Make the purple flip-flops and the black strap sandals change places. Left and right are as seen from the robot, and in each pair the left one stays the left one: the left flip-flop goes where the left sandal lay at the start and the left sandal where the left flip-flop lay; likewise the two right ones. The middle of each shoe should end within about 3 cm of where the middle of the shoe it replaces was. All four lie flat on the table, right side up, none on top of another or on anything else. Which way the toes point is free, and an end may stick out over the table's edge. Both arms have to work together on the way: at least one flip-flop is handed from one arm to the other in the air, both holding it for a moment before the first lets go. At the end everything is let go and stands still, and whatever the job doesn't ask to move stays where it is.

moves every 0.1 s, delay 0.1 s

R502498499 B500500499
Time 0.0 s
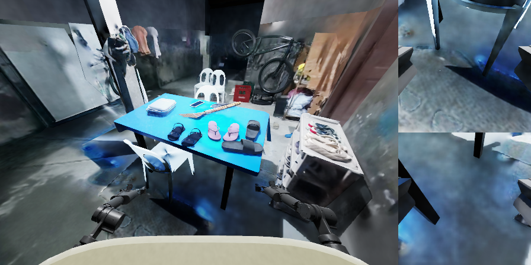C535 R601693377498565576600502501079e606640241 L394698375497568573600501504079e393640241 E500536

R505497496
R509492494
R514488492
R514489492
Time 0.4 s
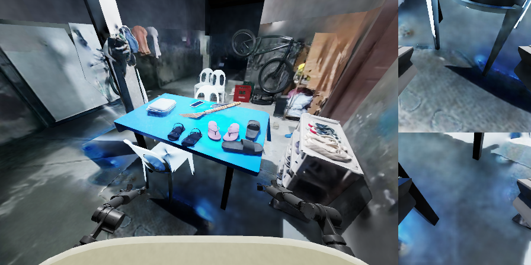C535 R605688376497565576600502502079e608639240 L394698375497568573600501504079e393640241 E500536

R511492493
R506496496
R503500497
R502502498
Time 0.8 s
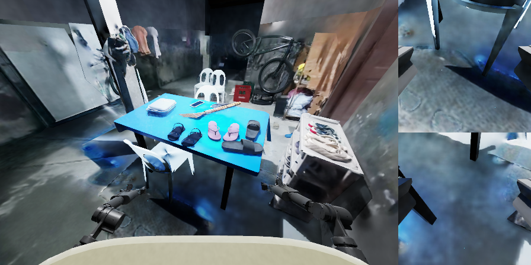C535 R607685374497565576600502502079e612639238 L394698375497568573600501504079e393640241 E500536

R501502499
R500502499
R500503498
R501503498
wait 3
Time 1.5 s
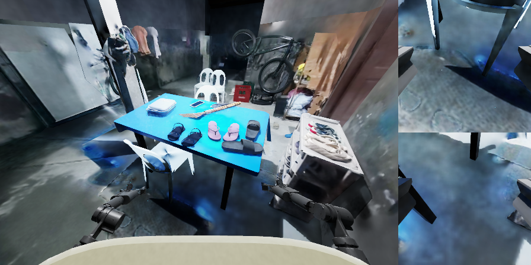C535 R608686374498565576600502502079e612638238 L394698375497568573600501504079e393639241 E500536

R500493500e500493500 L500493500e500493500
R500486500e500486500 L500486500e500486500
R500482500e500484500 L500482500e500484500
R500482500e500484500 L500483500e500484500
R500482500e500482500 L500482500e500482500
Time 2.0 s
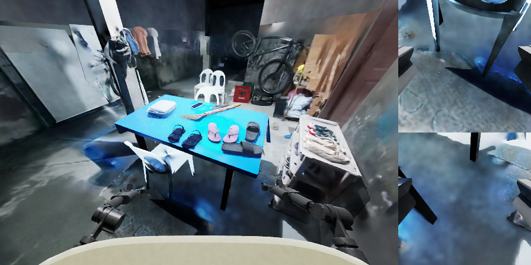C535 R603683374497565576600502502079e607636238 L389695376497568573600501504079e389637241 E500536

R500483500e500482500 L500482500e500482500
R500482501e500482500 L500483500e500482500
R500482500e500482500 L500483500e500482500
R500482500e500482500 L500482500e500482500
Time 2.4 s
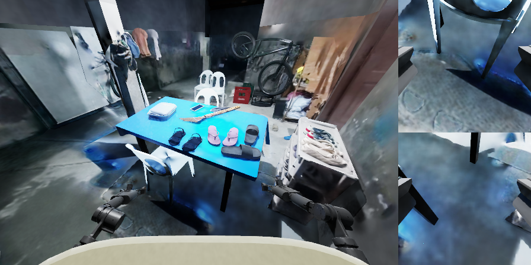C535 R608686371497565576600502502079e612639235 L394698372497568573600501504079e393640238 E500536

R500482500e500483500 L500482500e500483500
R500482500e500483500 L500482500e500483500
R500482500e500482500 L500483500e500482500
R500482500e500482500 L500482500e500482500
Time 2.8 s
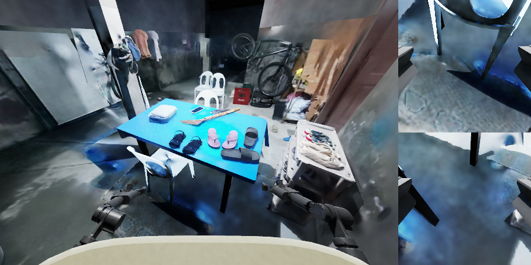C536 R608686371497565576600502502079e613639235 L394698372496568573600501504079e394640237 E500536

R500483500e500482500 L500481500e500482500
R500483500e500482500 L500483500e500482500
R500482500e500482500 L500482500e500482500
R500482500e500483500 L500482500e500483500
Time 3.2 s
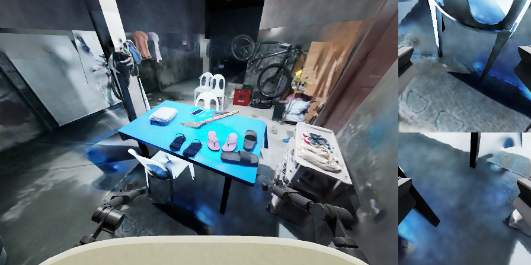C535 R607688373496565576600502503079e614641237 L394700372496568573600501505079e395642237 E500536

R500488500e500489500 L500489500e500489500
R500495500e500495500 L500495500e500495500
Re500498500 Le500498500
Re500498500 Le500498500
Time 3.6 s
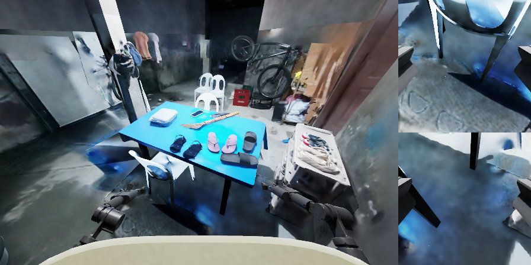C534 R608686375497565576600502503079e614640240 L395698375496568573600501505079e395640241 E500536

Re500498500 Le500498500
Re500498500 Le500498500
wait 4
R500492500497501500500 L500492500498502500500
R501485500494502500500 L500485500496505501500
R501468500489503500500 L500468499492510502500
R500453499484504500500 L500453499488514503500
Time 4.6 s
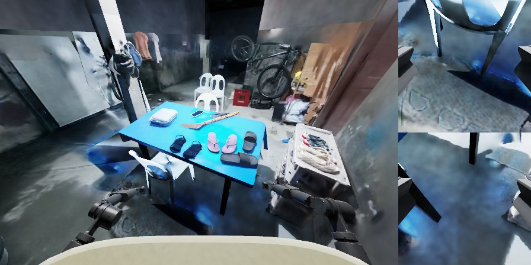C534 R609680374498573568600503500079e613638251 L396692374501574567600502496079e386637248 E500536

R500442501481505500500 L501442500486517503500
R499438501479506500500 L499437500485519503500
R490443503484507500500 L502437500485519503500
R481451505489508500500 L504437500485519503500
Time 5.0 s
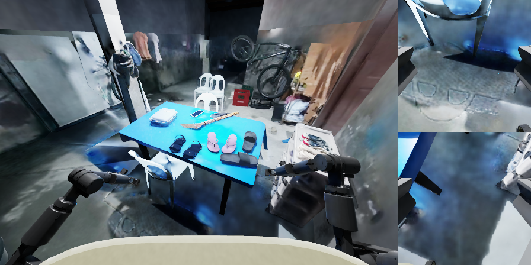C534 R607656375503589546599501490079e609629281 L396667374514587548595503468079e369625271 E500536

R468467506496508499500 L513446497489521501500
R456478507502509498500e470486517 L522455493492522499500
R447491506506510498500e464497502 L534471487495524496500
R440497507509510497500 L544482483498525494500
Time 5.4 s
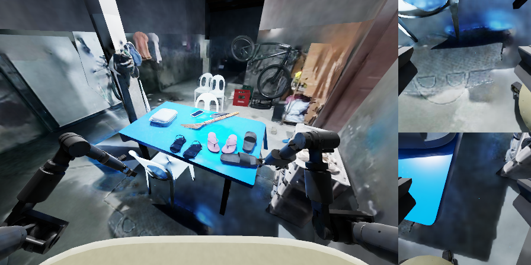C534 R590646377512589544597500474079e596621293 L406648371527592529578497437079e364610290 E500536

R440500506510509497500 L553491479500526492500
R443500506509509497500 L558496477501527491500
R458500504506506497500 L559498476501527490500
R471499503505504498500 L559497476501527490500
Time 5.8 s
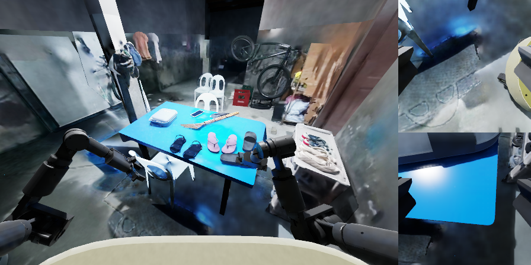C534 R566648378521583552593500462079e581621290 L429647360547587514545490411079e368609294 E500536

R486499502503502499500e499496503 L558497476501527490500
R496499500e510497507 L558497476502527490500
L558497476501527490500
L558497476501527491500
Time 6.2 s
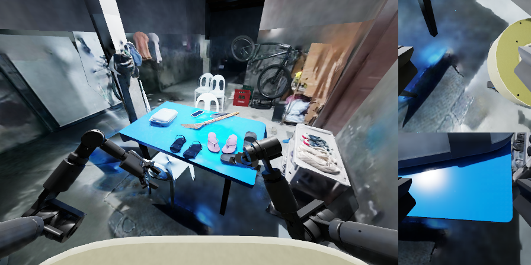C534 R563647379523581554592501460079e579620290 L455646350561579492503488401079e377609299 E500536

L549497480501522492500
L542496484501518493500
Re509497506 L525498490500511496500
Re510497507 L510499496500505499500
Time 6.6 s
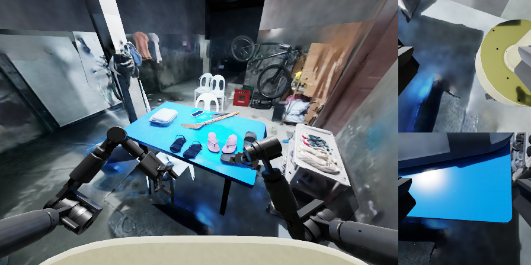C534 R563647379523581554591501460079e579619290 L473644343565572476474491404079e387607304 E500536

L504499498
hold
hold
hold
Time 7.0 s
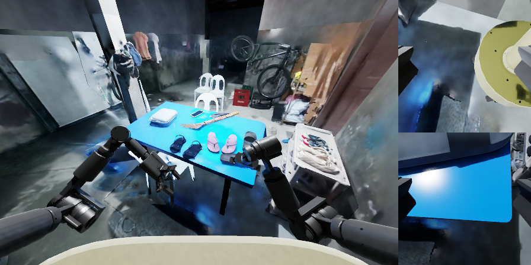C534 R563647379523581554592501460079e581619291 L473645343564573475473491404079e389606305 E500536

B505499501
B510497502
B514496502
B517495502
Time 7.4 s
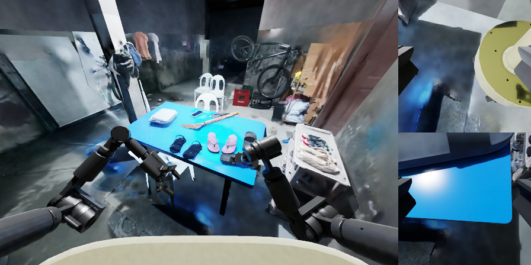C534 R563647380523581554592500460079e581619293 L474645344564573475473491404079e389606306 E500536

B518494503
B519494503
B519494503
B519494503
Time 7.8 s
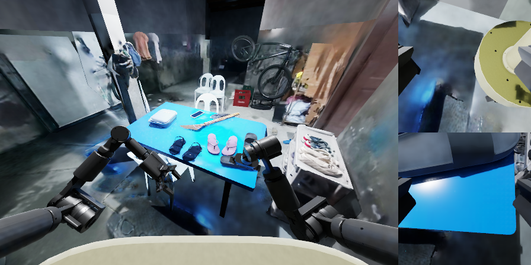C535 R564647378524581554591500459079e581619291 L474645344564573475472491404079e389607307 E500536

B519494503
B518494503
B518494503
B518494503
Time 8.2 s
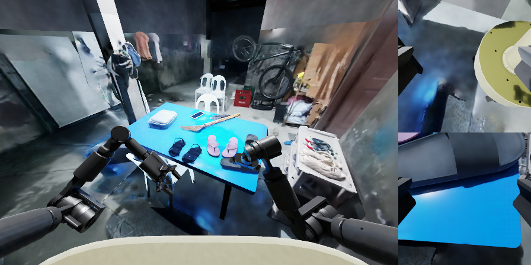C536 R564648374524581554591501460079e582620287 L475646338564573475473491404079e390607301 E500536

B518494503
B519494503
B519494503
B519494503
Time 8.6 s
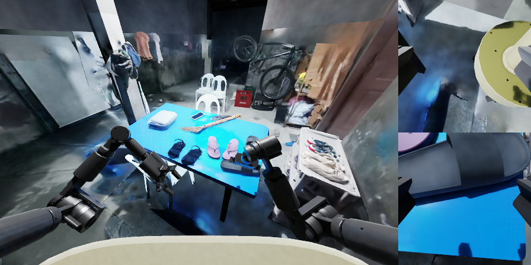C536 R563646375523581554592501460079e582618288 L474644339564573476473491404079e389606301 E500536

B518494504
B518494504
B518494503
B518494503
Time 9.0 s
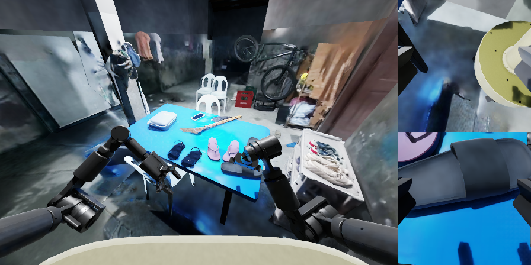C535 R560647378524581554591501458079e576618290 L469644344564573474471491405079e384606308 E500536

B519494503
B519494503
B519494503
B518494503
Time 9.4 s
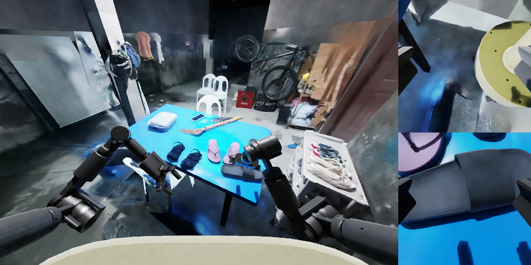C535 R561649377524581554591501458079e578621289 L471647342564573474471491405079e386609306 E500536

B518494503
B518495504
B518495504
B518494503
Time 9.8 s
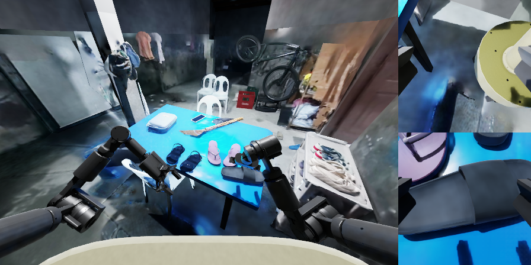C535 R560651375523581554592500460079e578622288 L470648339564573475473491404079e386610302 E500536

B518494503
B519494503
B519494503
B519494503
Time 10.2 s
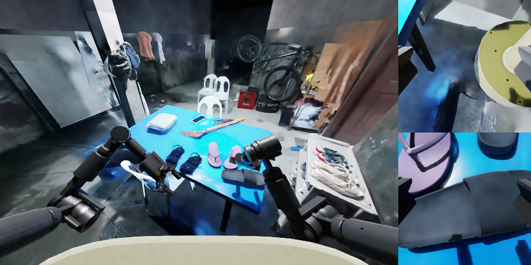C536 R564650376523581554591500460079e582622289 L474648341564573475473491404079e390610303 E500536

B519494503
B518494503
B518494503
B518494504
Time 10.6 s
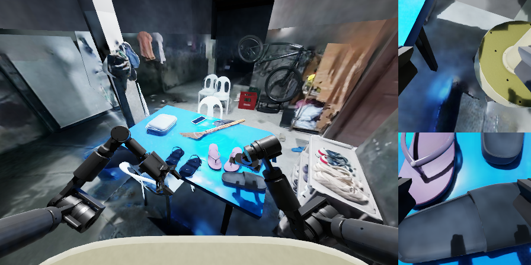C535 R562649376524581554591500459079e579621288 L471647341564573475472491405079e386608305 E500536

B518494504
B518494503
B518494503
B519494503
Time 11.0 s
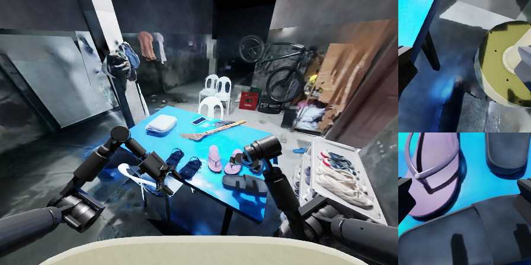C535 R563649378523581554591500460079e581620291 L473646342564573475473491404079e389608305 E500536

B519494503
B519494503
B519494503
B518494503
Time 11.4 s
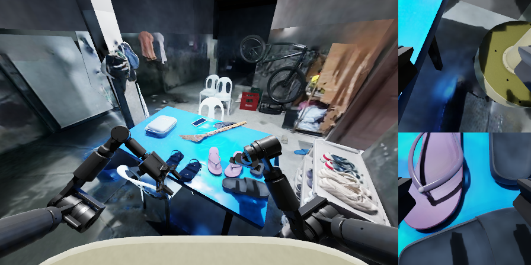C535 R562647378523581554592500460079e580618291 L472644342564573476473491404079e387606304 E500536

B518494503
B518494504
B518494504
B518494503
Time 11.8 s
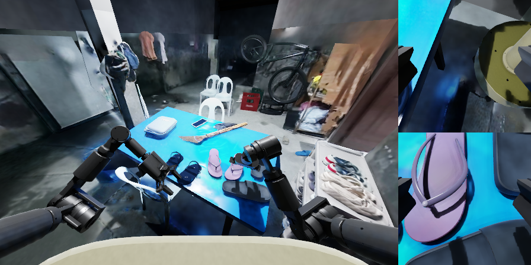C536 R561648378524581554591500459079e579620290 L471646343564573475472491404079e386607306 E500536

B518494503
B518494503
B519494503
B519494503
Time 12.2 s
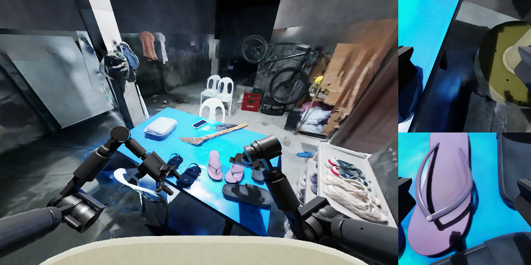C535 R561647374524581554591500459079e579618287 L471644339564573475472491404079e386606302 E500536

B519494503
B518494503
B518494504
B518494504
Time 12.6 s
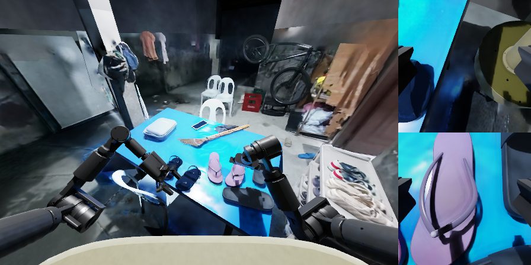C536 R562650375524581554591500458079e579622288 L472648341564573474471491405079e387609304 E500536

B518494504
B519494503
B519494503
B519494503
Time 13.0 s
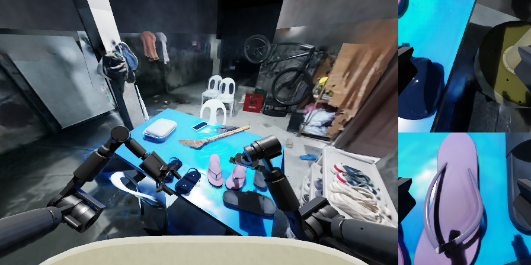C536 R563653372524581554591500459079e580625284 L473651337564573475472491404079e388612300 E500536

B518494503
B518494503
B518494503
B518494503
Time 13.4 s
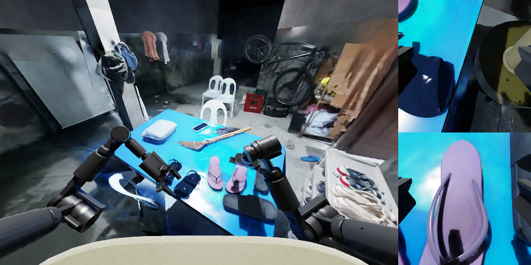C535 R563648376524581554591500459079e580619289 L473645341564573475472491404079e388607305 E500536

B518494503
B518494503
B518494504
B519494504
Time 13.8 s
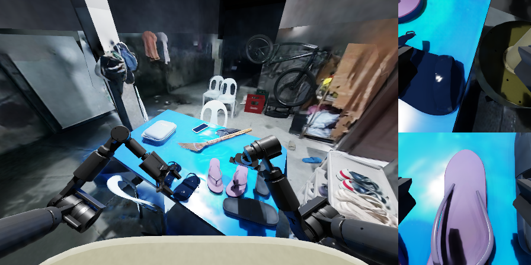C535 R564650376523581554592500460079e582621289 L474647340564573476473491404079e389609303 E500536

B519494503
B519494503
B518494503
B513495503
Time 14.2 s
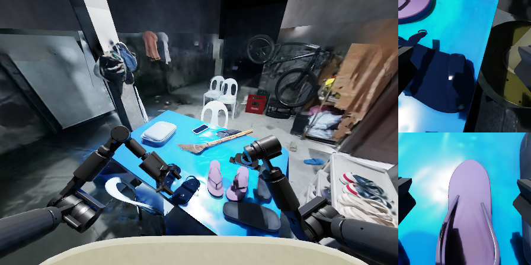C535 R564651378524581554591500459079e581623290 L474648343564573475472491404079e389610305 E500536

B508497502
hold
hold
hold
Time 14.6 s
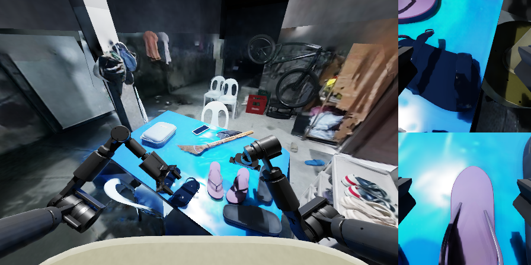C535 R564651376524581554591500458079e581623288 L474648342564573474471491405079e389610306 E500536

hold
R502505503 L500501500500500500477
R504509505 L500503500500500500477
R509519511 L501507499500500500484
R513529516500501501500 L502510498
R515534518 L502512498
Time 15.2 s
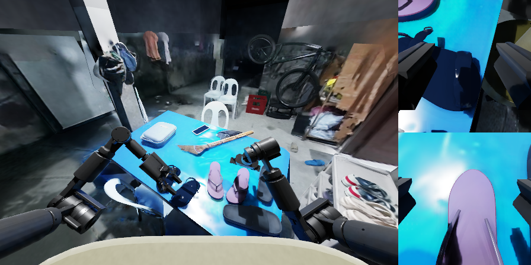C536 R566658379524581554591501458079e583624286 L473650339564573475472492405054e388610302 E500536

R516536519 L502514498
R513533516 L502514498
R509528511499501500500 L502513498
R505522505 L502513498
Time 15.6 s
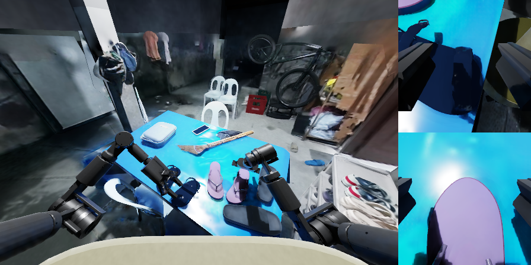C536 R572672386524581553591501458079e586626284 L474656338564573475472492405054e388613300 E500536

R501515500 L502514498
R495508491 L501513498
R491503484 L501512497
R489500478 L502512498
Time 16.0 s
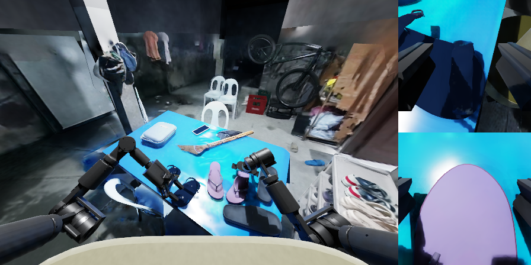C536 R570676383524581553590501457079e586628281 L474661337564573475472492404054e389615298 E500536

R487499474 L501512499
R489500478 L500513500
R491500484 L500513500
R494503490 L500510499
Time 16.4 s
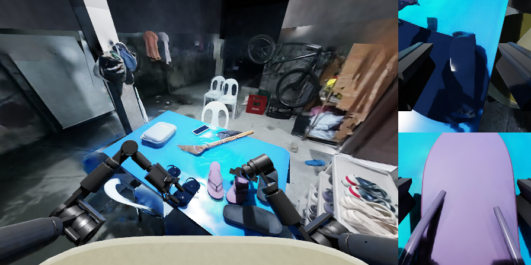C536 R565676374524581553590501457079e585630277 L474667337564573475472492404054e389617297 E500536

R497506494 L500508500
R498504497 L500504500
R499502499
hold
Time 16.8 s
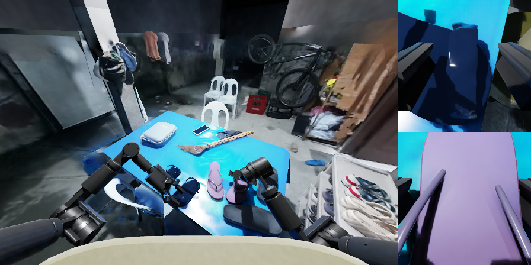C536 R564678372524582553590501457079e584631275 L474669337564573474472491404054e390618296 E500536

hold
R500500500500500500460 L500501500500499500460
R500500500500500500460 L500500500500499500460
R501500499501500500460 L500500500500500500460
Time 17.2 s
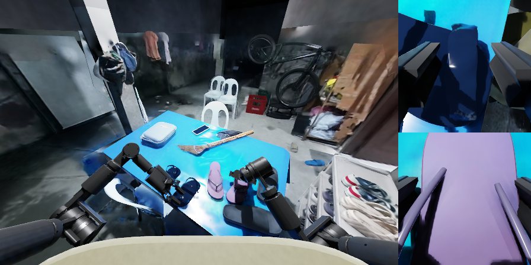C536 R564677372524581553590501457072e584631275 L475669337564573475472492404024e390618296 E500536

R500499499500500500460 L500500500500500500477
R500500499500500500460 L500500500500500500481
L500500500500500500481
L500500500500500500481
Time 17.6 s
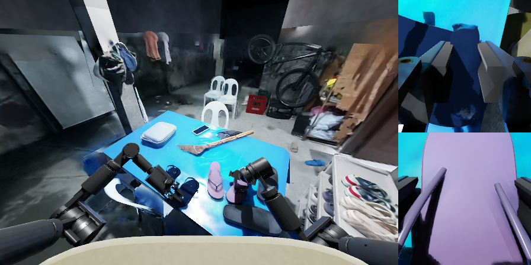C536 R564677372524581554590502457072e584631274 L475669337564573475472491404019e390618296 E500536

R501495500 L500494500
R501489500 L500489500
R500476500 L500477500
R499465500 L500465500
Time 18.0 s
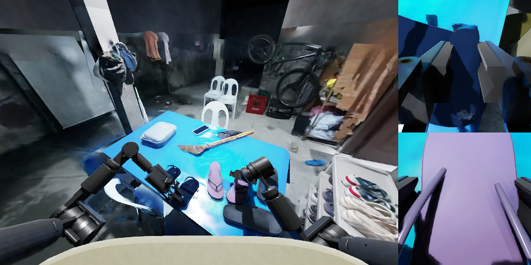C536 R565673371524581553590501457072e584630276 L475664336564573474472491404019e390616297 E500536

R500461501 L500461501
R500460501 L500461500
R500474500 L500474500
R500488500 L500487500
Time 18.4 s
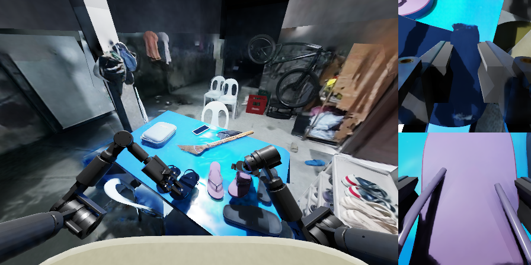C536 R565657372524581554590502457072e582627281 L475649337564573475472492404019e389613300 E500536

R500495500 L500495500
hold
hold
hold
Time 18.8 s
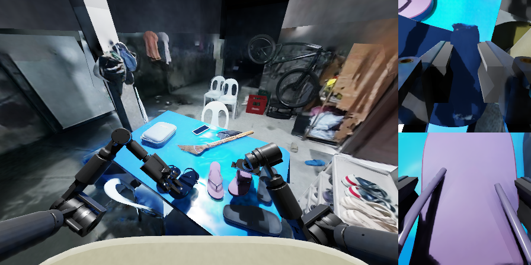C536 R565657371524581553590501457072e583627282 L475648337563573475472491404019e390612301 E500536

R504499498500498500490 L508499501500499499490
R509498496500496500490 L516500501500498499490
R521497491500492500490 L533500503500495500490
R530496487500488499490 L547500505500493500490
R535496485500484500490 L556500506500493500490
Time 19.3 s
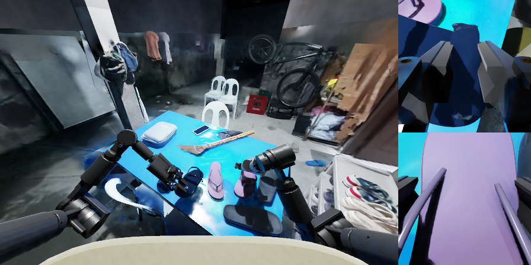C536 R572655368517581556595501469072e600624282 L487648339566573480479491403019e398612301 E500536

R539496483500480500490 L561500507500492500490
R541496482500477499490 L562500507500492500490
R557499475497473496490e666348501 L562500506500492500490
R565500471496474497490e617376457 L563499506500492500490e531487505
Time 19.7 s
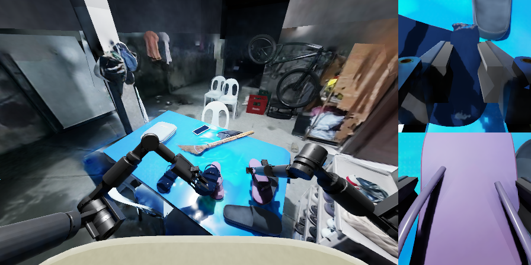C536 R583653362496580560600501506072e644602281 L514649341567573487492490401019e413611302 E500536

R555493479499476499490e571426434 L561500507500492500490e528482508
R538493487500477500490 L561500507501492500490
R523496489500476502490 L561500506501492500490
R516498493500476501490 L555499505500493500490
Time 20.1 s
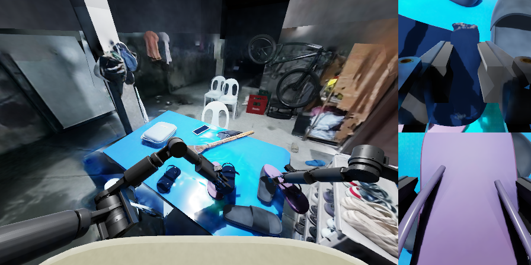C536 R600651354474581553590499544072e672573263 L541649344569573496505490401019e427603304 E500536

R507498497499477501490 L547500505500494500490e515454520
R501499498499477502490 L533508504501496500490
R499499499499476502490 L522516503501497500490
R498500499499476501490 L512526502
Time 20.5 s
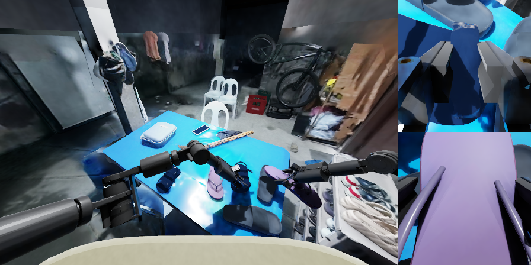C536 R603651353457581539566499575072e674573259 L557652346569572502512491401019e434592308 E500536

R499502499499476501490 L503538502
R499502499499475501490 L501535500
R499502499500475501490 L501528500
R499502499499476500490 L501519501
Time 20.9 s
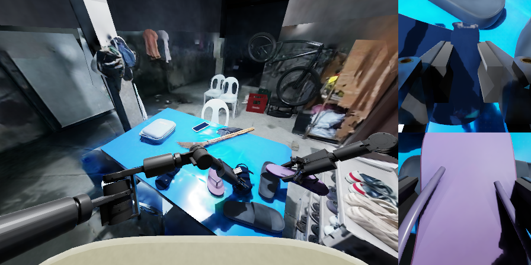C536 R601641355444581520532499595072e668574271 L556655347570572502513491401019e434589310 E500536

R499502499499476500490 L501512501
R497501500500478501490 L500508501499500501538
R497501500499481501490 L500506501499500501538
R498501500500490500490 L500504500500500501533
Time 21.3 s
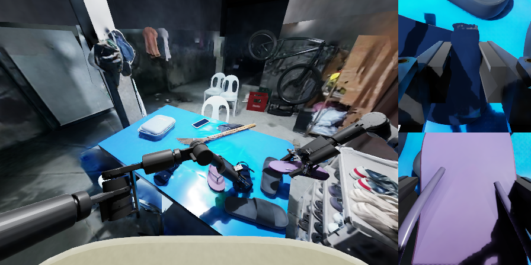C535 R602630355441581499498499600072e663571285 L558647348569572503513491401042e436583311 E500536

L500503500500500501513
hold
hold
hold
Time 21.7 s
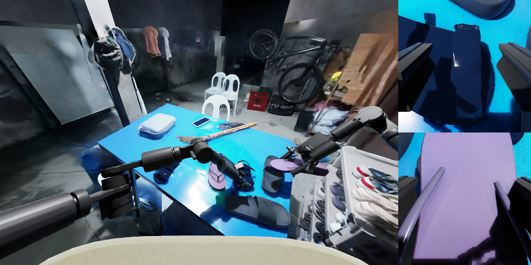C535 R603628354441581498496499600072e661570287 L559645347569572503513491401055e437582311 E500536

R498501500500497500490 L500496500
R496501500500494500490 L500491500
R481500500500496500490 L500479500
R468500500 L500468500
R454501499 L493464501501500501522e497490504
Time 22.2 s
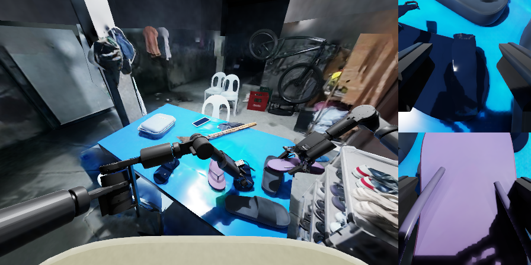C535 R595627354441581496492499600072e658571291 L559636347569572502513491401055e436578312 E500536

R443501499 L487464503501501502522e496492503
R438500499 L472471505501502506517
R437500500 L458478506501502509505
R438501500e470513522 L447484508502503511500e483495506
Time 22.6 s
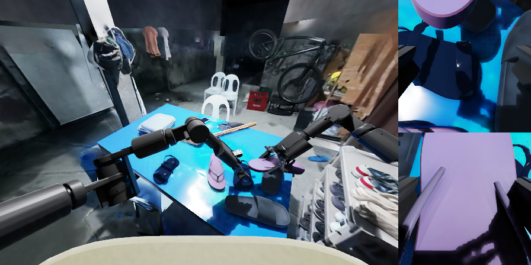C535 R570627354441581496492499600072e650574297 L548623348563578502511493401076e432573315 E500536

R437501500e466514522 L440488509502503512500e484500505
R437501499 L438489509501502512500
R437500499 L438490509501503513500
R436500499 L442490510502503512500e487491504
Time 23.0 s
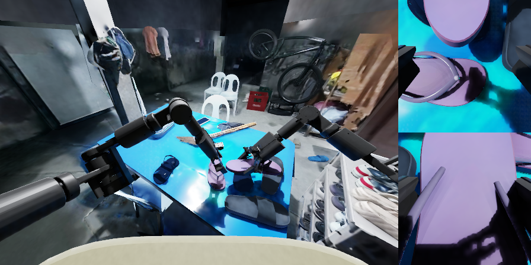C535 R543628354441581495492500600072e636577305 L522619352547588501507497400076e425569317 E500536

R436500499 L445490509502503511500e490496502
R443500499 L460493505501502508500
R449500499e457505512 L474495504500501506500
R466500499e469506507 L488498502
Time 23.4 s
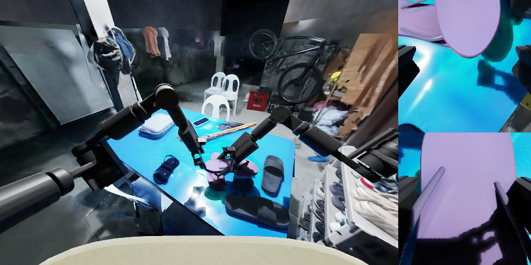C535 R518627354441581496491499600072e621578312 L504615354536593501503500400076e421566319 E500536

R482501498 L497500500e502506499
R492501499 Le502508499
R499500501
hold
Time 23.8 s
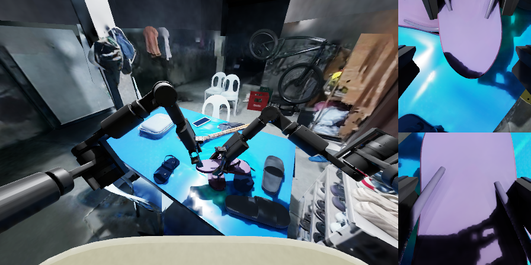C535 R514627354441581496491499600072e615579313 L502615355535594501504500400076e421566319 E500536

hold
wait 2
L500505500
L500509500501499500500
L500518500
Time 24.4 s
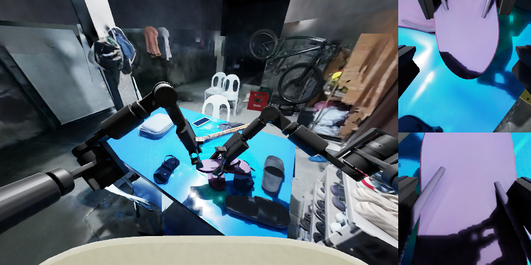C535 R514627354441581496491499600072e615579313 L503617354535594501504500400076e420568318 E500536

L499526499501498500500
L502523498
L506517499500499501500e507515496
L509511499e512509496
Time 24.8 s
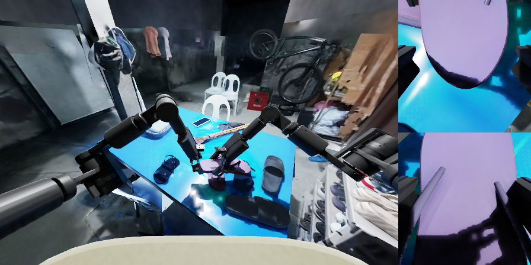C535 R514627354441581496491499600072e615579313 L503626355534594503506501400076e420574318 E500536

L511507499
L510504500
L507503500
L504501500500500500460
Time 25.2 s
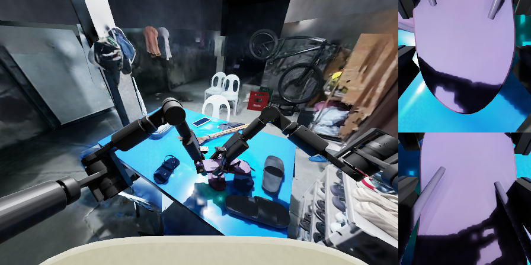C535 R514627354441581496491499600072e615579313 L507628354534594503507501400076e424575317 E500536

L502500500500500499460
L501501500500500500460
L500501500500500500460
L500500500500500500460
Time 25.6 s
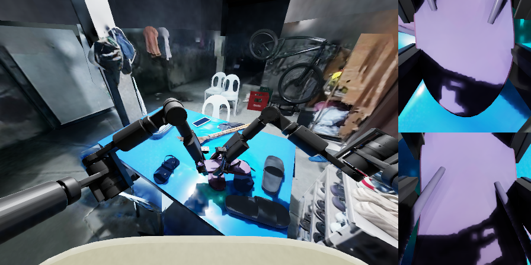C535 R514628354441581495491499600072e615579313 L508628354534594503507501400063e424575317 E500536

L500500500500500500460
hold
R500500500500500500514
R500500500500500500506
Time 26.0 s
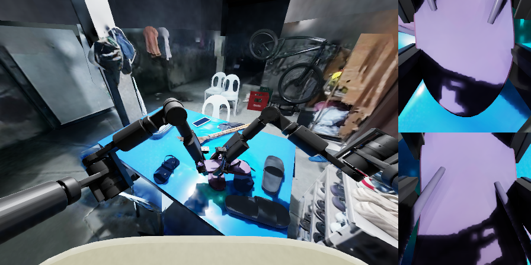C535 R514628354441581495491499600072e615579313 L508628354534594503507501400063e424575317 E500536

R500500500500500500506
hold
R502496500
R504491500
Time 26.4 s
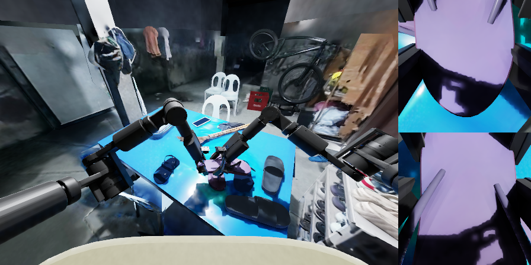C535 R514627354441581495491499600076e615578313 L508628354534594503507501400063e424575317 E500536

R509480500
R512471501
R513467502
R514467501 L499501500
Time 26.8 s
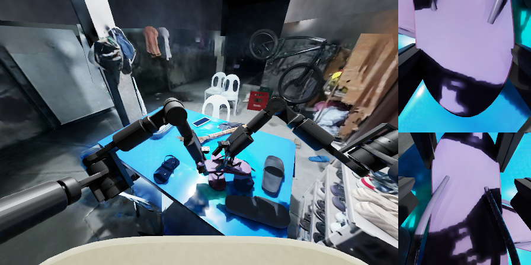C535 R518615354441580495491499600076e617573314 L508628354534594503506501400063e424575317 E500536

R511475501 L496501498500494500490
R507484501 L492502496500488500490
R504492501 L486503492500482500490
R502498501 L482504490500476500490
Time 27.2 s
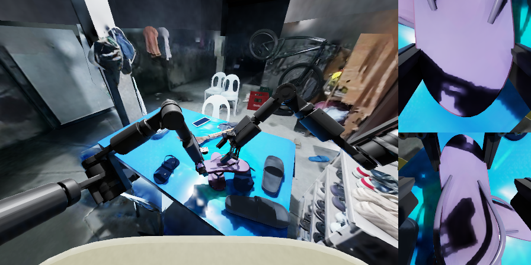C535 R521607354441580496491499600076e618568314 L505628352534594509525500403063e421580316 E500536

L479505489500474500490
L479504487500473500490e496527492
L479505487500473500490e502525491
L479505488500473500490
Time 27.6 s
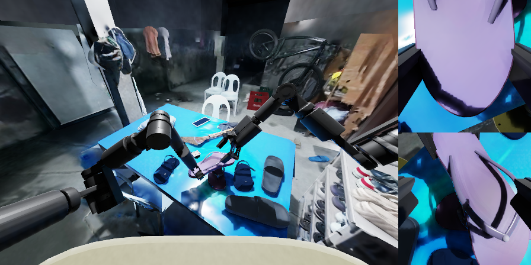C535 R521607354441580496491499600076e618568314 L495630347526594521563500422063e418589314 E500536

L479503488501473500490
L478505488500472500490
L479505487500473500490
L479504487500473501490
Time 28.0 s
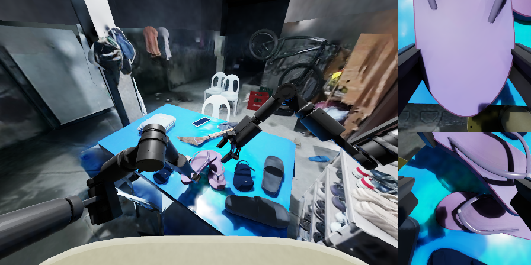C535 R521607354441580496491499600076e618568314 L486631342515594531590500456063e421596310 E500536

L482504489500477500490
L485504491500480500490
L488511489500486500490
L491518488500491500490
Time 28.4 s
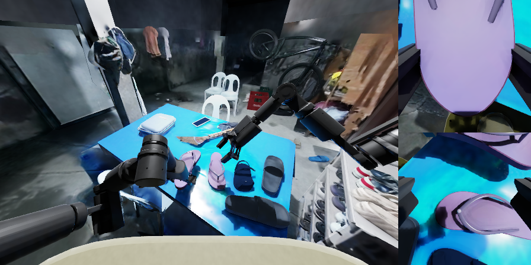C535 R521607354441580496491499600076e618568314 L479634337505594534599500485063e424602306 E500536

L495528486500495500490
L496537485
L497535487
L497531488
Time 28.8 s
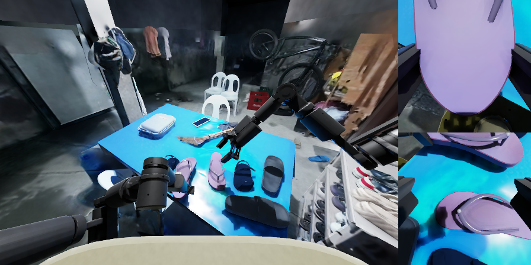C535 R521607354441581496491499600076e618568314 L476647332503594535599501490063e424612299 E500536

L498522492
L500515496
L500509499
L500506500
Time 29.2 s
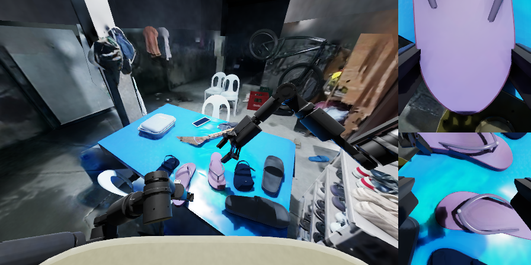C535 R521607354441581496491499600076e618568314 L476653330503594535600500490063e424620291 E500536

L500503500500501500515
L500501499500501500515
L500501500499500500514
L500500500500500500507
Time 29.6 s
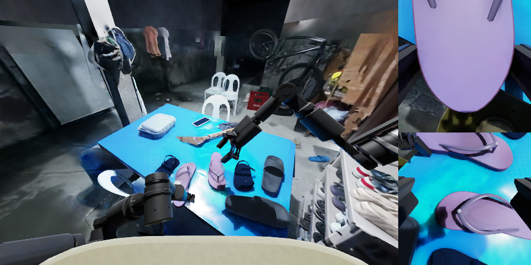C535 R521607354441581496491499600076e618568314 L476655330503594534600500490075e424621291 E500536

hold
hold
hold
hold
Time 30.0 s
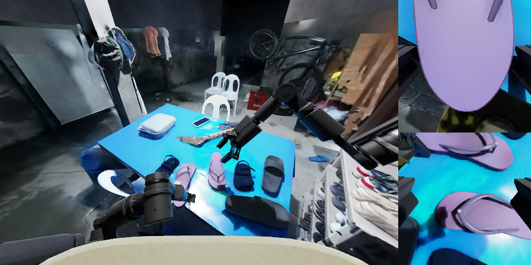C535 R521607354441581496491499600076e618568314 L476654330504594534599500489076e425621291 E500536

R500502502500503500500 L500495500
R500503505499506500500 L500489500
R500506512500514500500 L501476504
R500508517500521500500 L502466507
R501510520500525500500 L500465516500506499500
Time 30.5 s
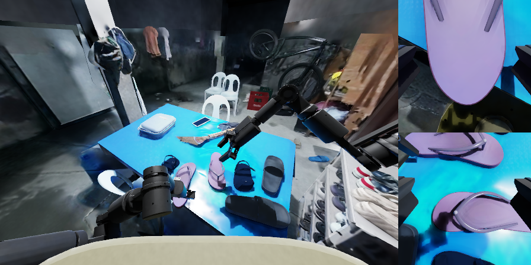C535 R521608359441580507512500599076e621569313 L476645331504594534599500490076e426617294 E500536

R502512524501529500500 L498467524501512499500
R502512525501530500500 L493477526502519497500
R502512525501529500500 L488485524502526496500
R501512525501529499500e486506504 L484490521501530496500e444493516
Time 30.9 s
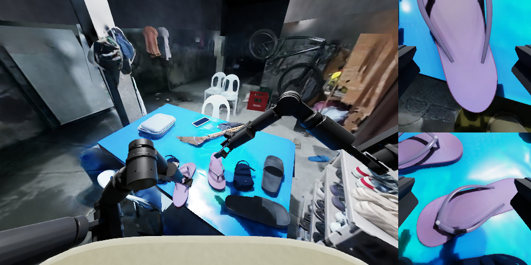C535 R523614369450580532556502583076e622571313 L474635341517593532592497460076e419610302 E500536

R501512524501529499500e477506506 L481494520501531495500e440493512
R501511524501529500500 L480495519502531495500
R501511524501529500500 L480495518502532495500
R501511524500529499500 L481494518501532495500
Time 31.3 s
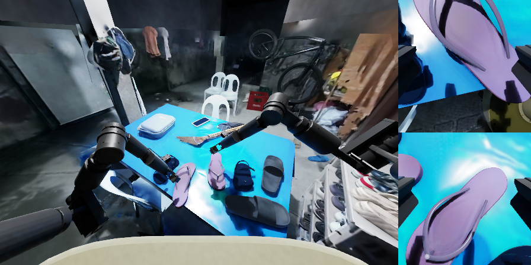C535 R523619380469580551587502549076e612572315 L467632349538590521560493420076e398606306 E500536

R501511524500529499500 L481493519501531495500
R500513522501528499500 L481494517501532495500
R499517521501528499500 L481494518501531495500
R499523517500523500500e454510495 L481493518501531495500
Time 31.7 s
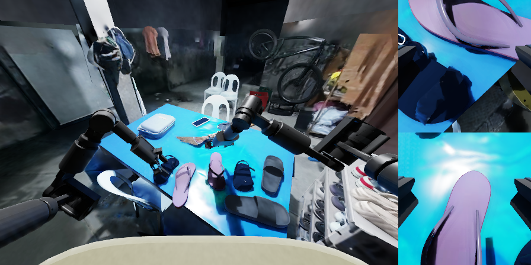C535 R524626390495581559600502505076e594573316 L459630357550587500513493401076e387595310 E500536

R499527513500517500500e461512492 L481493517501532495500
R498527507500511500500 L482493517501529496500
R499524505500507499500 L485492515501526497500
R499515502500503500500 L490494511500517498500
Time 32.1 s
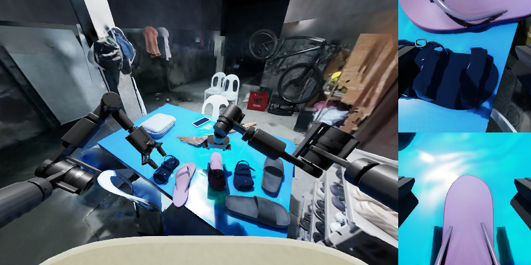C535 R525636394507581558599501486076e582576314 L451628364551584479466497406076e389577316 E500536

R500509500 L494495507500509499500
R500505500 L498497503501504500500e511484503
hold
hold
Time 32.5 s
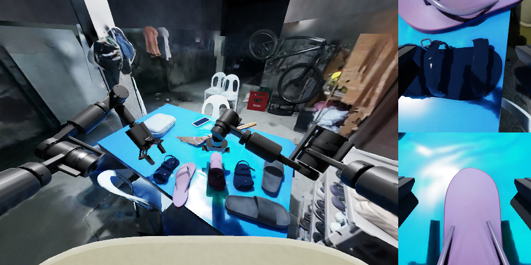C535 R524639394507581558599501486076e580577313 L450626366550583475459498409076e395565319 E500536

hold
hold
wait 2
R501503503 L500502499500500500480
R503506505500501500500 L500504498500501500480
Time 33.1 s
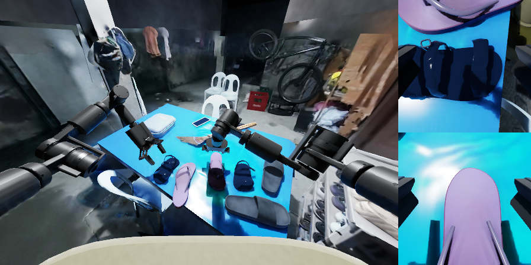C535 R524639394507581558599502486076e580577313 L450626366549583475459498409071e395566319 E500536

R506514511499502499500 L500509496500501500485
R508520517499503499500 L501513494500501500500
R508522515 L500516493499502500500
R506522511500502500500 L500516492
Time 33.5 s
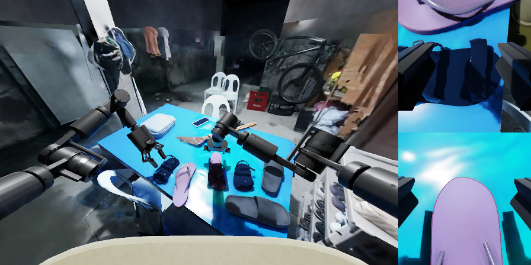C535 R528646401510581557598501482076e577578312 L451631364549583474456497410054e394572319 E500536

R502519505 L501516492500502500500e498522496
R500516500 L501516492
R499509490 L499516493500502500500
R497504482 L500516492
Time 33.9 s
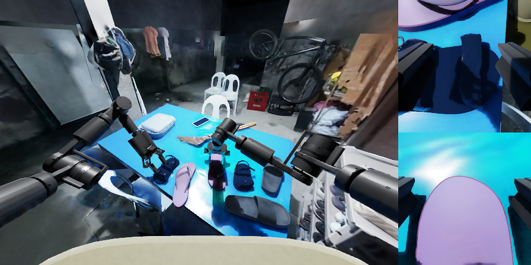C535 R528652401511581558598501481076e577581311 L451638360548583472454497411054e394579317 E500536

R498502476 L501514494
R498500472 L500514496500501500500
R496499476 L500514498
R498500480e504511497 L500513500
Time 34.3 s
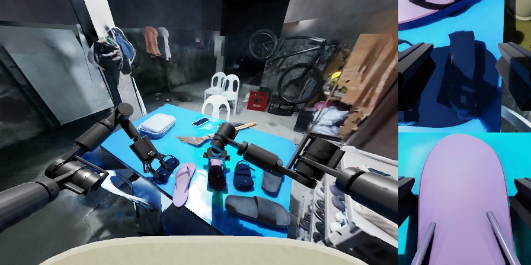C535 R526652390510581558598501481076e580585311 L451644358548583471452497412054e393583316 E500536

R499503487e502511497 L499511500
R500507493 L499509500
R500506496 L500506500
R499504498 L500503500
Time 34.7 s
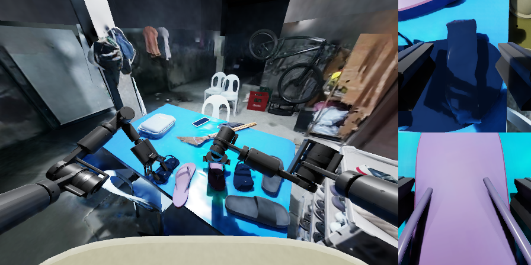C535 R526654386510581558598501481076e581588310 L451647358548583471453497412054e393585315 E500536

R499502499
hold
R500500500500500500460 L500500500500500500460
R500500500500500500460 L500500500500500500460
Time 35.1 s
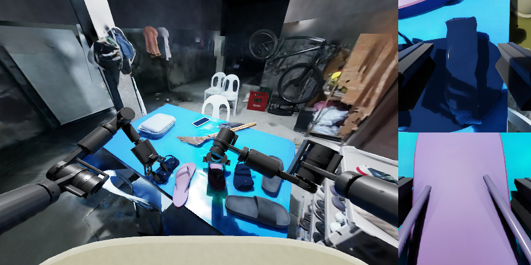C535 R526654386511581558598500481070e582588310 L451647358548583471453497412043e393585315 E500536

R501500499500500500460 L500500500500500500460
R501499499500500500460 L500500500500500500477
R501501500500500500460 L500500500500500500478
R500501500 L500500500500500500478
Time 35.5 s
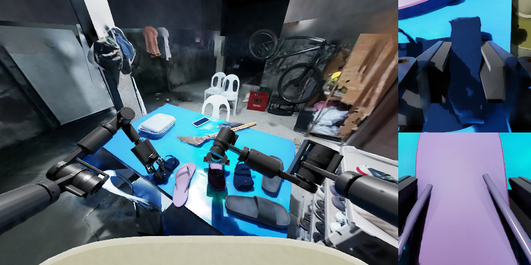C535 R526654386510581558598501481070e582588310 L451647358548583472453497412022e393585315 E500536

L500500500500500500478
R500495500 L500495500e505500501
R500489500 L500489500
R501476500 L500477500
R500465500 L500466500
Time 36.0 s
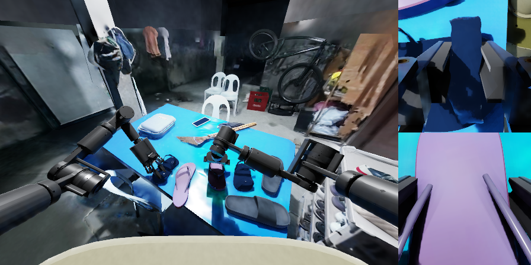C535 R526649385510582557598501481070e582586311 L450643358548583471453496412022e394583316 E500536

R500461500 L500461500
R500461500 L500461501
R499475500 L500474501
R499488501 L501487500
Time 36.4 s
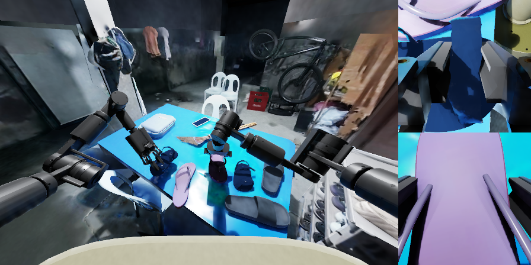C535 R526634386511581558598501481069e582579313 L450628359548583472453498412022e394577318 E500536

R500496500 L501496500
hold
hold
hold
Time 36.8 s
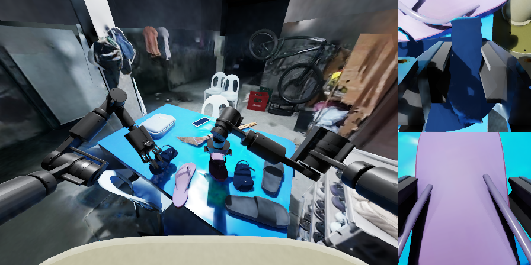C535 R527634385511581557598501481069e584578313 L450627358548583472453497412022e395576318 E500536

R505499496500498500490 L507500500500499500490
R510499493500496500490 L515500500500497500490
R522498486500492499490 L533500500500494500490
R532497478500488499490 L548501500500491500490
R538496474500483500490 L557501500500490500490
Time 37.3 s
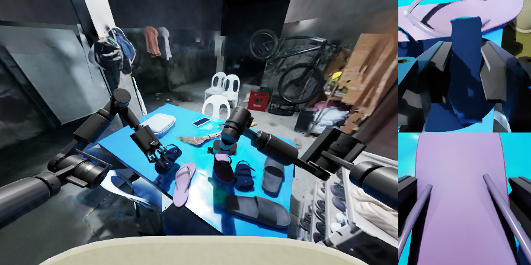C535 R534631379503581559600501493069e598580313 L464626358550583476461496408022e400579317 E500536

R542496473500480500490 L561502500500489500490
R544496472500478500490 L562501500500489500490
R543496472500476500490 L562501500500489500490
R545496473499476500490 L562501500501489500490
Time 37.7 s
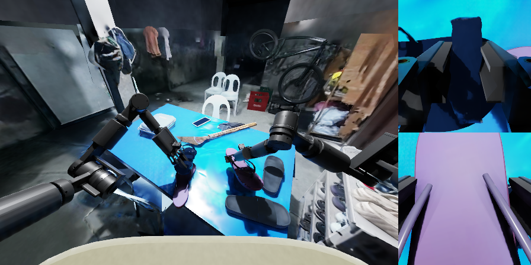C535 R551629367484581557596499529070e630580306 L490627359553583484478496402022e413583316 E500536

R544495472499475500490 L562501500501489500490
R537497477499476500490 L561501500500489500490
R529498482499476501490 L560501500500490500490e528487497
R516499489499476501490 L550502500500492500490e520485499
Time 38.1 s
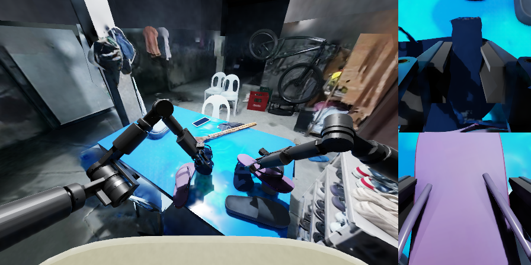C535 R566627356463581545576499565070e656577291 L517628359555584494496496400022e427582314 E500536

R508501495499477501490 L541503501501493500490
R501500497500476501490 L528513500501495500490
R499500498499475501490 L516523499500497500490
R498500498499475501490 L507531500
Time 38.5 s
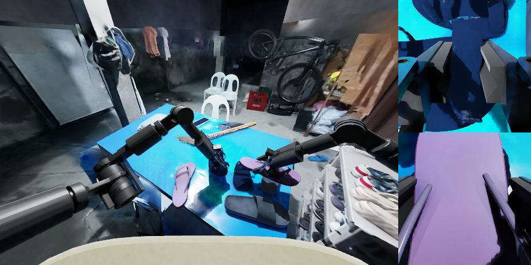C535 R568627356448581528546498589070e660577286 L530632359555583499503497400022e433580313 E500536

R499500499499475500490 L502536500
R499500498499476500490 L500529500e492508501
R499500498499477501490 L500521500e491502503
R498499499499481501490 L499513500
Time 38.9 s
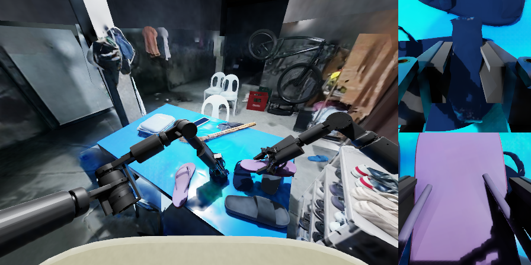C535 R567628355442581507510499600070e654578292 L531645358555583499504496400022e432584312 E500536

R498499499499485500490 L499508500
R498499499500489500490 L500505501500500500535
R499500500500493500490 L500503500500500500535
R500500500500497500490 L500501500500500500531
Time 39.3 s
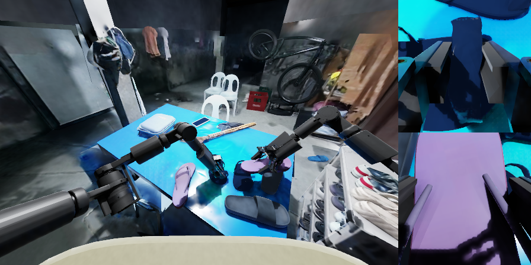C535 R567628355441581496492499600070e648578298 L530647359555583499504496400044e431584312 E500536

L500501500500500500512e496497502
Le496497502
hold
hold
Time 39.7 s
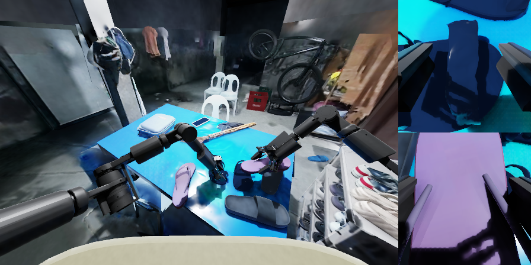C535 R567628355441581496492499600070e647578299 L531647359555583499503496400055e430583313 E500536

L500495500
L500491500
R498500500 L500479500
R496500500 L500469500
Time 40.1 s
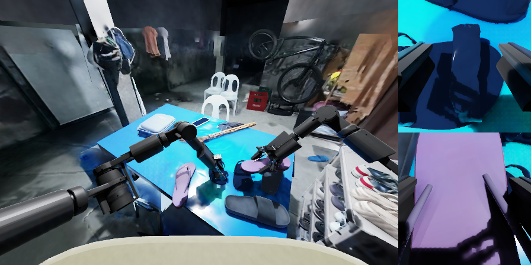C535 R567628355441581496492499600070e646578299 L531642359555583499504496400055e430581314 E500536

R482501500 L493463499500500501522
R468501500 L487461498500499502522
R453500500 L473467496501498505517
R442500499 L460474494501498507505
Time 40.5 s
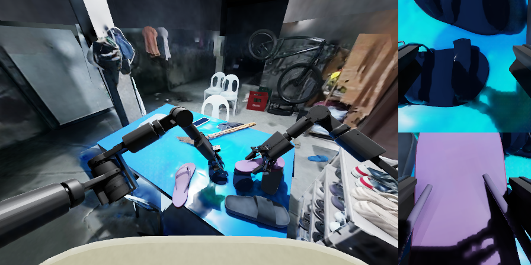C535 R554628355441581496492500600070e640579303 L525626357552585500506497400076e426575316 E500536

R438500499 L449479492501498508500
R437500499 L441483490501497510500
R436500499 L444484490501497509500
R436500499e448504515 L447485492501498509500e480501502
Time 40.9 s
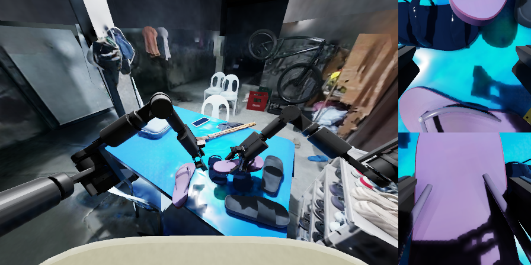C535 R527627354441581495492500600070e623580310 L501618354541591503510499401076e415573319 E500536

R439500498e448503512 L463491494500499506500e492504500
R442500498 L478494497500499504500
R460500500 L490498497
R473500499 L498500499
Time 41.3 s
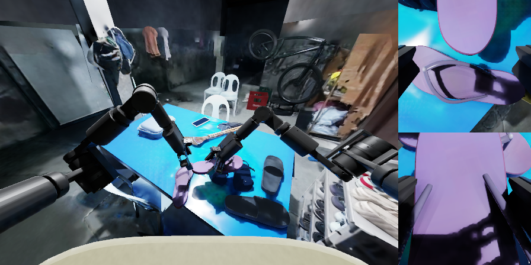C535 R504627354441581495491500600070e606580314 L490615352534594504512500401076e410573319 E500536

R488500499
R497500499 Le502505499
Le502505499
hold
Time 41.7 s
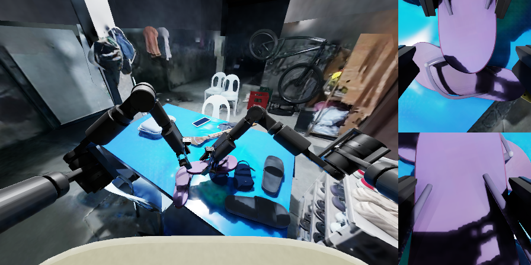C535 R501628354441581495491499600070e602580315 L489615353534594505512500401076e410573319 E500536

hold
hold
hold
L500505499
L500510499
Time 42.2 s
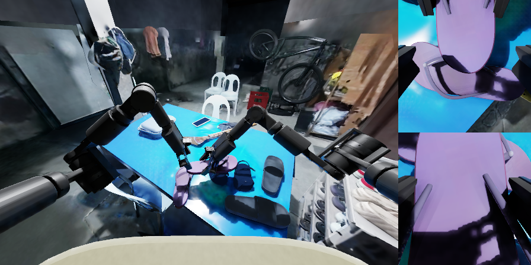C535 R501628354441581495491500600070e602580315 L490616352534594504512500401076e410574319 E500536

L501519499
L502527499
L503525499500499499500
L504521500e502519495
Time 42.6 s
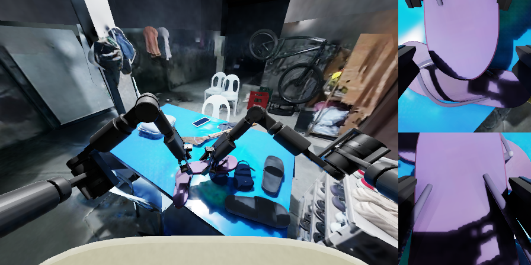C535 R501628354441581495491500600070e602580315 L491625351534594504512500401076e410579318 E500536

L508514501
L511508502
L510504502
L509503501
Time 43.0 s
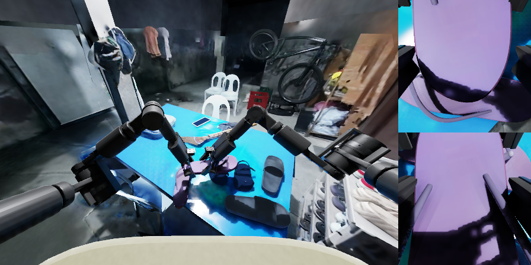C535 R501628354441581495491500600070e602580315 L494629352534594504513500401076e412583317 E500536

L506502501
L502501501
L501501500500500500460
L501500500500500500460
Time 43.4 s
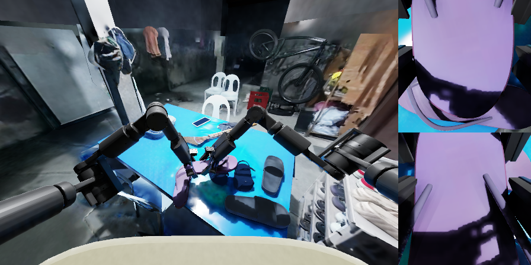C535 R501628354442581495491500600070e602580315 L495630353534594505513500401067e413583317 E500536

L500500500500500500460
L500500500500500500460
L500501500500500500460
L500500500500500500460
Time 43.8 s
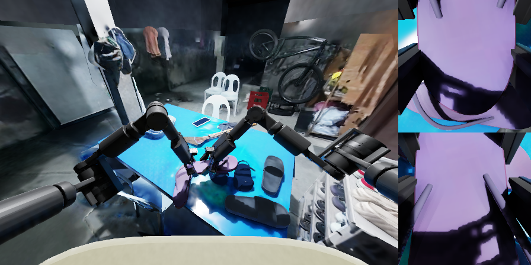C535 R502628354442581495491500600070e602580315 L495629353534594505513500401062e414582317 E500536

hold
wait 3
R500500500500499500514
R500500500500499500509
R501500501500500500508
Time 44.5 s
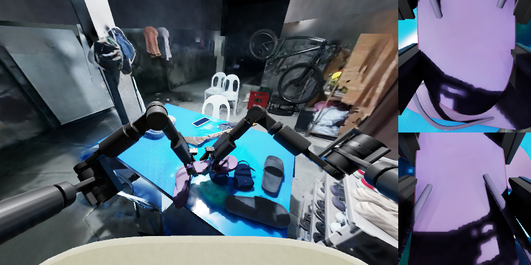C535 R502628354442581495491500600072e602579315 L496629353535594505513500401062e414582317 E500536

R501500500500500500506
R502496500
R504491500
R509480501
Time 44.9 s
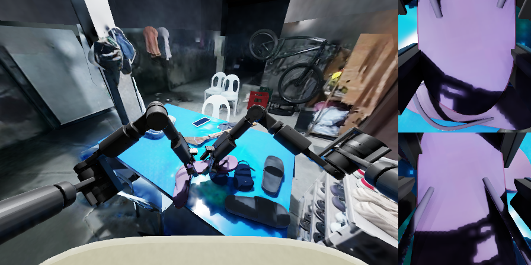C535 R502626354441581495491500600076e603578315 L496629353535594505513500401062e414582317 E500536

R513471502
R522467502
R529466501 L499501500
R534475501 L492501501500495500490
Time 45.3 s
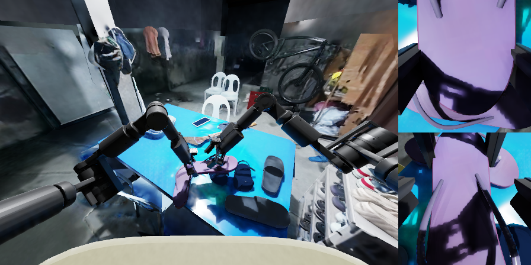C535 R511612355441581495491499600076e608572315 L495630353534594505513500401062e412583317 E500536

R537484501 L484501503500489500490
R530492501 L472503504500481500490
R523498502 L464504505500475501490
R513501501e505505498 L461503506500474501490
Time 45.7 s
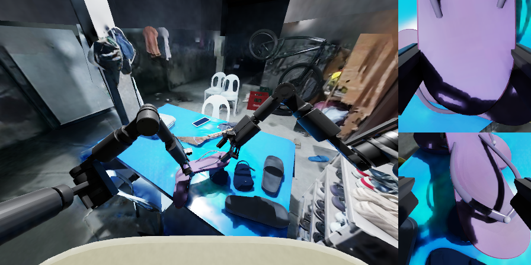C535 R523607356441581496491499600076e616570315 L485630354532594513539500408062e407588315 E500536

R504501500e499505500 L459504506500473500490
L458504506500472500490
L457504506500472501490
L458504506500472501490
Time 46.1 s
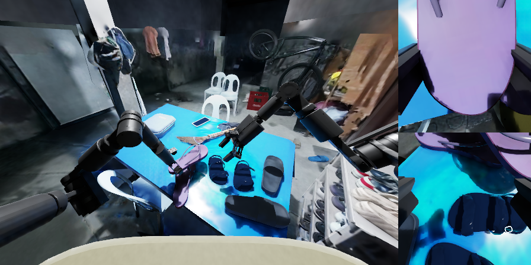C535 R524607356441580495491499600076e617571314 L467631357523594525574500433062e399594313 E500536

L459503505500473500490e494516492
L464503504500477500490e496514492
L471505503500480500490
L479512499500486500490
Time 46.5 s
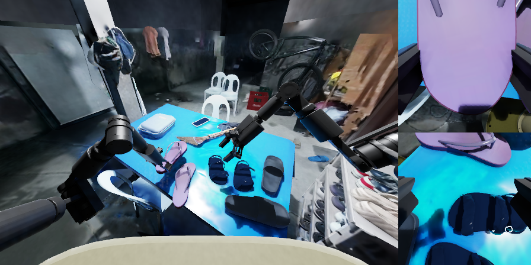C535 R524607356441580495491499600076e617571314 L451633359512594531593500465062e396600309 E500536

L485520494500492501490
L491530488500496501490
L495537485
L496535487
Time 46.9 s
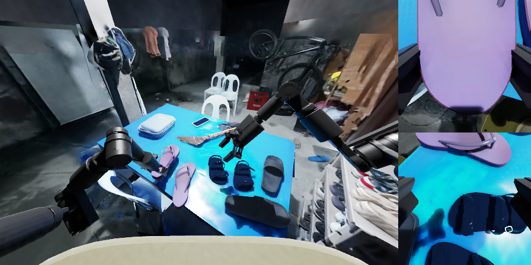C535 R524607356441580495491499600076e617571314 L447644355509594533596501472062e392608304 E500536

L497530489
L499520494e501518485
L499512498e505514489
L499508499
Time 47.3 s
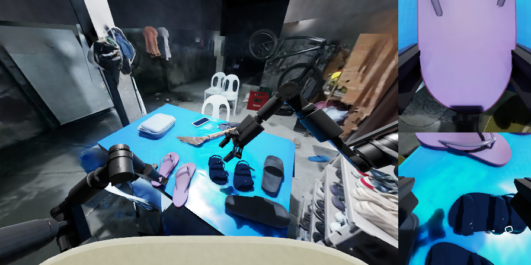C535 R524607356441580495491499600076e617571314 L446653352509594533596501471062e390615299 E500536

L499505500
L500503500500500500517
L500502500500500500517
L500501500500500499516
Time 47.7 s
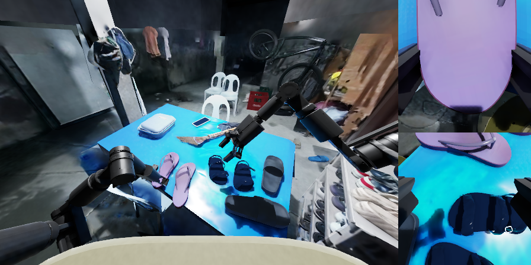C535 R524607356441580495491499600076e617571314 L446654352509594533596500471070e391616297 E500536

L500500500500500500507e504504497
L499500499e505504498
hold
hold
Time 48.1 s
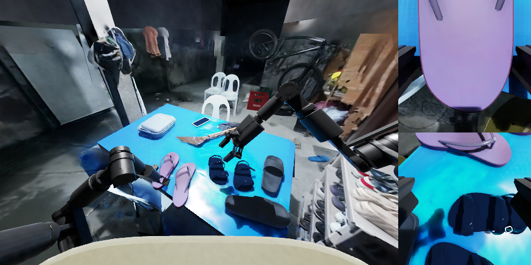C535 R524607356441580495491499600076e617571314 L446654352510594533596500472076e392617297 E500536

L500493500
L500486500
L501468505
L502453510
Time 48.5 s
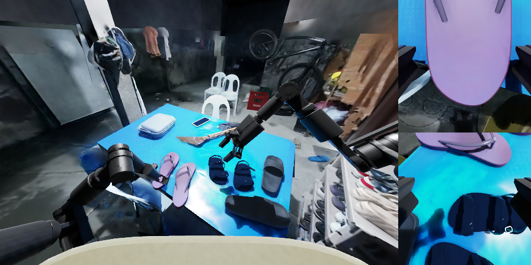C535 R524607356441580495491499600076e617571314 L446648353509594532596501472076e394613300 E500536

L504454519
L506459527e520469522
L505473521e515479514
L504486513
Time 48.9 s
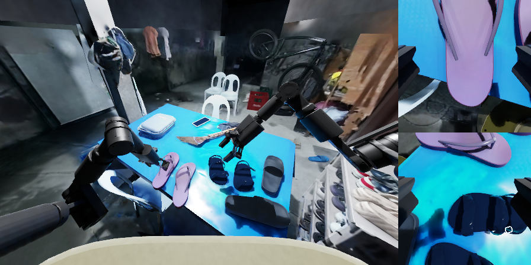C535 R524607355441580495491499600076e617571314 L448631362509594533596500472076e399602309 E500536

L501495506
hold
hold
hold
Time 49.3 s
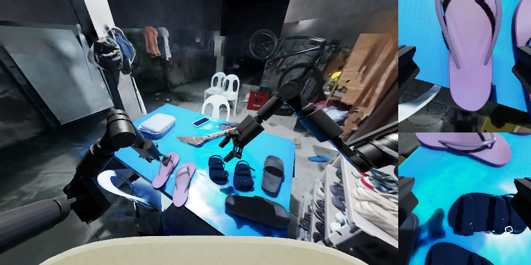C535 R524607355441580495491499600076e617571314 L448630363509594533596501472076e401600310 E500536

hold
hold
hold
hold
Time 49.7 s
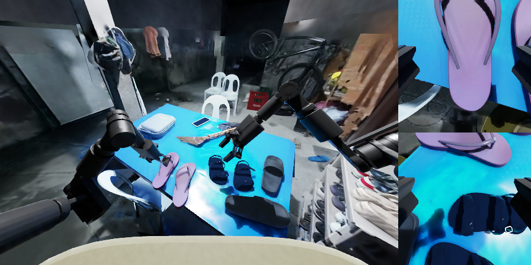C535 R524607355441580495491499600076e617571314 L448630363509594533596501472076e401600310 E500536

hold
hold
hold
hold
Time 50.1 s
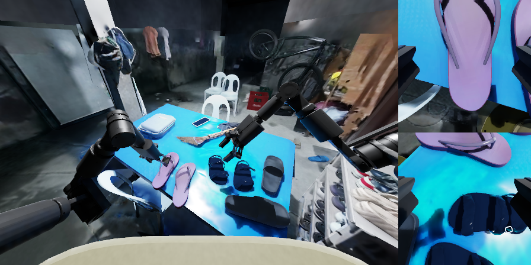C535 R524607355441580495491499600076e617571314 L448630363509594533596501472076e401600310 E500536

hold
hold
hold
hold
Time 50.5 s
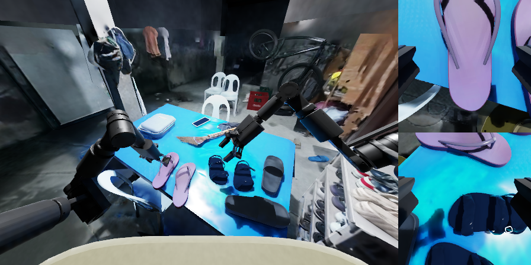C535 R524607355441580495491499600076e617571314 L448630363509594533596501472076e401600310 E500536

done
